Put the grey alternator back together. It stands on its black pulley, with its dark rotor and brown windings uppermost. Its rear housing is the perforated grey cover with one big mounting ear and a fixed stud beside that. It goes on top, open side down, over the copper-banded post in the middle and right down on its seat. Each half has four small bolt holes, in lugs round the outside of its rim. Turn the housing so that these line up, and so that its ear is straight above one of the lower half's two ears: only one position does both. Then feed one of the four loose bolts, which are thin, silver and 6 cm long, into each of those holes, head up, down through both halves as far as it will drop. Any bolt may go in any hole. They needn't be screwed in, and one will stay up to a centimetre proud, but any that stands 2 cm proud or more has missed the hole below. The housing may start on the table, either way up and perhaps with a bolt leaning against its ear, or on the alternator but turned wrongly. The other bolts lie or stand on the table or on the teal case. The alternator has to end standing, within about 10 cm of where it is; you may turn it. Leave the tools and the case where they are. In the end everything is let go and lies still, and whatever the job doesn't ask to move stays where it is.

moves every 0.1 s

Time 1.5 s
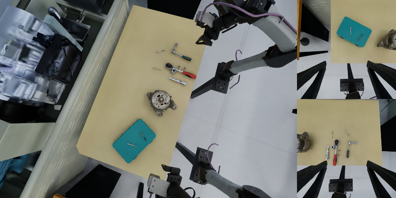C581 R564661357456588516532499595090 L510663187458590515531499595090

R494502486500501500460 L494506503499500498460
R488504473499503500460 L488512506499500496460
R484506462499505500460 L482517509498500494460
R489502475499507501474 L485513508499500496476
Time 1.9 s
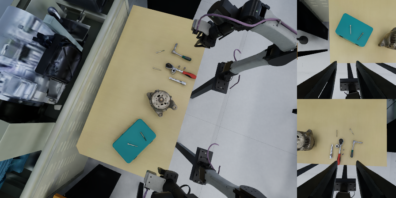C581 R560664347458590513528500596035 L508667188464592514532498595036

R489501478500510502483 L484510508499499497485
R488501477501511503500 L483508508499499498500
R484504467501510503500 L480511510499499496500
R488503477500509502500 L484509508
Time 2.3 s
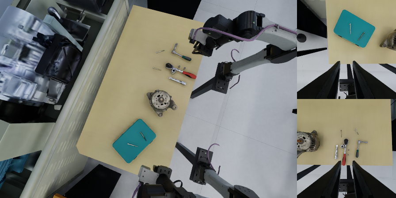C581 R557665336458589514531500595025 L503672191469594512531498595027

R487504481500511502500 L484509508499499498500
R485506478500512502500 L484508509498499498500
R482506468501510503500 L481511511498499497500
R486504476501509503500 L484509508
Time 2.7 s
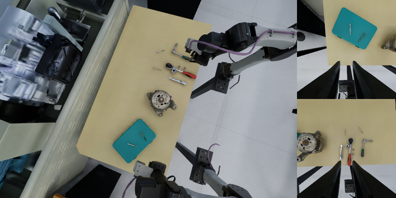C581 R553667326459590516535499594025 L499677193474596511531498595027

R487503479501511504500 L485511507499499497500
R486503477501511504500 L485510508499499497500
R483504468501511504500 L481513511498499496500
R485502476501509504500 L486511509499499497500
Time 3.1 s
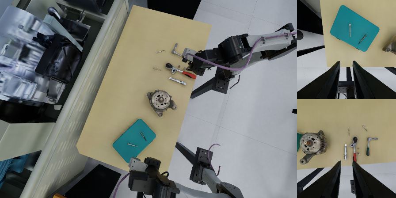C581 R550671316461590518540498592025 L494681196478597509531498595027

R485499477501510506500 L487511509499499497500
R485498476501510507500 L487511509499499497500
R483500467501510507500 L483514511498499496500
R486500475501508506500 L487513509498500497500
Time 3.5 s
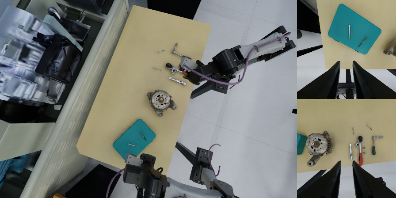C581 R547673308460589521544499590025 L491685198481598508530498595027

R486501476501509506500 L488514509498499496500
R486501475501510506500 L488513509498499496500
R484502468501510507500 L484516511498499495500
R488502475502508505500 L490514508498499496500
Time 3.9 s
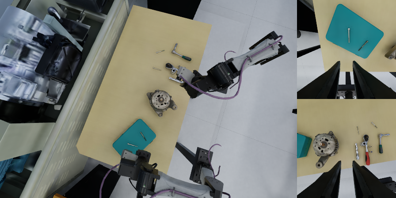C581 R543676297459588523548500588025 L486690201485599507530498595027

R489504477502509505500 L492515507498499495500
R488503475502510506500 L492515508498499495500
R486506469502510506500 L488518510498499494500
R491505476503507505500 L493516508498500494500
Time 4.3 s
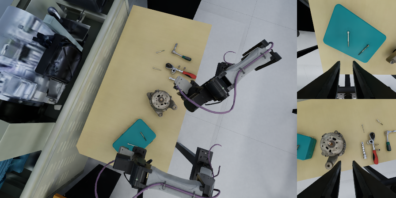C581 R539680285458587525553501585025 L481696204488599505529499596027

R491508479503508505500 L494517507498500494500
R490508479503510505500 L493516507497499494500
R487509475503510506500 L491517509497499494500
R490509479504508505500 L495517508497499494500
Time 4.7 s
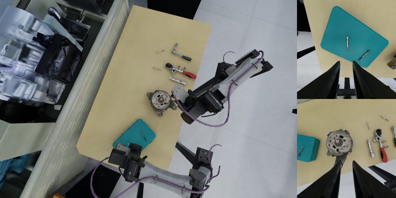C581 R536684276457586527557503582025 L477700206491600504529499596027

R491512489504508504500 L500516506498500494500
R490509497504508504500 L501512504498499495500
R488509499504508504500 L499510504498499495500
R489509499505507504500 L499511505498500495500
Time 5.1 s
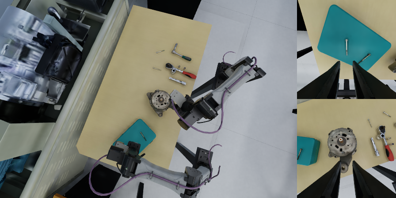C581 R534688273457585530562503579025 L475703208493600503528499596027

R491508500505506504500 L501511504498500495500
R493505500504505504500 L503510503498500495500
R493503500504504504500 L503507502498500495500
R493503499504504504500 L502507503498500496500
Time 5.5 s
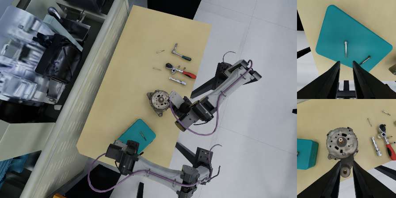C581 R532692272458584534565502576025 L474706209494600503528499596027

R493504499504503503500 L503508503498500495500
R493504499504503503500 L505508502498500495500
R495501500504502503500 L505506502498500495500
R496498500503502503500 L506505501498500496500
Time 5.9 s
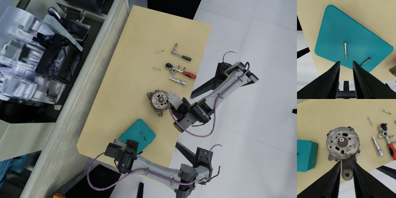C581 R531694271459584535567501575025 L473707209496600502528499596027

R497497501503501503500 L506503501498500496500
R497497501503501503500 L506504501498500496500
R497497501504501503500 L506504500498500496500
R497497502504501502500 L506504500498500496500
R498497502504501502500 L506504500498500496500
R498498502504501502500 L506504500498500496500
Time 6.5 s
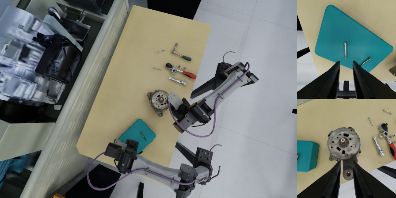C581 R530693271458584535567503574025 L473707209496600502528500596027

R498499502504501502500 L506504501498500496500
R498499502504501502500 L506504501499500496500
R498498502504501502500 L505504501499500497500
R498498502504501502500 L505503500
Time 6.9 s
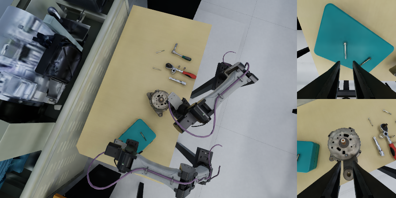C581 R530693271457583536567503574025 L473707209497600501528500596027

R499499502503501502500 L504503500
R499499503503500501500 L504503500
R499499503503500501500 L504503500
R500499502 L504503500
R500499503 L504503500
R500499502 L504503500
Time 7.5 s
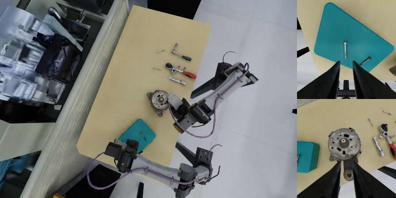C581 R530693271457583536567503574025 L474707209497600501528500596027

R500499502 L503503500
R500499502 L503502500
R500499503 L503502500
R500499502 L503502500
R500499502 L503502500
R499499503 L503502500
R500499503 L503502500
R500499502 L502502500
R500499503 L501502500
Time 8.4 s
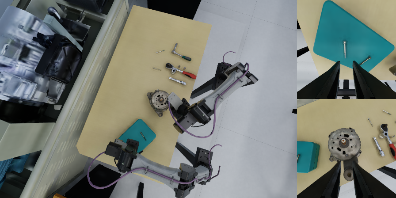C581 R530693271457583536567503574025 L474708209498600501528500596027

R500499503 L501502500
R500499503
R500499503
R500499503
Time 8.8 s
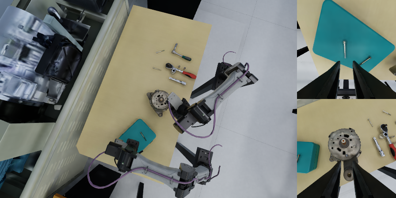C581 R529693271457582536567503574025 L474708210498600501528500596027

R500499502
hold
hold
hold
R498507503
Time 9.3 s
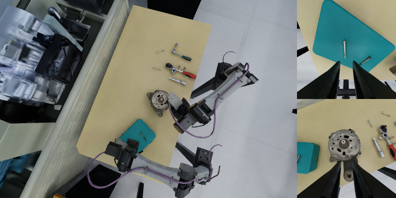C581 R529693271456582537567503574025 L474708210499600501528500596027

R496512505
R496514505
R495515505
R494513504
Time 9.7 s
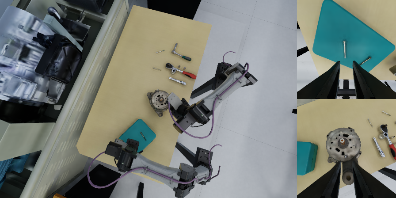C581 R529696271456582538567502574025 L474708210499600501528500596027

R493512505
R493512507
R492511507
R494509506
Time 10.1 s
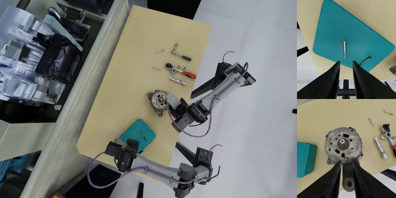C581 R528698272456582538567502574025 L474708210499600501528500596027

R494509506
R495511506
R496510506
R497508506
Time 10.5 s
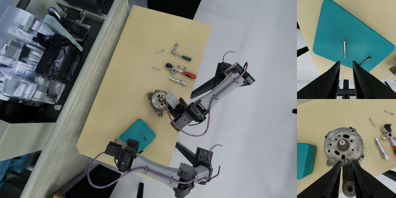C581 R527700273456582538567502574025 L474708210499600501528500596027

R497506504
R498505504
R498505505
R498505505
R498505505
R498505505
R498505505
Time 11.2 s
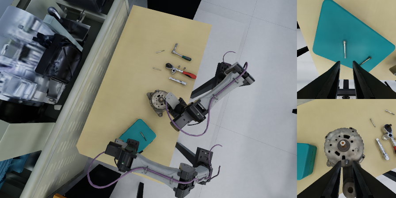C581 R527700273456581538567502574025 L474708210499600501528500596027

R499505504
R500504502
R500503500
hold
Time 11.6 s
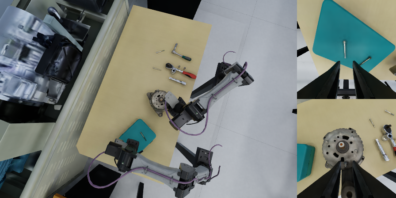C581 R526701274456582538567501574025 L474708210499600501528500596027

hold
R501501500500499500475
R501501500500499500475
R501501500500500500491
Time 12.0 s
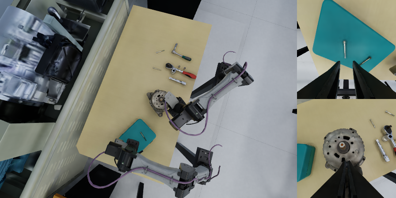C581 R526701274456581538566501575004 L474708210499600501528500596027

hold
hold
R502500499
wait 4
R502495501499494500496 L498502500
R503489503499487501497 L496505500
R504490506499480501497 L494507501
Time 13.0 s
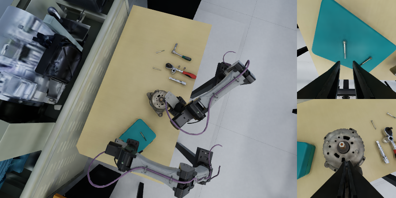C581 R527701275453581536562501579004 L475709209500600500528500596027

R502490506498476501496 L492507501
R501491506498474500496 L490504501
R500491506499472500496 L488501502501499503500
R500491506500471500496 L486500502501499504500
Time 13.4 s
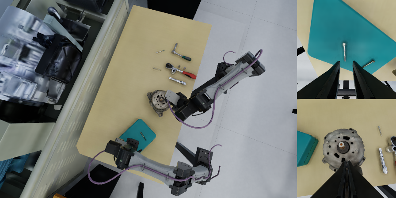C581 R527701277445581523542502591004 L474713210502600499528500596027

R499491506500470500496 L485500502501499504500
R498491507500470500496 L485502502501499504500
R498490506500470500496 L485502502501499504500
R499490506500470500496 L485502501501499504500
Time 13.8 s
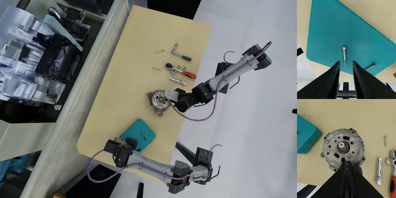C581 R527701280442581509516501599004 L473715210503600499528500596027

R499491506500470500496 L484501501501499505500
R498491506499470501496 L484500501501499505500
R498491506500469501496 L485500501502499505500
R497491506500469502496 L485500501502499505500
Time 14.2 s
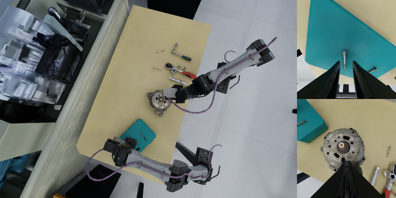C581 R527701282443582493489501599004 L471717210502600499528500596027

R497491506500469502496 L486500501502499504500
R496491505499469502496 L486501501501500504500
R496491505499469502496 L487501501501500504500
R496491504499469503496 L488500501501500504500
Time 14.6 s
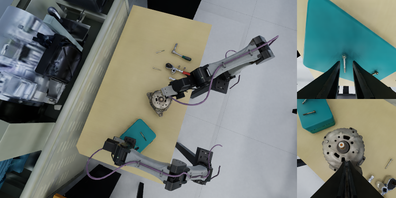C581 R525701285448582478462501593004 L470719211502600499528500596027

R495491504499470503496 L488499500502499504500
R494491503500470503496 L488498500502499504500
R493490502500469502496 L488499500502499504500
R493490502499469502496 L489498501502500504500
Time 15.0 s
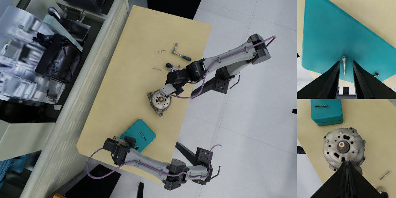C581 R524701287456583465439501579004 L470720211502600499528500596027

R493490502499469502496 L489498501502500504500
R493491501499469503496 L489498501502500504500
R493491500498470503496 L490499501502500504500
R493491500498470503496 L490499501501500504500
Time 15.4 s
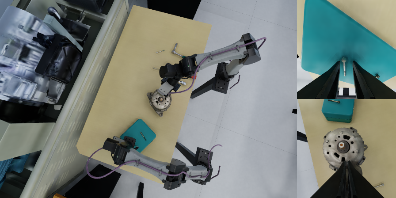C581 R521701288466583456422501562004 L469721211502600499528500596027

R493491500498470503496 L491499500501500504500
R493491499498470503496 L492500500501500503500
R493491499498470503496 L492501499501499503500
R495492499497475503496 L493502499
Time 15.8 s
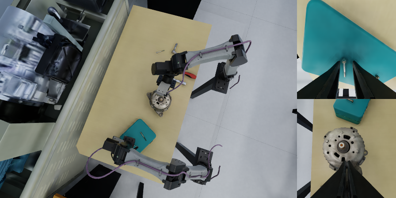C581 R518701289482584449406501535004 L468721211501600500528500596027

R497494498496479503496 L494502499
R499495498496486503496 L495503499
R500495497496492502496 L495503498
R501495497496495501496 L494502498
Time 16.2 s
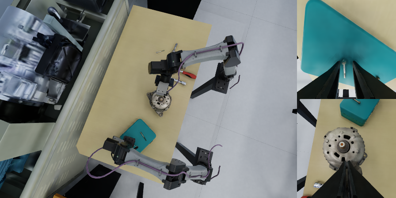C581 R518701289487583447403500524004 L468721211501600500528500596027

R500494497496496501496 L494502498
R500494497496496501496 L495502499
R500494497496497501496 L495502499
R500494497496497501496 L495502499
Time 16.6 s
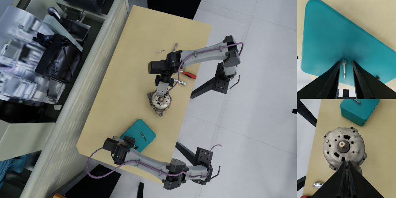C581 R518701289487583446403500524004 L468721211501600500528500596027

R500494497496497501496 L495502498
R500494496496497501496 L495502498
R500494497496497501496 L495502498
R500494497496497501496 L495502498
R500494497496497501496 L495502498
R500494497496497501496 L495502498
R500494497496497501496 L495502499
R499494496497498501496 L495502499
R499494496497498501496 L495502498
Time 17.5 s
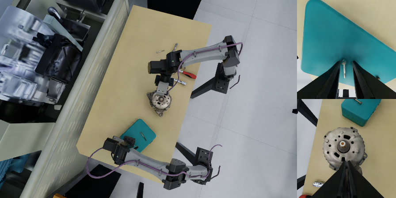C581 R518701289488583446402500522004 L468721211501600500528500596027

R499495496497499501496 L495502498
R499495496497500501496 L495502498
R499495496497500501496 L495502499
R499495496497500501496 L495502498
R500495496497500501496 L495502498
R500495496497500500496 L495502498
R500495496497500500496 L495502499
R500495496497500500496 L495502499
R500495496497500501496 L495502498
R499495496497500501496 L495502498
R500495496497500501496 L495502498
R500495496497500500517 L495502498
R500495496497500500517 L495502498
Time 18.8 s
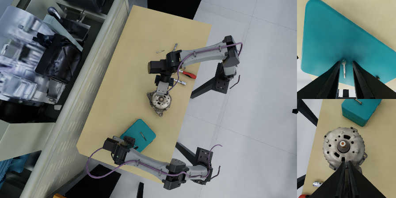C581 R518701289488583446402500521013 L468721211501600500528500596027

R500495496497500500514 L496502499
R500495496497500501500 L496502499
R500495495497500501500 L496502499
R500495496 L496502499
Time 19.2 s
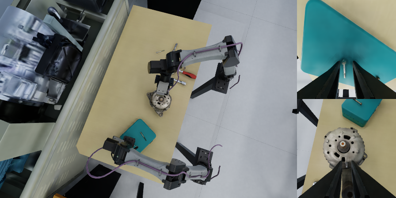C581 R518701289488583445402500521020 L468721211501600500528500596027

R501496496 L496502499
R501496497 L496502499
R500496497 L496502499
R501496497 L496502499
R501483499 L496502499
R502471502 L496502499
R501467502498509500500 L497502499
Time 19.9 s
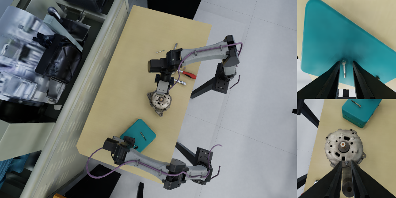C581 R518698290488583445402500521020 L468721211501600500528500596027

R502472502499516499500 L497502499
R505480501500523498500 L497502499
R504480502501527499500 L497502499
R500479503502530501500 L497502499
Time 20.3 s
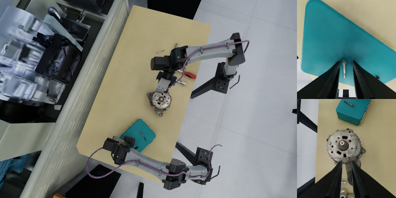C581 R519694292482584448408504539020 L468721211500600500528500596027

R498480500502531503500 L497502499
R497483500502532503500 L497502499
R496484501501532504500 L497502499
R494484502501533505500 L497502499
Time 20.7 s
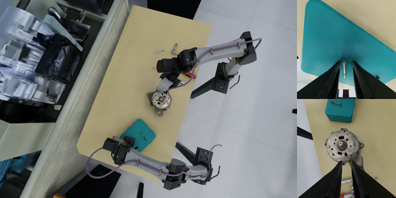C581 R521693291471586457422505562020 L468721211500600500528500596027

R495484503501533506500 L497502499
R495485503501533506500 L495498498
R496485503500534507500 L493495497
R495487503500534507500 L493495498
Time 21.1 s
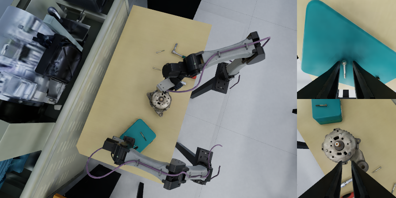C581 R523693291462587469442503581020 L467721211500600500528500596027

R496488503499534508500 L494495498
R494489502499534509500 L497496499
R494490502499535509500 L498497499
R491490502498533510500 L498498499
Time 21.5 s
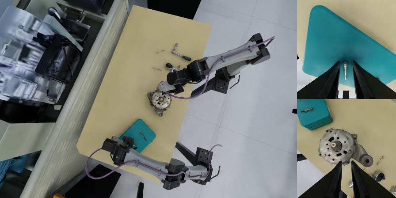C581 R524695290455588483466501594020 L467721211499600500527500596027

R490490502498532511500 L498498499
R490489503498528511500 L499499499
R489488503498528512500 L499500499
R489489502498530512500 L500502499
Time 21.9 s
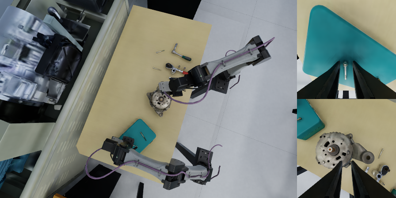C581 R523696290450586494488500599020 L467721211499600500527500596027

R490490503498524511500 L500502499
R491492504499517509500 L500502499
R491493505499512508500 L500502499
R492493504500509507500 L500502499
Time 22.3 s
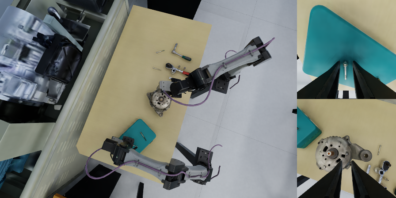C581 R523695290446584500501500600020 L467721211499600500527500596027

R493494503500507507500 L500502499
R494494502500505506500 L500502499
R494495501500505506500 L500502499
R494495501500504506500 L500502499
R494495501500504506500
R494495501500504506500 L500502499
R494495501500504506500 L500502499
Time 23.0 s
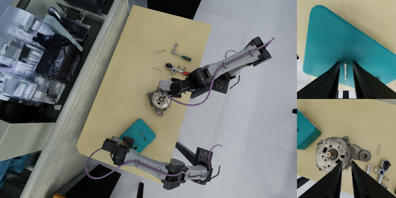C581 R522695291446584501503501600020 L467721211499600500527500596027

R494495501500504506500 L500502499
R495494501500504505500 L500502499
R496493500500503504500 L500502499
R498494499500502503500 L500502499
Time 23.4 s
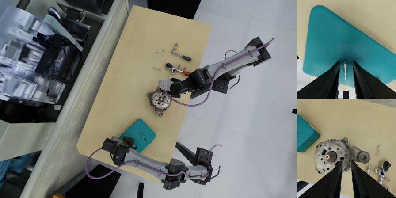C581 R521695291443582503506500600020 L467721211499600500527500596027

R499495500 L500502499
R499495499 L500502499
R500496499 L500502499
R500496499 L500502499
R500496499 L500502499
R500496499 L500502499
R500496500 L500502499
R500496500 L500502499
R500496500 L500502499
R500496500 L500502499
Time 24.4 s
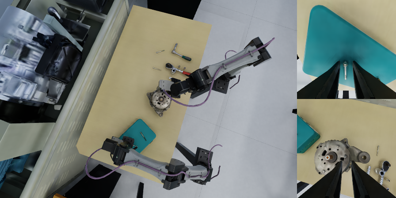C581 R521695291443582504507500600020 L467721211499600500527500596027

R497502499 L500502499500500500474
R494507498 L500502499500501500474
R494508499 L501502499500501499490
R493512499 L502502498500500499493
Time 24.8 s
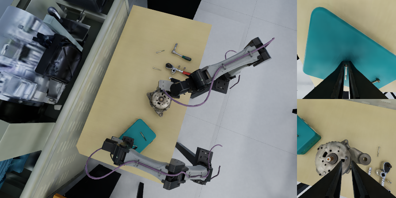C581 R520695290441581503507501600020 L466721211499600500527500596009

R494514500 L502502498500500499493
R494514500 L501502498500500499493
R494513501 L501502498
R494512501 L502502498
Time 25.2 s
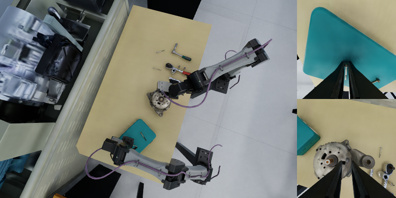C581 R519697290441581503507501600020 L466721211499600500527500596009

R494512501 L502502499
R494513501 L501502499
R495511502 L502502498
R497510502 L502502498
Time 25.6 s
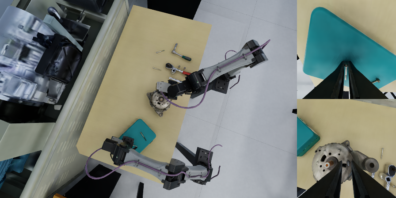C581 R517699289441581503507501600020 L466721211499600500527500596009

R498508502 L501502499
R499507503 L502502498
R499507503 L502502498
R499507503 L502502499
R499507503 L502502498
R499507503 L501502498
R499507503 L501502499
R499507503 L502502498
R499507503 L502502498
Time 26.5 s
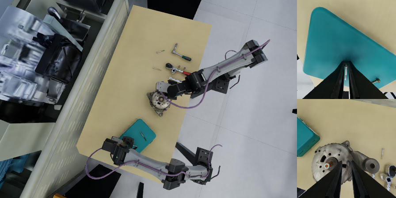C581 R517700289441581503507501600020 L466721211499600500527500596009

R499506502 L502502498
R500505501 L501502498
R500502500 L502502498
L501502498
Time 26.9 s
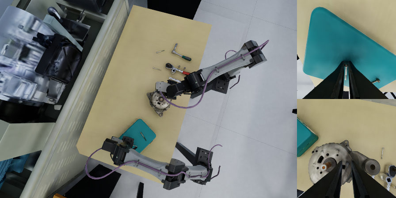C581 R517701290442581504507500600020 L466721211499600500527500596009

L501502498
R500500499500498500479 L502502499
R500500499500498500479 L502502498
R500501499500499500493 L502502498
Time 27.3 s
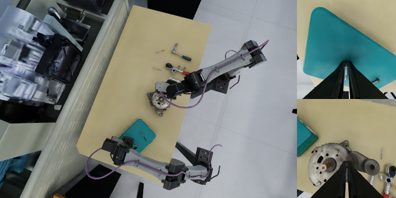C581 R517701290442581504507500600003 L466721211499600500527500596009

R501501499 L502502498
L501502498
L501502498
L502502499
L502502498
L501502498
L501502498
L502502498
L502502498
L502502498
L502502498
R499495500499493500497 L501502498
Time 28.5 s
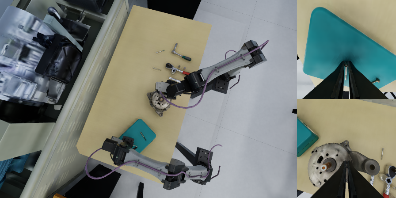C581 R516701290441581503506500600003 L466721211499600500527500596009

R497490500499487501497 L502502498
R495490499500481501497 L502502498
R494491497500477501497 L501502498
R493490496500475501497 L501502498
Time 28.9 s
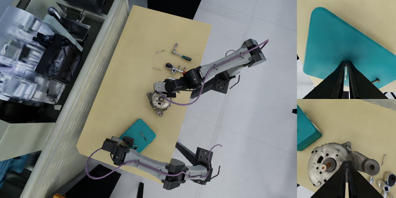C581 R515701290442581493489501599003 L466721211499600500527500596009

R492490495500473501497 L502502499
R491490493500472502497 L502502498
R491490493501472502497 L501502498
R491490492501472501497 L502502498
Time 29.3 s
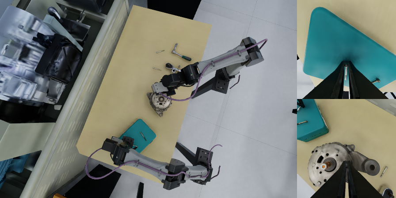C581 R512701289445581479465501594003 L466721211499600500527500596009

R491490491500472501497 L501502498
R492490491500471501497 L502502498
R494490491500471501497 L502502498
R495490490500471501497 L501502498
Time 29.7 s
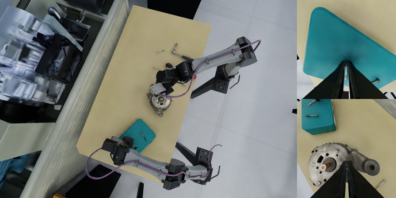C581 R510701287452581468445500583003 L466721211499600500527500596009

R496490490500472501497 L502502498
R496490490500472501497 L502502498
R497490489500472501497 L501502499
R499492491500476501497 L501502498
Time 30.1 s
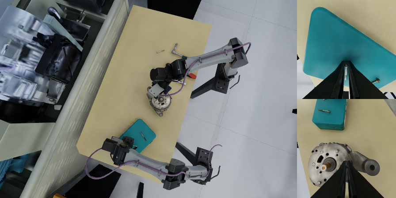C581 R508701285463582456423500564004 L466721211499600500527500596009

R500493493499481501497 L501502498
R501494495499488501497 L502502498
R502495496499492501497 L501502498
R502495497499495501497 L501502498
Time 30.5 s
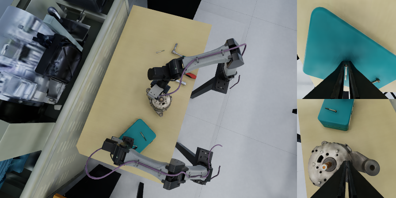C581 R508701284467582452417500556003 L466721211499600500527500596009

R501495498499496500497 L502502498
R501495498499496500497 L502502498
R501495498499496500497 L502502498
R501495498499497500497 L502502498
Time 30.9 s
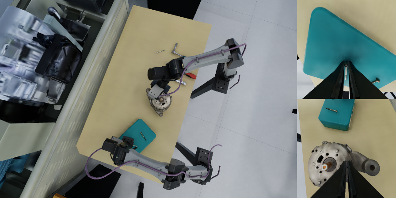C581 R508701284468581452417499555003 L466721211499600500527500596009

R500495498499497500497 L501502498
R500495498499497500497 L502502498
R501495498499497500497 L502502499
R500495499499497500497 L501502498
R500495498499497500497 L502502498
R501495498499497500497 L502502498
R500495498499497500497 L502502498
R500495498499497500497 L502502498
R500495498499497500497 L501502499
R500495498499497500497 L502502498
R500495498499497500497 L502502498
R501495499 L502502498
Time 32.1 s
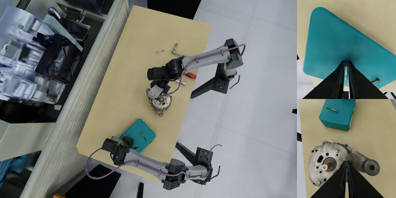C581 R508701283469582451416500554003 L466721211499600500527500596009

R501495499 L502502499
R500495499 L501502498
R500495499 L501502498
R500495499 L501502498
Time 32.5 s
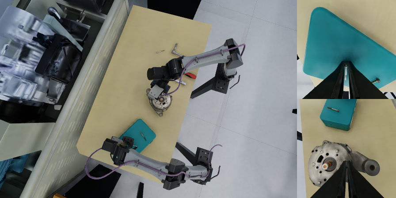C581 R508701284469582451415500553003 L466721211499600500527500596009

R499495499 L502502498
R499495499 L502502498
R499495499 L502502498
R499495499 L502502498
R497496498499498500497 L502502498
R495497497500496500497 L502502498
R496497497500497501497 L501502498
R498497497 L502502498
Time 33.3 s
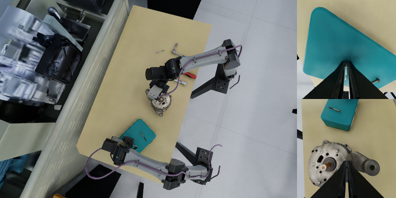C581 R507701283471582450413500550003 L466721211499600500527500596009

R499497498 L502502498
R499497498 L502502498
R499497498 L501502498
R500497498 L502502498
R500497499 L501502498
R501498500499502500497 L502502498
R501499500 L502502498
L502502498
R501500500 L501502498
R501501499 L502502498
L502502498
L502502498
L501502498
L502502498
L502502498
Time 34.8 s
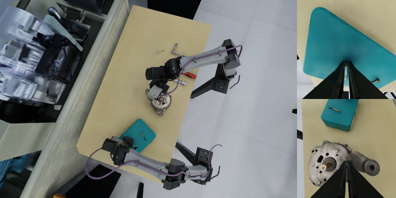C581 R507701283471582450413500550003 L466721211499600500527500596009

L502502499
L501502498
L501502498
R501500500500501500518 L502488501503503502493
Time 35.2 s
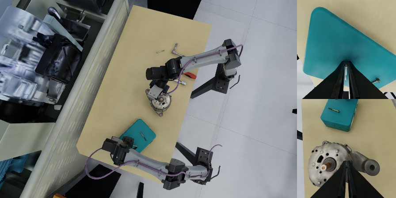C581 R507701283470581450414500551005 L466721211498600500527500596009

R501501501500501500518 L503474503507506504492
R501500501501500500514 L505465509512510508493
R501497501 L505456516517513513493
R501496501 L505448526520515517492
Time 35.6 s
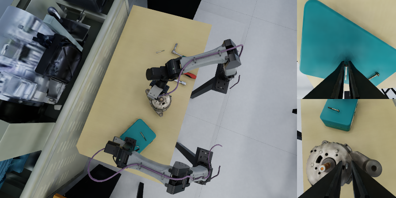C581 R507702283470581450414500551020 L470719212497600508533494594009

R501496501 L502443536523516521493
R502484503 L501445542524516522493
R503472506 L503449546524517521493
R506464511502506496500 L506452550524518521493
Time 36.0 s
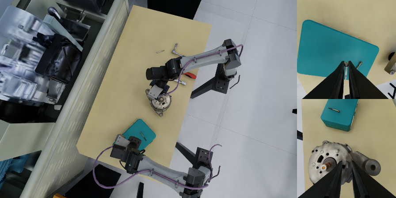C581 R507700283470581450414500551020 L474710220486595527545482587009

R508459515504512492500 L508452553524518521493
R511469524505518488500 L510450552525518522493
R513481530506521485500 L509447552525518523493
R514491525505516486500 L503453540520514519492
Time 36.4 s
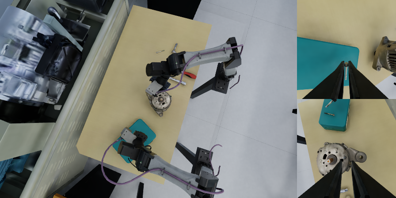C581 R507692288470585456422505563020 L479704232480586547559473576009

R513499527506517486500 L504452540520514519493
R511503528506519486500 L507452542521515520493
R509510533507522484500 L515451546523517520493
R508513537507523484500 L517445550525518522493
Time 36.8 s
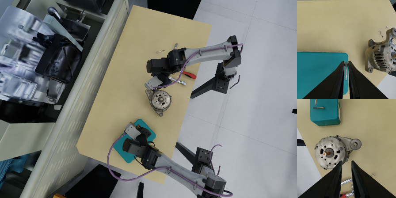C581 R509693295472589465435510575020 L483700241477575561570469564009

R507518538507524483500 L515442550526518524492
R508526538507524482500 L516441548526518524493
R509530538507524481500 L516441547526518524493
R509530538507524482500 L518441546527518524493
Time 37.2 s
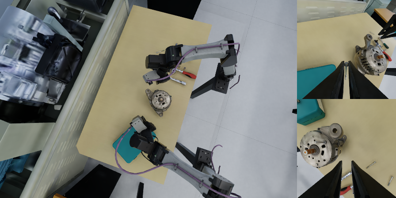C581 R510699306478594475456513589020 L489694253477559578582469548009

R509528538507525483500 L519441544527518524493
R510527539507525483500 L520441542527518524493
R511527539507525483500 L520442539527518524493
R512528539507524483500 L521443537527518525493
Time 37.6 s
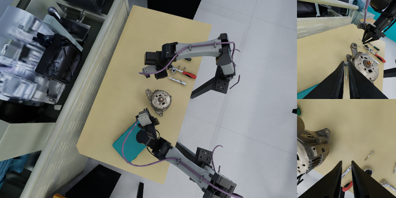C581 R512707317486598484480513597020 L494689264482539590592473530009

R512527539508524483500 L521451533527519525493
R513526539508524484500 L520459530526519524493
R513524537507523485500 L515475523523518522493
R514522533506521486500 L513485516520516519493
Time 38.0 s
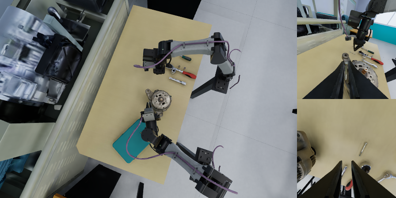C581 R513714327494599490504510599020 L498686272491519598598483512009

R513518529506517487500 L511487511517514518492
R511512519505512489500 L510480507514510516492
R511509515504509490500 L508477505511508513493
R512509514504508491500 L507478503508506511493
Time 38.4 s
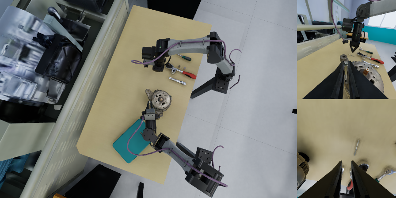C581 R514718332498600493517507598020 L499687274497509600599490504009

R512509515503508491500 L506484503506505509493
R512510516503508491500 L505489503504504507493
R512510514503507490500 L505492502504503506493
R512510513503506491500 L505492502503503505492
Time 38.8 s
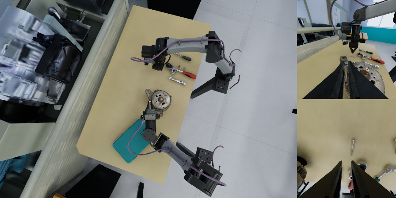C581 R514720335500600494524505597020 L500687274497507600600492503009

R511508512503505491500 L505492502503503505493
R512507511503505491500 L504491503503503505493
R512506510503504492500 L504490503503503505493
R512505507503502492500 L504490502503503505493
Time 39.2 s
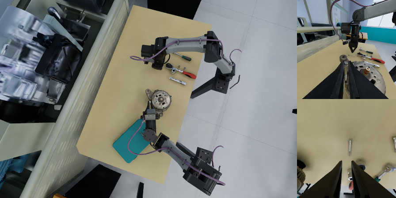C581 R515721337502600495529504596020 L500688274497507600600492503009

R511504505502501493500 L504489502503503505493
R511504505502501493500 L505488502503503505492
R511504505502501493500 L505489502503503505493
R511504505502501493500 L505489502503503505492
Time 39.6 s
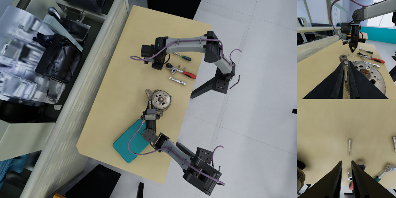C581 R515721338502600495529504595020 L500688274497507600600492503009

R511504505502500493500 L504488503503503505493
R511504505502500493500 L504488503503503505493
R510503504502500494500 L504488503503503505493
R508502504501500495500 L504488503503503505493
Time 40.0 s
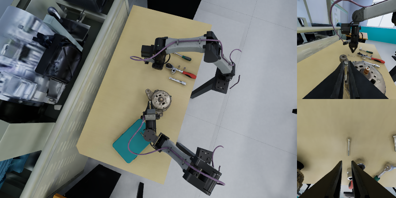C581 R516722338504600496530502595020 L500688274497507600600492503009

R507501503501500495500 L504488503503503505493
R507501503501500495500 L504488503503503505492
R507502503501500495500 L504488503503503505493
R508502503501500495500 L504489503503503504493
R508502503501500495500 L503490502502502504493
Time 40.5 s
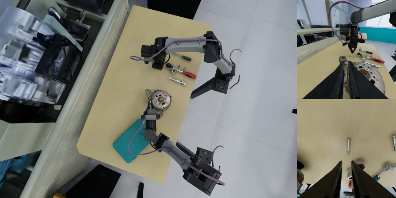C581 R516722338504600496530502595020 L500687274499505600600494502009

R508502503501500495500 L502492502502502503493
R507502503501500495500 L501493502
R507502503501500495500 L500493501
R507502503501500496500 L499494501
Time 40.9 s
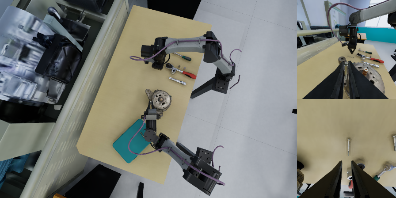C581 R516722338504600496530502595020 L501687274500505600600495500009

R508502503501500496500 L499495501
R508502503501500496500 L499495501
R508502503501500496500 L499495501
R508502503501500496500 L499495501
R508502503501500496500 L499495501
R507502503501500496500 L499495501
R507502502501500496500 L499495501
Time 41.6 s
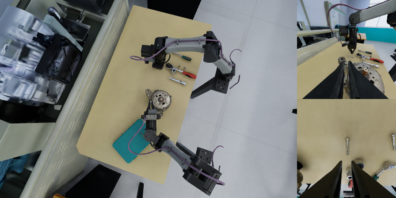C581 R516722339506600497530501595020 L501686274500504600600495500009

R505502501500500497500 L499496501
R503502500 L499497501
R502502500 L500498501
R502502499
R502502499
R502502499
R498505500500499498505 L500502499500500499493
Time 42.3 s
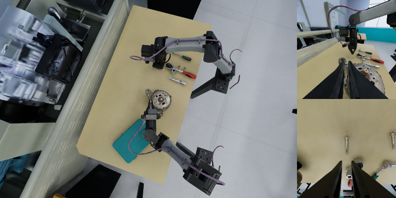C581 R517722339507600497530501595021 L501686274500504600600496500009

R495509502500499498505 L499504498500500498493
R491511503 L499506497
R489511503 L499507498
R489509504 L499509498
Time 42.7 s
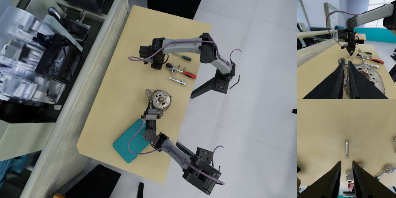C581 R514726340508600497530501595024 L501686274501503600600496499009

R489509504 L499510497
R490509504 L499510497
R491509504 L499510497
R492509503 L499511497499499497493
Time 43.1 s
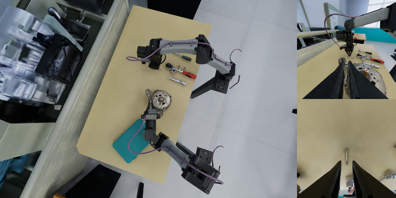C581 R511729341508600497531501595024 L501686275501503600600497499009

R493509503 L499512497498499497493
R494508502 L499512497498499497492
R495508502 L500512497499499497493
R496507502500497499500 L499514497499499497492
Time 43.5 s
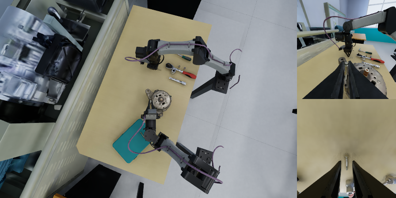C581 R509731342508600497531500595024 L501687275501503600600496499009

R497507501 L500514497
R498506501 L500514496498499498493
R498505501 L500513496
R498505501 L501513496
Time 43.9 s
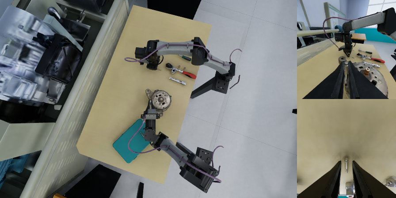C581 R508733342508600497531500595024 L500688275501503600600496499009

R498505501 L501515496498499497493
R499505501 L500516496498499498493
R499506500 L501516496498499498493
R499507500 L501516496498499498492
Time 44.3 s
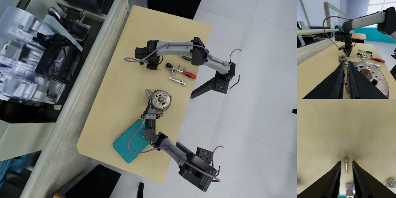C581 R508734342508600497531500595024 L500689275501503600600496499009

R499508500 L501515496
R500508500 L501514496
R501508500 L501513496
R501507500 L501512496
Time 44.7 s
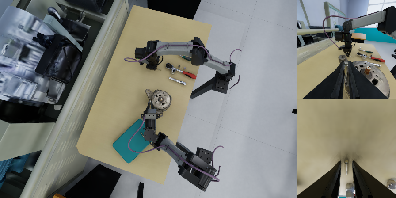C581 R508734342508600497531500595024 L500690275501503600600496499009

R501507500 L501512496
R500506500 L500510496
R500506500 L499506497
R501506500 L499503498
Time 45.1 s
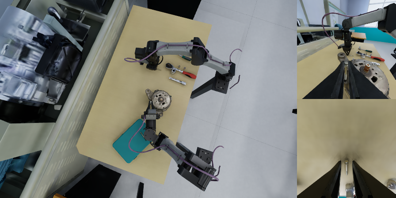C581 R508734342508600497531500595024 L501692274501504600600494499009

R501506500 L500503498
R501506500 L500503498
R500505500 L499503498
R500505500 L499503498
R500504500 L499502498
R500504500 L499502498
R500504500 L499502498
R500505500 L499502498
R500505500 L499502499
R500504500 L500502499
R500504500 L500502499
R500504500 L500502499
R500505500
R500505500
R500504500
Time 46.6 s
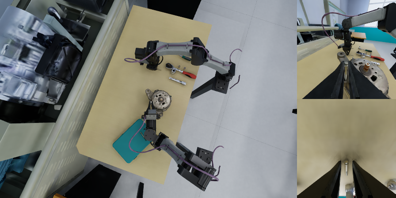C581 R508735342508600497530500595024 L501693274501505600600494499009

R500504500
R500503500
R500503500
R500503500500499500475 L499500500
R500503500500499500475 L498500499
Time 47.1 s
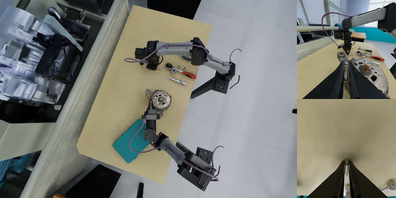C581 R508735342508600497530500595009 L501693274501505600600494499009

R500503500500499500491 L498501499
R500503500500499500492 L498501499
R500503500500499500492 L498501499
R500503500500499500492 L498501499
R500503500 L497502499
R500503500 L497502499
R500503500 L498502499
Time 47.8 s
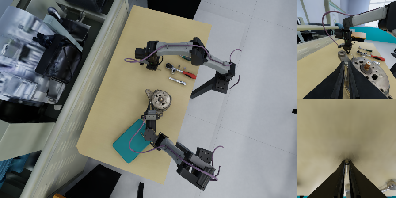C581 R508735342508600497530500595008 L501694274500505600600494500009

R501503500 L499502500
R501503500 L499503500
R500503500 L499504500
R500503500 L500504500
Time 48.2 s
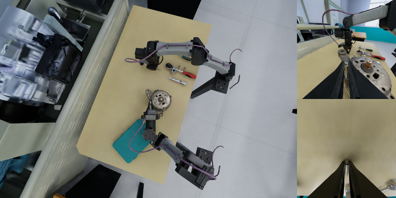C581 R508735342508600497530500595008 L501696274500505600600494500009

R500503500 L500503500
R500503500 L500503500
R500503500 L500505499
R500503500 L500504499
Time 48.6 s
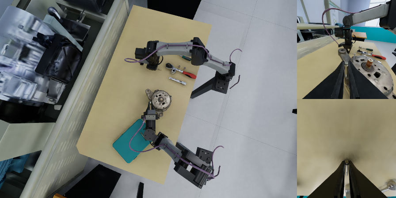C581 R508735342508600497530500595008 L500697274500505600600494500009

R500503500 L500502499
R500503500
R500503500
R500503500
R500503500
R500503500
R500503500
R500488498501498504492 L502500500
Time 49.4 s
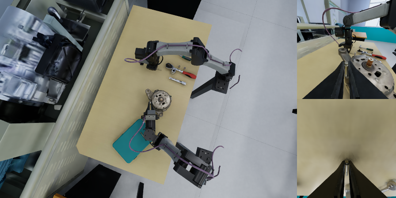C581 R508735342508600497530500596008 L500697274500505600600494500009

R501473496502498508492
R500471496502498508492
R495459489503497515492 L502501500
R490448484504496523492
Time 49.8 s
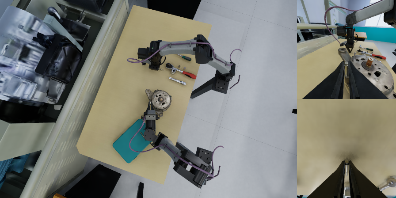C581 R512733341506600498529500596008 L500697274500505600600494500009

R491449483504496522492 L502501500
R485445477504496526492
R483448474504496528492 L502501500
R489459477504497523492 L502501500
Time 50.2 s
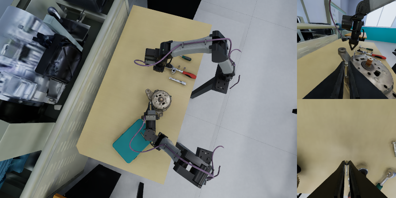C581 R515722334489599502523501597008 L501698273500505600600494500009

R490456474503498525492 L502501500
R487453473503499528492
R490457477502500525492
R489452474502500527492 L501501501
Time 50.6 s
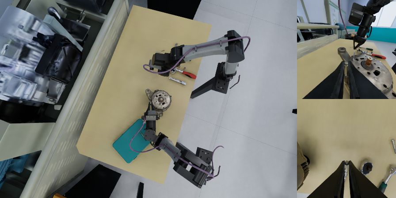C581 R517715327473596504518501598008 L501698273500505600600494500009

R489450471502499529492 L502501500
R492457475502500525492 L502501500
R492453472501500526492 L502502500
R492451472501500529492 L502502501
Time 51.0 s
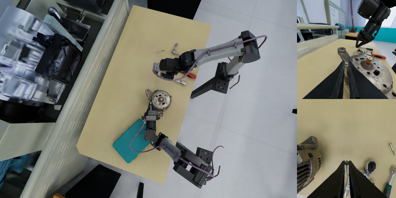C581 R519708318456590506515500599008 L501698273500504600600495500009

R494457477500500525492 L502502501
R496453474500500527492 L501503501
R494449472499500529492 L501504500
R496455477499501526492 L501504501
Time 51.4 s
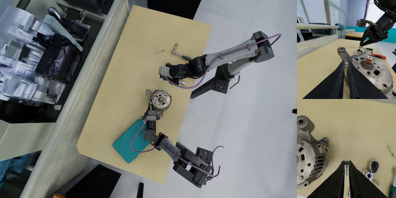C581 R522702310441580507510499599008 L501698273500504600600495500009

R497451473498500527492 L501505501
R498449473498500530492 L501505501
R498455478498501526492 L501505501
R500452474497500528492 L501504501
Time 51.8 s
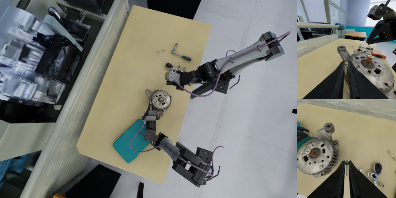C581 R526696302428569505506498600008 L501699273500505600600494500009

R500447473496500531492 L501504501
R499454480496501526492 L501503501
R502451476495500528492 L501505501
R502449476495501531492 L501506501
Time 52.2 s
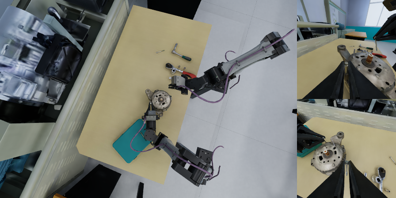C581 R528690295416555504503498600008 L501700273500505600600494500009

R508453474496500533492 L501508501
R509454471496499534492 L501509501
R501454482495500529492 L501506501
R497461489494502527492 L501507501
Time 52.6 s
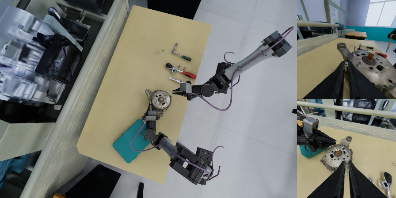C581 R533688287407537501499495600008 L501703273500504600600495500009

R496468493493502525492 L501506501
R498478493494501522492 L501506501
R498483491495500519492 L501505501
R497476491494500517492 L501504500
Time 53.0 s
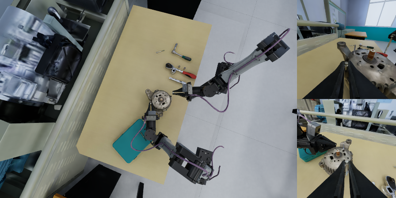C581 R533691287403526502500494600008 L501704273500504600600495500009

R496473493492500515492 L501504500
R497475494492500512492 L501504501
R497481495493500510492 L501503501
R498487495494500508492 L501503501
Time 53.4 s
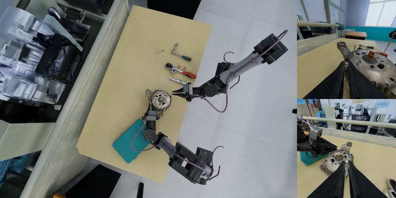C581 R532690286402520501500496600008 L501704273500504600600496500009

R498488495495500507492 L501504501
R499485496495500507492 L501504501
R499482495495500507492 L501503501
R499481495495500507492 L501503501
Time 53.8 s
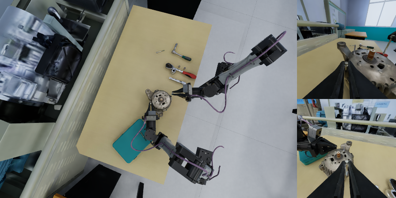C581 R532691286402520502501496600008 L501704273500504600600496500009

R499482495495500507492 L501504501
R499482495495499506492 L501504500
R499483495495499506492 L501504500
R499483495495499506492 L501504501
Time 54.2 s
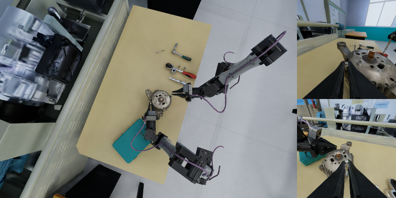C581 R532691286402519502501496600008 L501704273500504600600496500009

R499483495495499506492 L501503501
R499483495495499506492 L501504501
R499483495495499506492 L501504501
R499483495495499506492 L501504501
R499485495496499505492 L501503501
R499488496497499504492 L501504501
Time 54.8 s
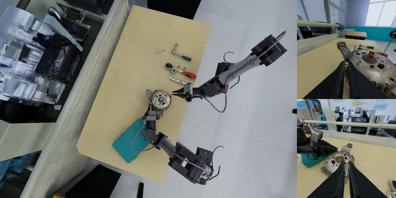C581 R532689286401516501501498600008 L501704273500504600600496500009

R499491497498500502492 L501503500
R499492498 L501503500
R500493498 L501504500
R499493498 L501503501
R499493498 L501503500
R499493499 L501503500
R499493499 L501503500
R499493499 L501504500
R499493499 L501503500
R499493499 L501503500
R499493499 L501503500
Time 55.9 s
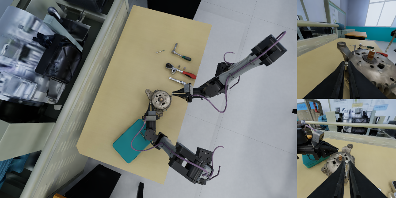C581 R532688285401515501500499600008 L501704273500504600600496500009

R499493499 L501503500
R499494499 L501503500
R499497500 L501503500
L500503500
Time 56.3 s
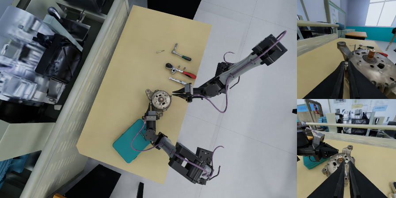C581 R532687285401514501501500600008 L501704273500504600600496500009

L500503500
R500502499500500501492 L500503500500500498514
R501504499 L500503500500500498507
R501506499 L500503500500500498505
R500508499
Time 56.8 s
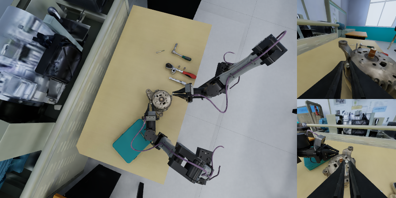C581 R532686285401513501501501600008 L501705273499504600600495501016

R500512500
R501513501
R501513501 L501488494499500499500
R502513501 L501477486
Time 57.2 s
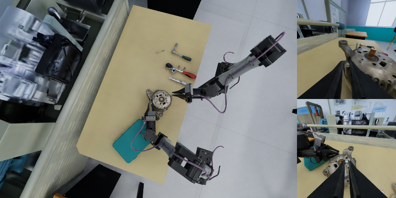C581 R532686284401512501501501600008 L501705272499505600600493501016

R502515502 L501475481491497497500
R502515502 L500473480486495496500
R502515502 L496479480481493496500
R502515502 L494494479477491494500
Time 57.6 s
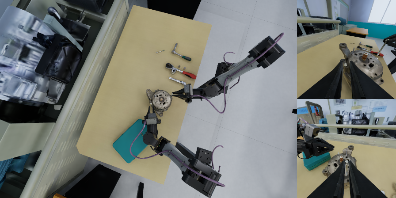C581 R531688284401512501501501600008 L502697267497517599599490505016

R503515502 L491509477474490491500
R503516502 L490513476472490491500
R503515502 L490510474472490493500
R502515501 L492506473472491494500
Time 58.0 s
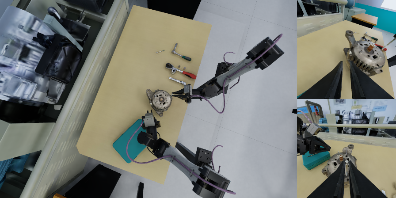C581 R532689284401512501501501600008 L499702261492542590597482517016

R502514501 L494504471472492495500
R502515502 L494503469472492495500
R503513502 L495502467472492495500
R503512502 L496500466472493494500
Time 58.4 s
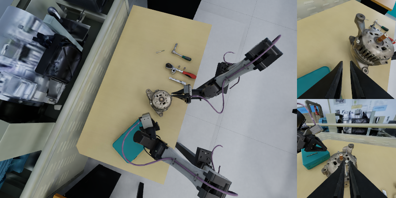C581 R531691284401512501501501600008 L497705254490565576594482529016

R503511502 L496499465472493494500
R503511502 L497500464472494494500
R503511502 L499505462471494493500
R503512502 L500510460470494491500
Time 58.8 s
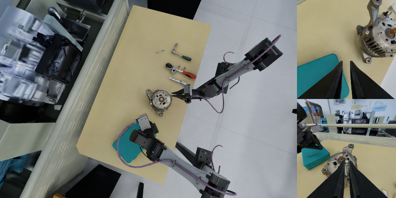C581 R531690284401512501501501600008 L494705246489581557591486538016

R503512502 L501510459470494490500
R503512502 L501507459470494491500
R503512502 L501504458470494491500
R503512502 L502503457470495491500
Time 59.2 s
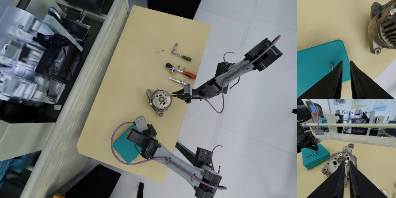C581 R532691285401512501501501600008 L492708237493594533588490547016

R502510501 L503501458472495491500
R501505500 L505500461474496491500
L506498465477496493500
L506496473483497495500
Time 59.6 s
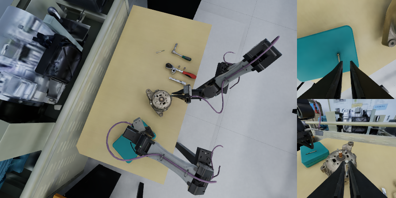C581 R532693285401513501501500600008 L491710229498599512586495551016

L506494476486497496500
L504493479488497496500
L502493481488497496500
L502494481488497496500
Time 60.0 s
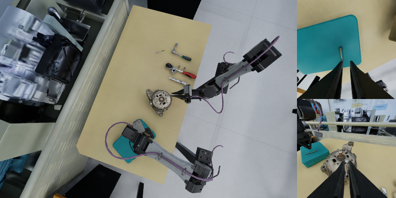C581 R532693285401513501501500600008 L491710226501600503585498553016

L503494480488497496500
L503493480488497496500
L503492483491498497500
L503492486493498498500
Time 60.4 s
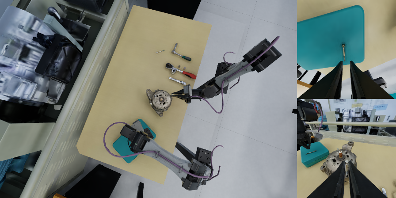C581 R532693285401513501501500600008 L491711223503600495584500554016

L505492489495499499500
L504492491496499499500
L503492491496499499500
L503492492497499499500
L504492492497499499500
L503492492497499499500
L503492492497499499500
L503492492497499499500
L503492492497499499500
L503492492497499499500
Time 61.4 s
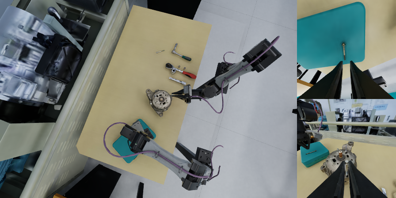C581 R532693285401513501501500600008 L491711222504600494584500554016

L503492492497499499500
L503492493497499500500
L502493496
L501495498
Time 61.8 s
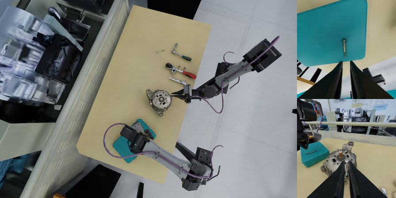C581 R532693285401513501501500600008 L492710221505600492584500555016

L500495499
L500495500
L500495500
L500496500
L500496500
L500496500
L500496500
L500496500
L500496500
R501498502 L495503506501500501511
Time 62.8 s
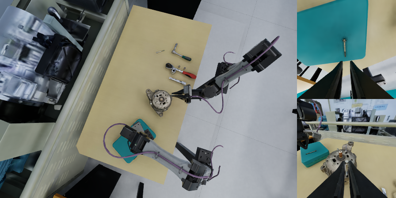C581 R532693285401513501501500600008 L492710220505599491584500555018

R503497503 L490510511501499501511
R503497503 L486516516501499500506
R502497502 L486523516
R501495501 L490524514
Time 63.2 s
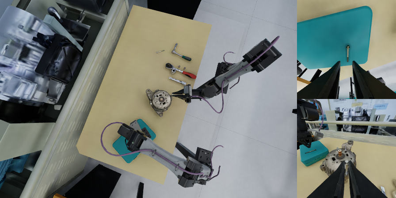C581 R533694285401514501501499600008 L488712223505600492583501556026

R501496501 L494521512
R501496501 L494516512
R500496501 L494514511
R500496501 L495513509
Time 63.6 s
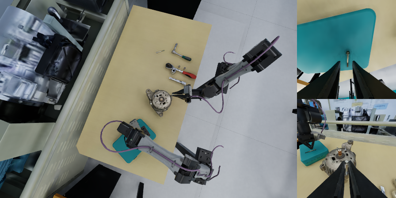C581 R533694285401514501501499600008 L487716224505599491582501557026

R500495501 L496514508
R500495501 L496515508500500501500
R500495501 L497515507
R500495501 L498517507
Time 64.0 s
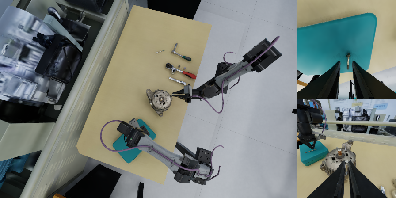C581 R533694285401514501501499600008 L486716225504600492582502557026

R500495501 L500519506
R500495501 L501519505
R500495501 L502518504
R500496500 L502516504
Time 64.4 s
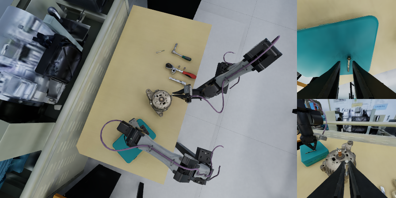C581 R533693285401514501501500600008 L485718226503600492582502557026

L503514504
L503514503
L503512503
L502510502
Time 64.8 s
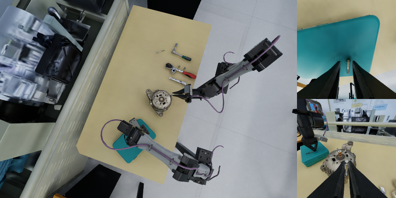C581 R533693285401513501501500600008 L485719226504600492582502557026

L502508502
L502508502
L502508502
L502508502
L502508502
L502508502
L502508502
L502506501
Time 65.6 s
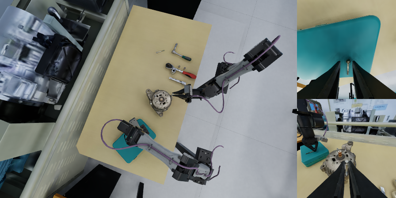C581 R533693285401513501501500600008 L485720226504600492582501557026

L502506501
L502506501
L502505501
L502505501
L502505501
L501505501
L501504501
L501504501
L501504502
L501504501
R499501500 L501504501
R499502500 L501504501
R499504500 L501504501
R499506499 L501505501
R499507499 L501505503
R500508500 L502505504
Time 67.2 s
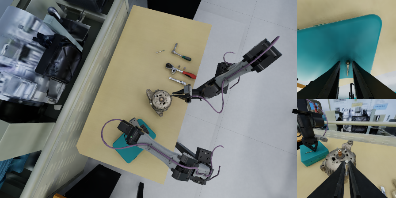C581 R533694285401514501501499600008 L486721226504600492582501557026

R500507500 L501504504
R500508500 L501502503
R500509501 L500502501
R501510501
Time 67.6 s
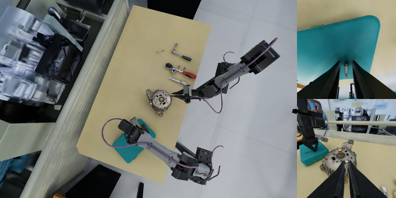C581 R532696285401514501501500600008 L486721227505600491583501556026

R501508501
R501506501
R501505502
R502504501
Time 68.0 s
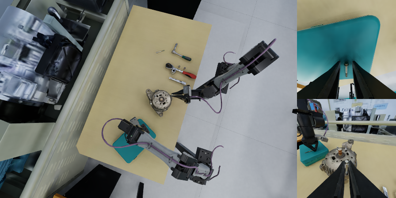C581 R532696285401513501501500600008 L486721227505600491583501556026

R502505501
R502505501
R502505502
R502505502
R501505502
R501505501
R501505501
R502505501
R501505501
R501505501
R501505501
R501505501
R501505501
R501505502
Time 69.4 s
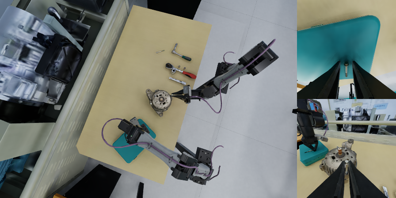C581 R533697285401513501501500600008 L486721227505600491582501557026

R501503501
hold
hold
hold
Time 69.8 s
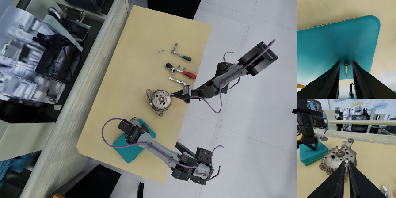C581 R533697285401513501501500600008 L486721227505600491582501557026

hold
R500502500 L500501500500500500475
R501503499 L500501500500500500475
R500503499 L500500499500500500490
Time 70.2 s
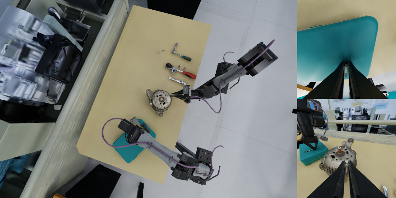C581 R533697285401513501501500600008 L486721227505600492583501556009

R500503499 L500500498500500500493
R500503499 L500500498500500499493
R500504499 L500501498500500499493
R500504499 L500500498
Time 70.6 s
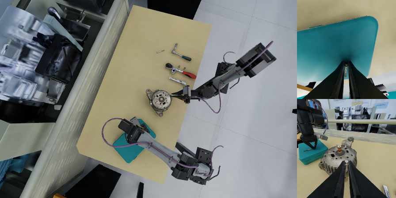C581 R533699285401514501501499600008 L486721227505600492583501556009

R500504499 L499501498
R500503500 L498500498
R501503500 L498500498
R501504500 L498500498
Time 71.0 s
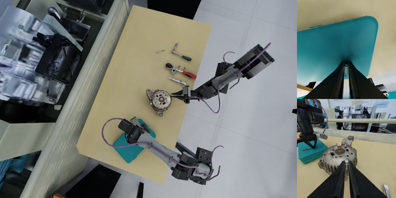C581 R533701285401514501501499600008 L486721227505600492583501556009

R500506499 L498500498
R500507499 L498500498
R500508499
R501507500
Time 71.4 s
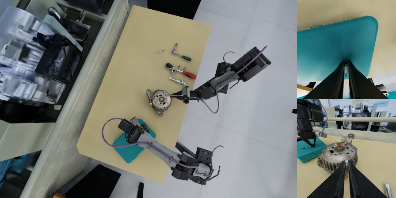C581 R533703285401514501501499600008 L486721227505600492583501556009

R500506499
R500503499
hold
hold
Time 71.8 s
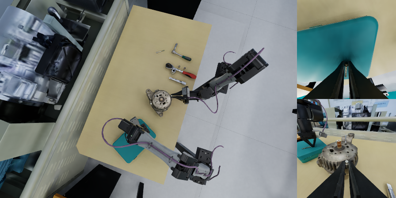C581 R533704285401513501501500600008 L486721227505600492583501556009

hold
hold
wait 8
R500501500500500500514 L500489500503501502493
R500501500500500500507 L500477502507501503493
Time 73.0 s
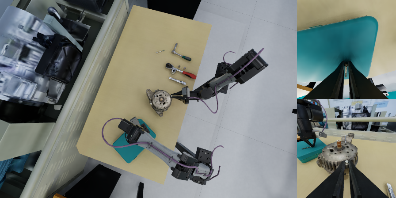C581 R533704285401513501501500600014 L486721227505600492583501556009

R500501500500500500505 L504469505513503506493
L507462510519504508493
L511456516523505510493
L509451522526505513493
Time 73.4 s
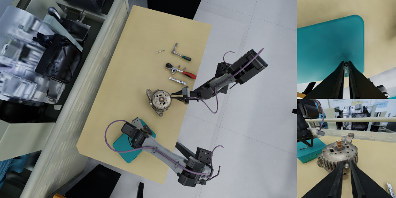C581 R533704285401513501501500600016 L490718229502600504584496555009

R506491501 L510451527527505514493
R512481501 L511453529527506514493
R517475508502498493500 L512454531527506514493
R517471516503497487500 L514455532527507514493
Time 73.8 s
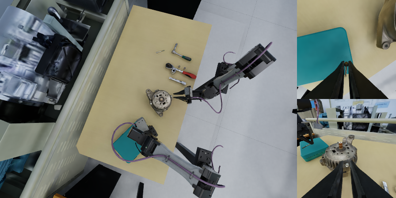C581 R536698285401514499499499600016 L496710233494597524585492551009

R507485528504497480500 L516454534528507514493
R499509535507496474500 L517452535528507514493
R491528538509496469500 L517452535528507514493
R492533535508494468500 L516451535528506514493
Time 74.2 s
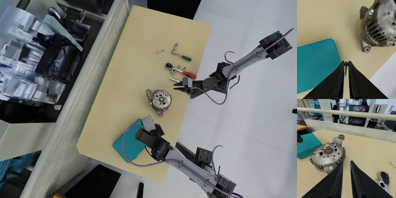C581 R535696298406534503501494600016 L502704241488589544589489545009

R497521520504493476500 L511458527523505511493
R497513518502493480500 L510458526523505511493
R494509521501493481500 L512457526523505512493
R493503520501494485500 L513460522520505510493
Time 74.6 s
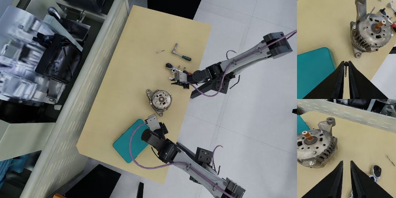C581 R533703306415553502497492600016 L506701246485581556590488541009

R491504525501495484500 L514456523522505511493
R493509526501493482500 L513454524523505512493
R494508521501493484500 L513458520521505511493
R494507527501494484500 L514456522522506512493
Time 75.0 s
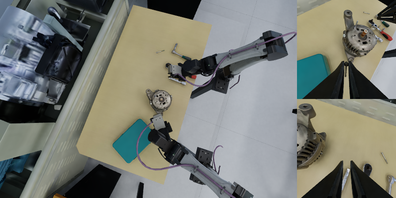C581 R530706319427568504497490599016 L511696251483571569592486536009

R495507527501493483500 L513454522523506513493
R494505524500493485500 L513456519521506512493
R494505529500494484500 L514454520522506512493
R496507530500494483500 L514453520523506513493
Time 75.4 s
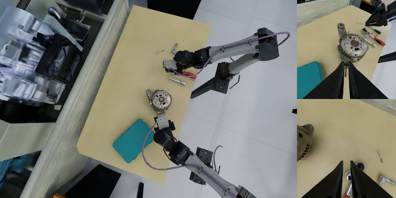C581 R527709329440580504493490599016 L515693255482559578594487532009

R496506528500494484500 L515456517522506512493
R498506532500494483500 L515456517522506512493
R501507532499494482500 L514454516523506513493
R500506531499494483500 L514456515522506513493
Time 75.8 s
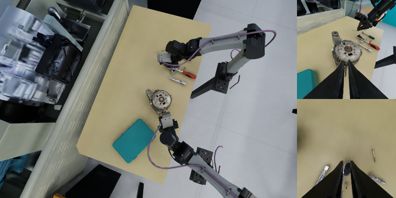C581 R524713341454589504490490599016 L520690259482547586595486527009

R502508533499494483500 L513458514523507514493
R504509533498494482500 L511460513524507514493
R504508532498494483500 L511462511523507514493
R506508534498495482500 L509469510521506514493
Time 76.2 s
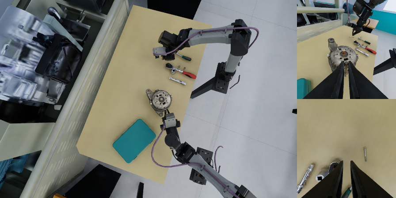C581 R522716353467594504486491599016 L522689261483535592597488522009

R508508533498495482500 L507476509519506513493
R508508532498495482500 L506482507517506512493
R511505522498496486500 L505479505514505511493
R513504518498496487500 L504474504512504511493
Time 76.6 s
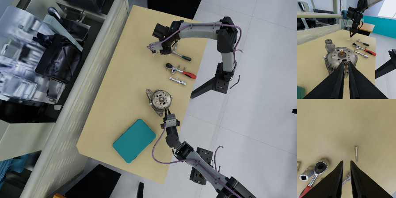C581 R521720364482598502482494598016 L524692263485525596598489518009

R514502516498497488500 L503472503510503510493
R509501518499497489500 L503477502508503508493
R510502518499498490500 L504482501507503506493
R511501514499498491500 L505484501506503506493
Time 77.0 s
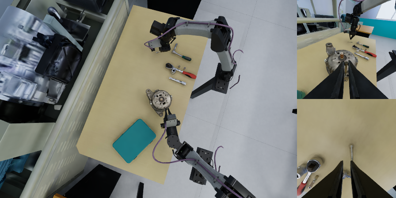C581 R520721369488599502480496598016 L523690264485521597598491518009

R512500510499499492500 L504484501506502506493
R510499509499499493500 L504483501505502506493
R509499509498499494500 L504483501505502506493
R508499510498499494500 L504483501505502506493
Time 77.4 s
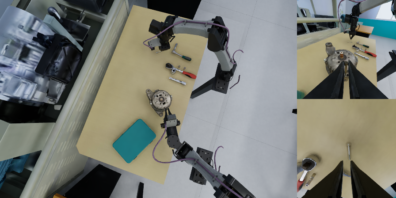C581 R521723372494600502479496598016 L523691264485520597598492517009

R509500510498499494500 L503484501505502506493
R509499507499500495500 L503484501505502506493
R509498503498500496500 L503483501505502505493
R508497501498500497500 L504482500505502505493
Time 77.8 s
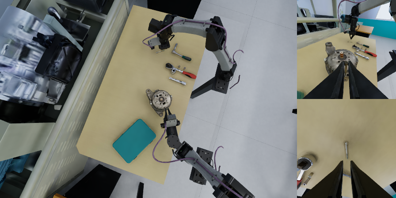C581 R521723374496600502478497598016 L523691264485520597598492517009

R507496501498500497500 L504482500505502506493
R506496501 L504482501505502506493
R506497502 L503481501505502506493
R507497501 L503481501505502506493
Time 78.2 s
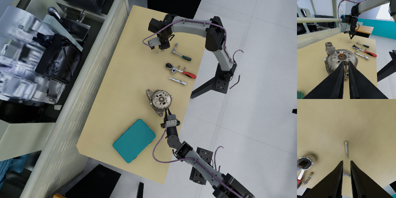C581 R521723374496600502478497598016 L523691264485520597598492517009

R507498501 L503481501505502506493
R507497501 L503482501504502505493
R507498501 L503482501504502505493
R507498501 L503482501504502505493
R507498501 L503482501504502505493
R507497501 L503482501504502505493
R507497501 L503482501504502505493
R506497502 L503483501504502505493
R504497502 L502486501504502504493
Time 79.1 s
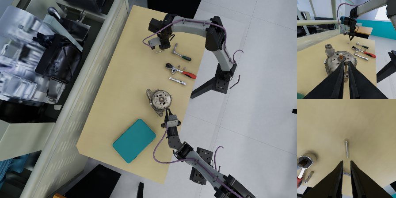C581 R522723374498600502478498598016 L524689264486517597598493516009

R503497501 L501491501503501503493
R503498501 L500494501
R504498501 L499496500
R504498501 L499496500
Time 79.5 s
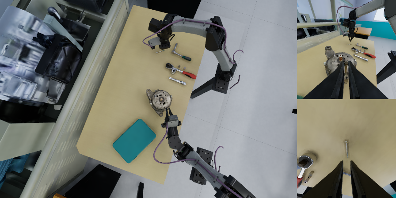C581 R522723374498600502478498598016 L524688264486516598599494515009

R504498501 L499497500
R504498501 L499497500
R504498501 L499497500
R503498501 L499497500
R502499501 L499497500
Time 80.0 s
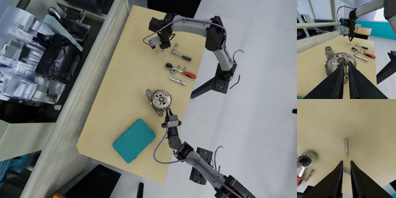C581 R523722375498600501478498598016 L524688264486516598599494515009

L499497500
L499498500
hold
hold
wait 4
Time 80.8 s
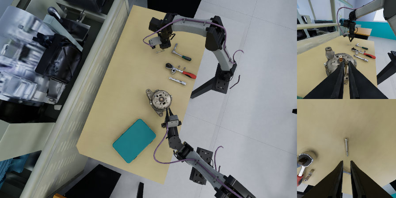C581 R523722375499600501478499598016 L524687264486515598599495515009

R495504499500498500510 L501501501
R491508497500497500510 L504502503
R488512496500496500506 L504504503
R488514495500496500500 L503507502
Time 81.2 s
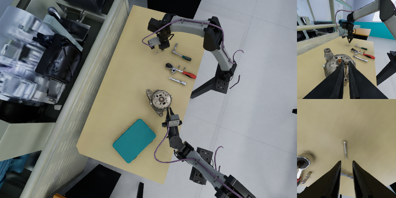C581 R522725375499600501477499597025 L526686265487514598599496513009

R486513494500496500500 L500509500
R484511493501495501500 L499512499
R483510492501495502500 L499515499499498498493
R486510492501495501500 L499517499498498497493
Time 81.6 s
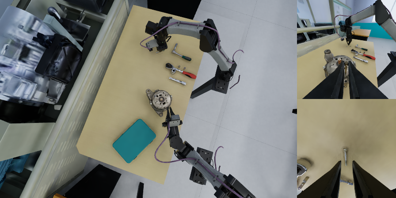C581 R518729374500600501473499596025 L526686265487512598599497513009

R487510494501496501500 L499518499498498497493
R487510496501497502500 L499516500498498497493
R490509496500497501500 L499515500498498497493
R491508496 L500516499498498497493
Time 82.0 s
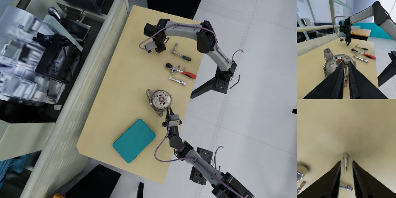C581 R516732374500600501471499596025 L525688265487512598599497514009

R492506496 L500516499498499497493
R495506495 L500517499498499497493
R495505495 L499516499498499497493
R495506496 L500516499498499497493
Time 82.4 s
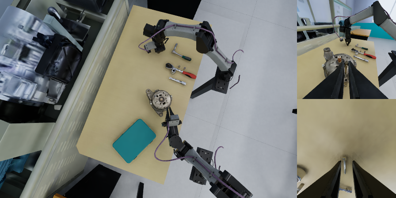C581 R515733374499600501471499596025 L525689265487512598599497514009

R496508495 L500516499498499497493
R497509495 L500516499498499497493
R498509495 L501515499497499497493
R499508494 L501514498497499497493
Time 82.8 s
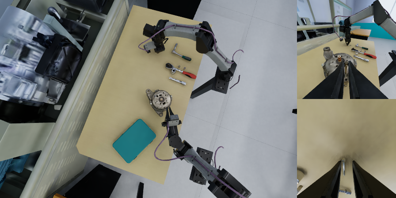C581 R514734375498600501471498596025 L525690265487512598599497514009

R499507494 L501513498497499497493
R500507494 L501513498497499497493
R500507494 L501512498498499497493
R500507494 L501512498498499497493
R500506494 L501512499498499497493
R500506494 L500512499497499497493
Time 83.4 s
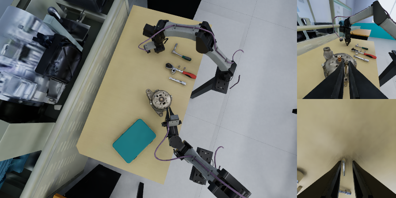C581 R514734375498600501471498596025 L525690265487511598599497514009

R500507494 L500513499497499497493
R500506494 L500513499497499497493
R500506494 L500513499497499497493
R500507494 L500513499497499497493
R500507494 L500513499497499497493
R500506494 L500512499497499497493
R500507494 L500509499498499498493
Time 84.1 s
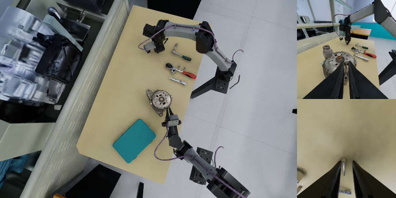C581 R514734375498600501471498596025 L525692265487513598599496514009

R500506494 L500506499
R500506494 L500505499
R500506494 L500504499
R500507494 L500503500
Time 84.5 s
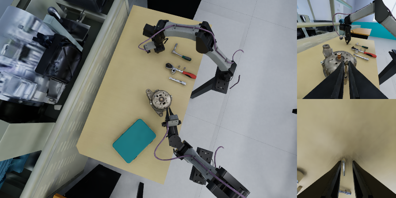C581 R514734375498600501471498596025 L525693265486513598599496514009

R500506494 L500502500
R500506494 L500502500
R500505495
R500505496
R501505496
R501505496
R501504496
R500504496
R500504496
R500504496 L501502500
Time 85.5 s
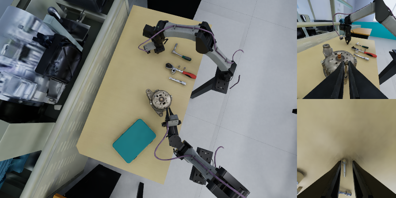C581 R514735374499600501470498595025 L525693265486514598599496515009

R500504496
R500504496 L501502500
R500504496 L501502500
R500504496 L500503500
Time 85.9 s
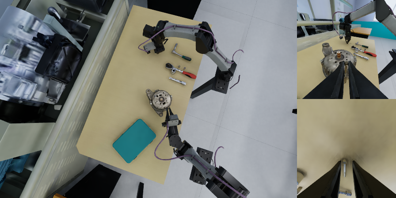C581 R514735374499600501470498595025 L526694265486515598599495515009

R501504496 L500503500
R500504496 L499502500
R498503496 L500501500
R499503496 L500501500
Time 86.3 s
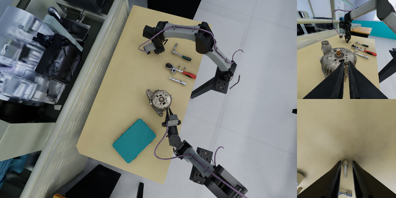C581 R514735373499600501470498595025 L526696265486515598599494515009

R499502497 L500502500
R499502497 L500502500
R499502497 L500502501
R499502497
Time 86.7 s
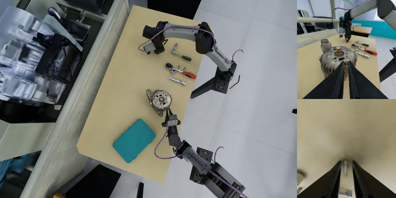C581 R514735373499600501470498595025 L526698265486516598599494515009

R499502497 L500497501
R498502497 L499495500
R498502497 L499495500
R499502497 L500496500
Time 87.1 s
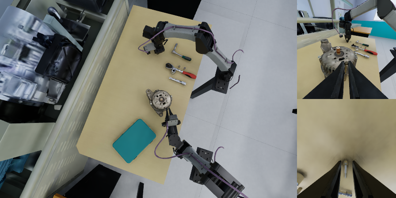C581 R514735373499600501470498595025 L526698265486515598599495515009

R499502497 L500497500
R499502497 L500497500
R499502497 L499497500
R499502497 L499497500
R499502497 L500497500
R499502497 L500497500
R499502497 L499497500
R499502497 L499497500
R499502497 L500497500
R499502497 L500497500
R499502497 L499497500
R499502497 L499497500
R499502497 L499497500
R499502497 L500497500
R499502497 L499497500
R499502497 L500497500
R499502497 L500497500
R499502497 L500497500
R499502497 L499497500
R499502497 L499497500
R499502497500500500475 L499498500
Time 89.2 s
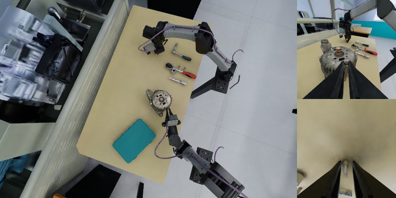C581 R514735373499600501469498595017 L526698265486515598599495515009

R499502497500500500475 L499498500
R499502498500500500491
R500502499499501501492 L499499500
R500502499499501501492 L498500500
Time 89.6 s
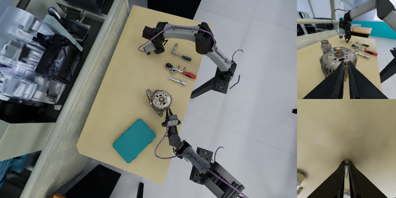C581 R514735373500600502469498595008 L526698265486514598599495515009

R500502499499501500492 L498501500
R500502499 L498501499
R500502499
R500502499 L499499500
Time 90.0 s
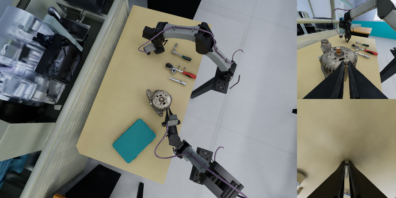C581 R514735373500600502469498595008 L526698265486514598599495515009

R500502500 L499500500
R500502499
R500502499 L499501499
R500502499 L498500499
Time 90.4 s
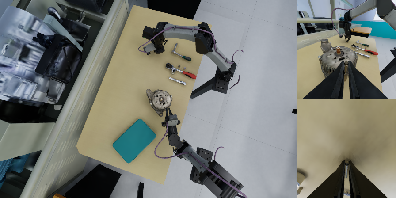C581 R514735373500600502469498595008 L526699265486514598599495515009

R500502499
R500502499 L498500499
R500502499 L498500499
R500502499 L498502499
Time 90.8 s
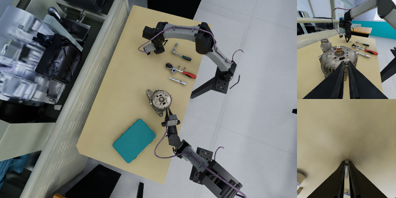C581 R514735373500600502469498595008 L526699265486515598599495515009

R500502499 L498503499
R500502499 L499503499
R500502499 L499503499
R500502499 L499503499
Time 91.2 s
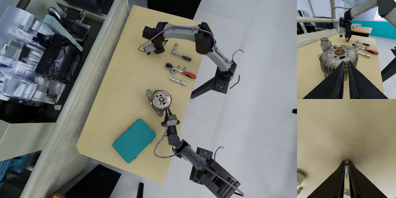C581 R514735373500600502469498595008 L525701265486514598599495515009

R500502499 L500506499
R500502499 L500508499
R500502499 L500508499
R500502499 L500507499
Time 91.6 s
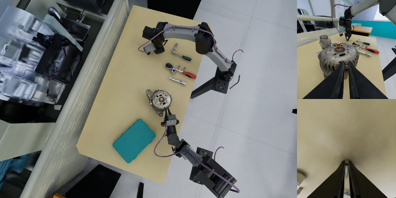C581 R514735373500600502469498595008 L525704265486515598599495515009

R500502499 L500507499
R500502499 L500504499
R500502499
R500502499
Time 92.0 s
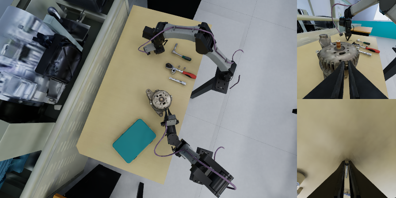C581 R514735373500600502469498595008 L525705265486514598599495515009

R500502499
R500502499
R500502499 L500501498
R500502499
R500502499
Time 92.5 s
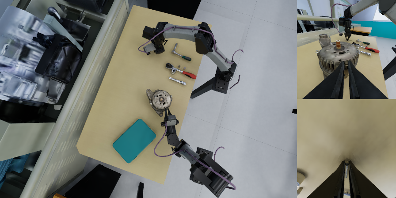C581 R514735373500600502469498595008 L525705265487514598599495514009

R500502499
R500502499
R500487497497500504492 L500500500500500500514
R499472494495499508492 L500500500500499500508
R499471493494498508492 L500500500500499500505
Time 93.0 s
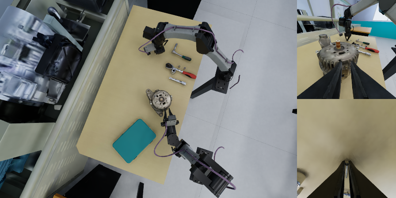C581 R515735371499600500469500595008 L525705265487514598599495514018

R496460486491497514492
R492448482490496520492
R491448484492496520492
R485443481493496523492
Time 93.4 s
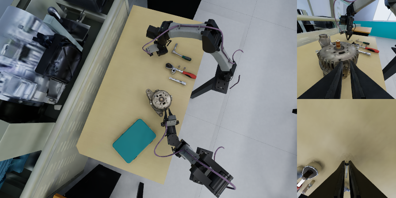C581 R516729365490599490465506594008 L525705265487514598599495514016

R482446477492496525492
R487453476492496522492
R486452472491495522492 L499496498
R483450467491494524492 L500492495
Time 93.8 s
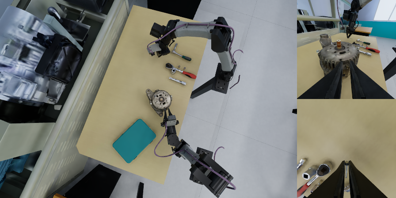C581 R515721357476595482462508592008 L525705265486514598599495515016

R484451466491494523492 L501490494
R485449464490495524492 L502484492
R484447464490495525492 L502482491499501499500
R485450466490496524492 L503484491
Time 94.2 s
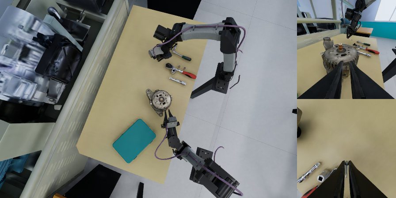C581 R514714346464589472455510589008 L525700262484513598599496517016

R485448464489496524492 L504487490495501498500
R485447463489496525492 L506491489491500496500
R487448465489496523492 L507494488490500496500
R487446464489496524492 L506495487488499496500
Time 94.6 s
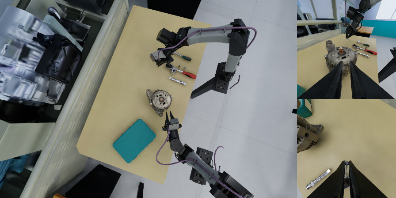C581 R513708334452579462450511586008 L526694259483517597598496518016

R487445463488496525492 L504499487487498495500
R489447465489496524492 L502500488487497495500
R489445464488495524492 L501495488488497496500
R488442463488495525492 L501494487488496496500
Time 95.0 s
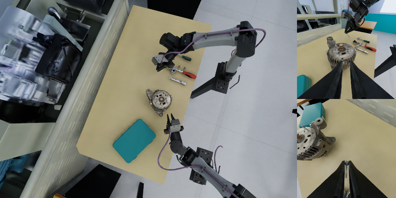C581 R512701323443568453444511582008 L527693255481528594598495521016

R490445467488495524492 L501493488489497497500
R492443465488494525492 L503492487488497497500
R493442464487494526492 L503491485487497497500
R494444469489494525492 L504492486489497497500
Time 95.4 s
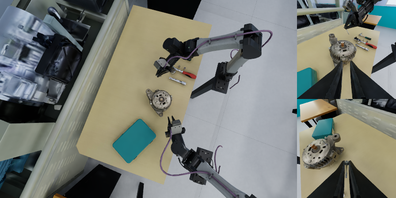C581 R511695312437553443439511578008 L528690252479537590597496525016

R494442466488493526492 L505489483488497497500
R494440465487493528492 L506490481487497496500
R496446472489494525492 L505490484489497497500
R498449472488493526492 L507488482488497498500
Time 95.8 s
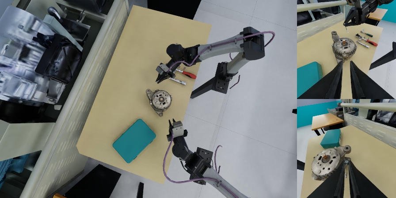C581 R510690301434538435433509573008 L528686248476546585596496529016

R498449474487493529492 L509489480487497497500
R499454480489494525492 L508490484489498497500
R498466484490494523492 L508488484490498498500
R496478491492494521492 L509491483490498497500
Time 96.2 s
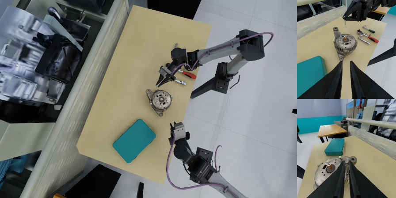C581 R510685295433520429428504569008 L530684243475555579595497532016

R498489493492495519492 L509489483491498498500
R500489494494495516492 L508488486493499499500
R500481496496496515492 L507488487494499499500
R500475498497497514492 L507489488494499499500
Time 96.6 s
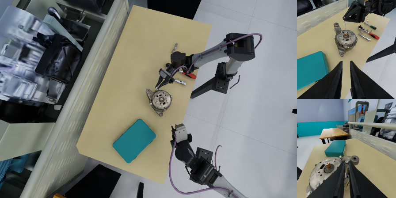C581 R510689293434512426425502566008 L531682240474562574594498534016

R500478500498499512492 L506488489495499499500
R500484500498499509492 L506487489495499500500
R500489501499499507492 L506487489496500500500
R500490501499499506492 L506487489496500500500
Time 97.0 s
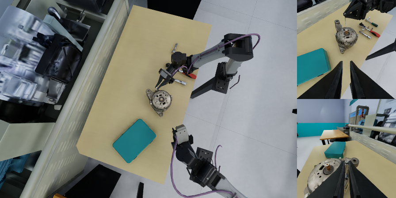C581 R509689293435509425425500566008 L532681237474566571593498536016

R500489501499500506492 L506488491497500501500
R501487501499500506492 L505489494
R500486501499500506492 L504490496
R500485501499500506492 L504490497
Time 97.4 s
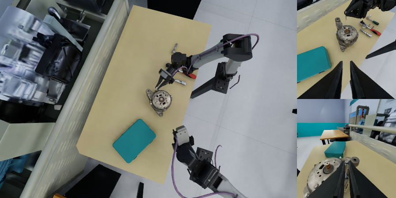C581 R510689293435509425424499566008 L532681236474568569593499537016

R500485501499500505492 L503489498
R500485501499500505492 L503488498
R500485501499500505492 L503488499
R500485501499500505492 L503488499
R500485501499500505492 L503488499
R500485501499500505492 L503488499
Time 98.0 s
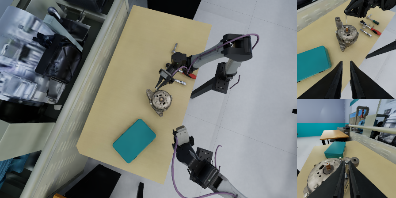C581 R510689293435508425424499566008 L532681235474568568593499537016

R500486501499500505492 L503488499
R500488501499500504492 L503488499
R500490501500500503492 L503488499
R500492501 L503488499
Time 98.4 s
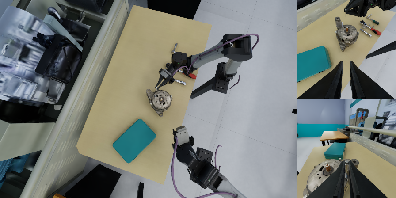C581 R509688293434507425425498566008 L533681235474568568593499537016

R500492501 L503488499
R500492501 L502489499
R500492501 L502492500
R500492501 L503493500
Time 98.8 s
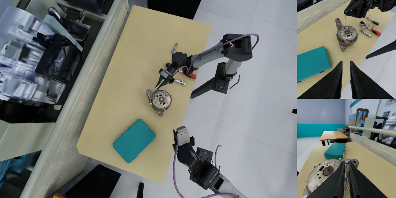C581 R509688293434507425424498566008 L533680235473567569593500536016

R500492501 L502493500
R500492501 L502493500
R500493501 L502493500
R500493501 L502493500
R500496501 L501493499
R499498501 L501493499
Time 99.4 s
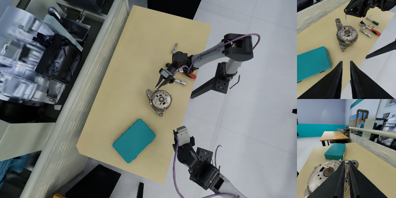C581 R510686293435506425424497565008 L533679235473567569593500536016

R499498501 L502494500
R499498501 L502496500
R499498501 L502496500
R499499501 L502496500
R499498501 L502496500
R499498501 L502496500
R499498501 L502496500
R499498501 L502496500
L502496500
L502496500
L502496500
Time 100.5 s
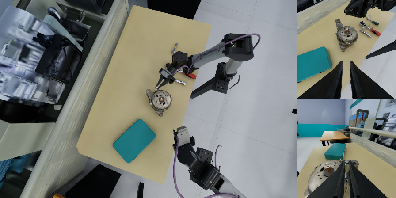C581 R510686293435506425424497565008 L533679235473567569593500536016

L501496499
L501496499
L502496500
L502496501
L502496501
L501496500
L501497500
L501497500
L501496500
L501497500
L501497500
L501496500
L501497500
L502497501
L502497501
L501496501
L501497500
L501497500
L501497500
L501497500
L501497500
R500503500499500500492 L501497501
R499505500 L501497501
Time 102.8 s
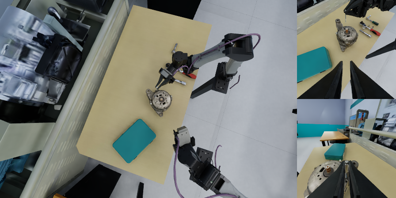C581 R509686293435506425424496565008 L533679235473567569593500536016

R499506500 L501497501
R499508500 L501497500
R499511500 L501497500
R499513500 L501498500
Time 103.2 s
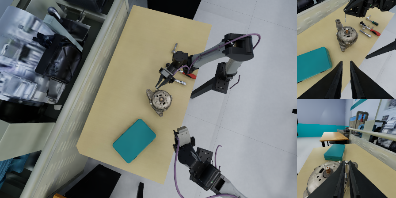C581 R509685293434504425424495565008 L533679235473567569593500536016

R499515500498500497492 L501498501
R499517500498500497492 L501498501
R499519500498500496492 L501498501
R500519500498500496492
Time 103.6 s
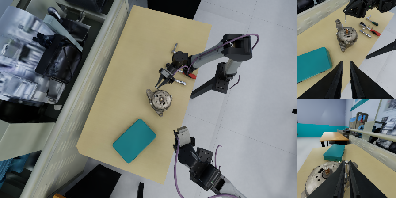C581 R509685293434503425425494565008 L533678235473567569593500536016

R500519500498500495492
R501520500498500495492
R501521500499500495492
R501522500499500495492
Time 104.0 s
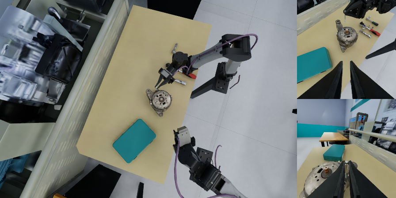C581 R509685293434502425425493565008 L533678235473567569593500536016

R501522500499500495492
R502522500499500495492
R502523500499500495492
R502523500499500495492
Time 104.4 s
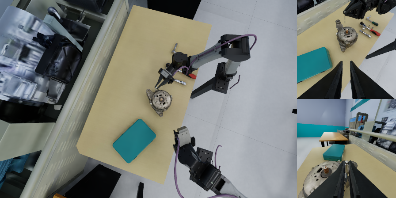C581 R509686293434502425425493565008 L533678235473567569593500536016

R502524500499500495492
R503524500499500494492
R503522500499500495492
R503521500499500495492
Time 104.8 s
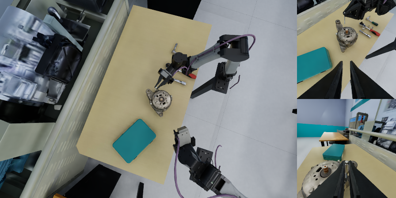C581 R508687293434502425425493565008 L533678235473567569593500536016

R503522500499500494492
R503522499499500494492
R503522499499500494492
R503522500499500494492
R503522500499500494492
R503522500499500494492
R503522500499500494492
R503521500499500494492
R503521500499500494492
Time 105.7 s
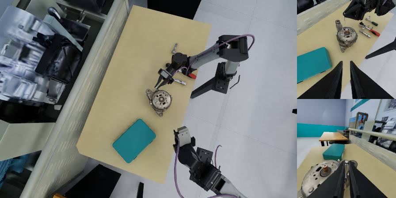C581 R508688293434503425425494565008 L533678235473567569593500536016

R503518500499500495492
R503514500499500496492
R502513500499500496492
R502513500499500496492
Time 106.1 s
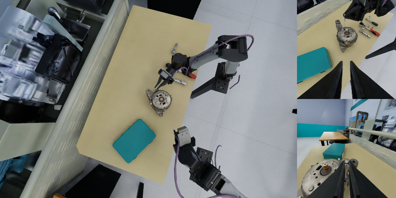C581 R509689293434503425425494565008 L533678235473567569593500536016

R502513500499500496492
R502513499499500496492
R502513499499500496492
R502513500499500496492
R502513500499500496492
R502513500499500496492
R502513500499500496492
R502513500499500496492
R502513500499500496492
R502511500499500496492
R502506500
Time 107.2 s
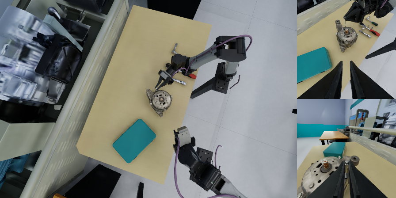C581 R509692293434505425424497565008 L533678235473567569593500536016

hold
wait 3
R500501500
R499501500
R499503500
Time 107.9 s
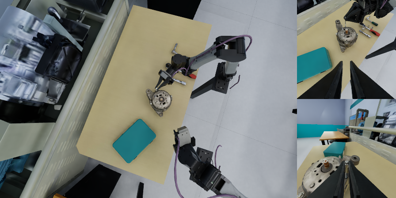C581 R509693293434505425424497565008 L533678235473567569593500536016

R499505500
R499506500
R500506500
R500506500
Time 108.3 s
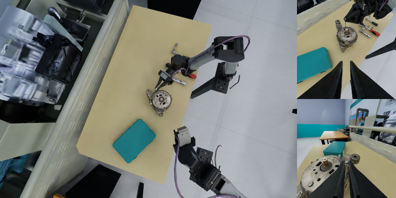C581 R509694293435505425424497565008 L533678235473567569593500536016

R500507500
R499507500
R500507500
R500504500
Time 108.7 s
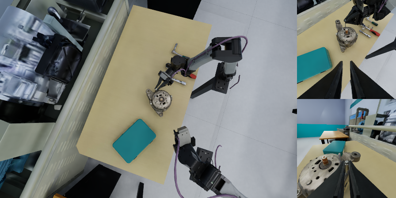C581 R509696293435505425424498565008 L533678235473567569593500536016

hold
hold
hold
hold
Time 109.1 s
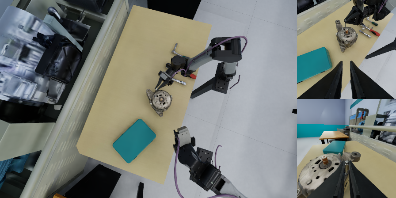C581 R509697293434505425424497565008 L533678235473567569593500536016

hold
R500502501
R500502501
R500503501
R500503501
R501504500
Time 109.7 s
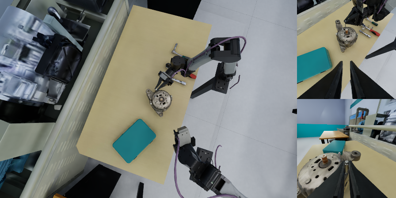C581 R509698293435505425424497565008 L533678235473567569593500536016

R501504501
R501504501
R500504501
R500504501
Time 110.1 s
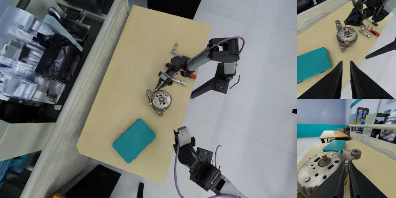C581 R509699293435505424424498565008 L533678235473567569593500536016

R500504501
R500505501
R500506501
R500507501
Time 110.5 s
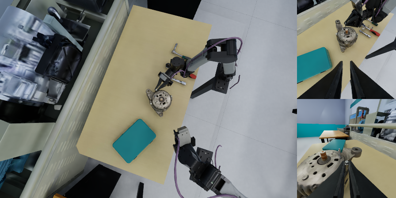C581 R509701293435505424424498565008 L533678235473567569593500536016

R500507501
R500507501
R500507501
R501505501
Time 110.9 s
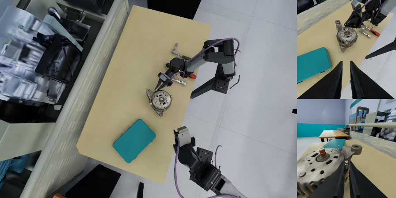C581 R509703293434504425424497565008 L533678235473567569593500536016

R501504500
R501504500
R501504500
R501504500
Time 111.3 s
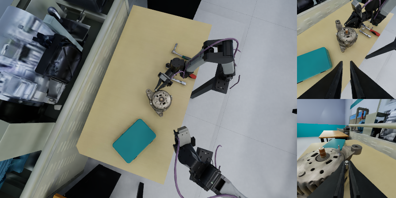C581 R509703293434504425425496565008 L533678235473567569593500536016

R501503500
R501504500
R501504500
R501503500
R501503500
R501503500
R501503500
R501504500
R501503500
R501503500
R501503500
R501503500
R501503500
R501503500
R501503499
R501503499
R500503499
R500503499
R501503499
R500503500
R501503499500499499514
R501503499500499499507
R501503499500499499505
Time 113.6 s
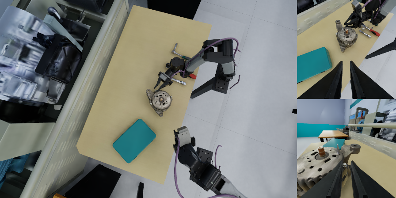C581 R509703294434504425425496566017 L533678235473567569593500536016

R501502498
R500502499
R500502499
R500502499
R499502499
R500502499
R499502499
R499502499
R503492504
R507483508
R517473513504503494500
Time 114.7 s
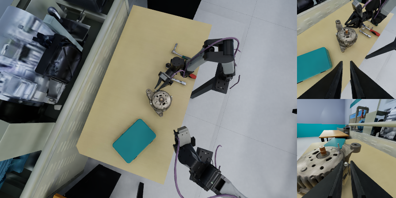C581 R511704295434506425425499566015 L533678235473567569593500536016

R526463515507505491500
R532458514511507490500
R533464512514509489500
R523488510511508488500
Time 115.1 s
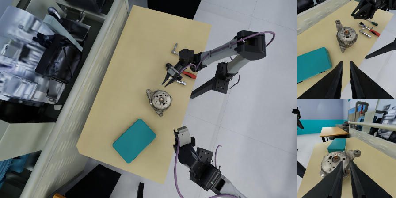C581 R521688297432516428427499568015 L533678235473567569593500536016

R526500510512509484500
R531504510513510482500
R528499508512508486500
R532489508513508489500
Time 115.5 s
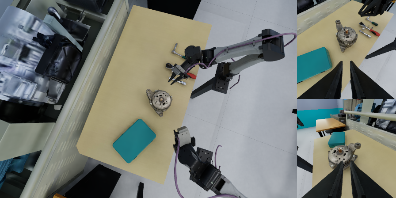C581 R529687300431533436433504574015 L533678235473567569593500536016

R535491507514508487500
R530491507512507489500
R532483509513507491500
R531482510513507491500
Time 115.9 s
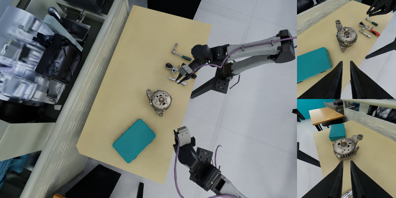C581 R540686301433548444439506579015 L533678235473567569593500536016

R532482509513507491500
R529482508512505493500
R525485508511505495500
R521488508509504496500
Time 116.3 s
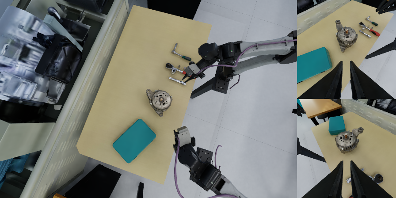C581 R549683302436560452443505582015 L533678235473567569593500536016

R518487507508503498500
R513485507507503500500
R510483505506502502500
R509481504506501503500
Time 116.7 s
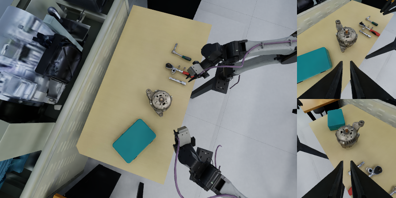C581 R553683303439566456445505583015 L533678235473567569593500536016

R508480504506501503500
R507479504506501504500
R505481504505501504500
R503483503504501505500
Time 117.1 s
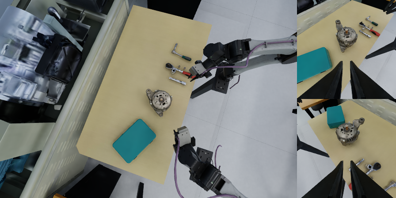C581 R556682304441569458446505584015 L533678235473567569593500536016

R501483503503500506500
R499482502503500507500
R498481502502500507500
R498481502502500507500
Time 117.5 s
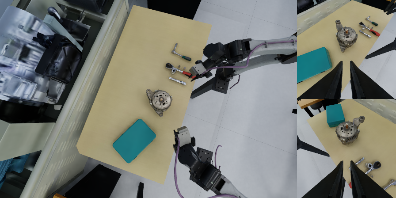C581 R556683304442570459447505584015 L533678235473567569593500536016

R498481502502500507500
R497481502502500508500
R497481501502500508500
R497481501502500508500
R497481502502500508500
R497481502502500508500
R497481501502500508500
R497481501502500508500
R497481501502500508500
R497481502502500508500
R497481501502500508500
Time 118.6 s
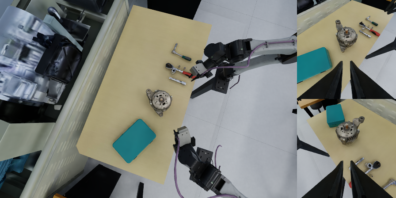C581 R557682304441569459447504584015 L533678235473567569593500536016

R496483501502500507500
R496486501502499506500
R496487501502499505500
R496487501502499505500
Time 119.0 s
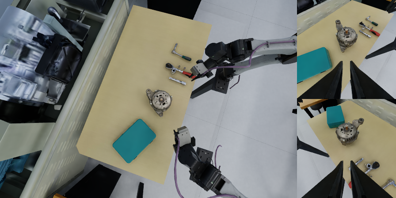C581 R557681304440569459446503584015 L533678235473567569593500536016

R496487501502500505500
R497489501502500505500
R497490501502500504500
R497490501501500504500
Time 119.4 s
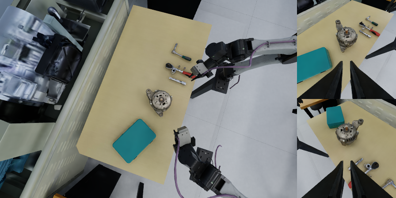C581 R556681304439569460446502584015 L533678235473567569593500536016

R497490501501500504500
R497490501501500504500
R497490501501500504500
R497490501501500504500
R497490501501500504500
R497490501501500504500
R498492501501499504500
R499494501501499503500
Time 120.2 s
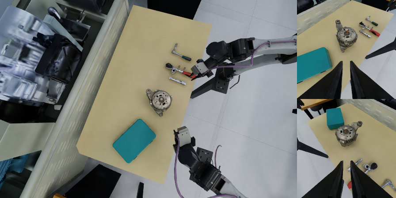C581 R556679304438568460446501584015 L533678235473567569593500536016

R499497500
R499498500
hold
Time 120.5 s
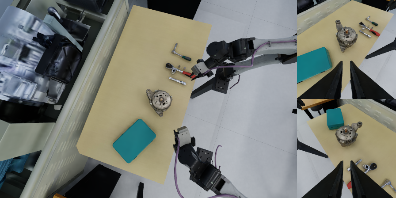C581 R556679304438567460446500584015 L533678235473567569593500536016

done
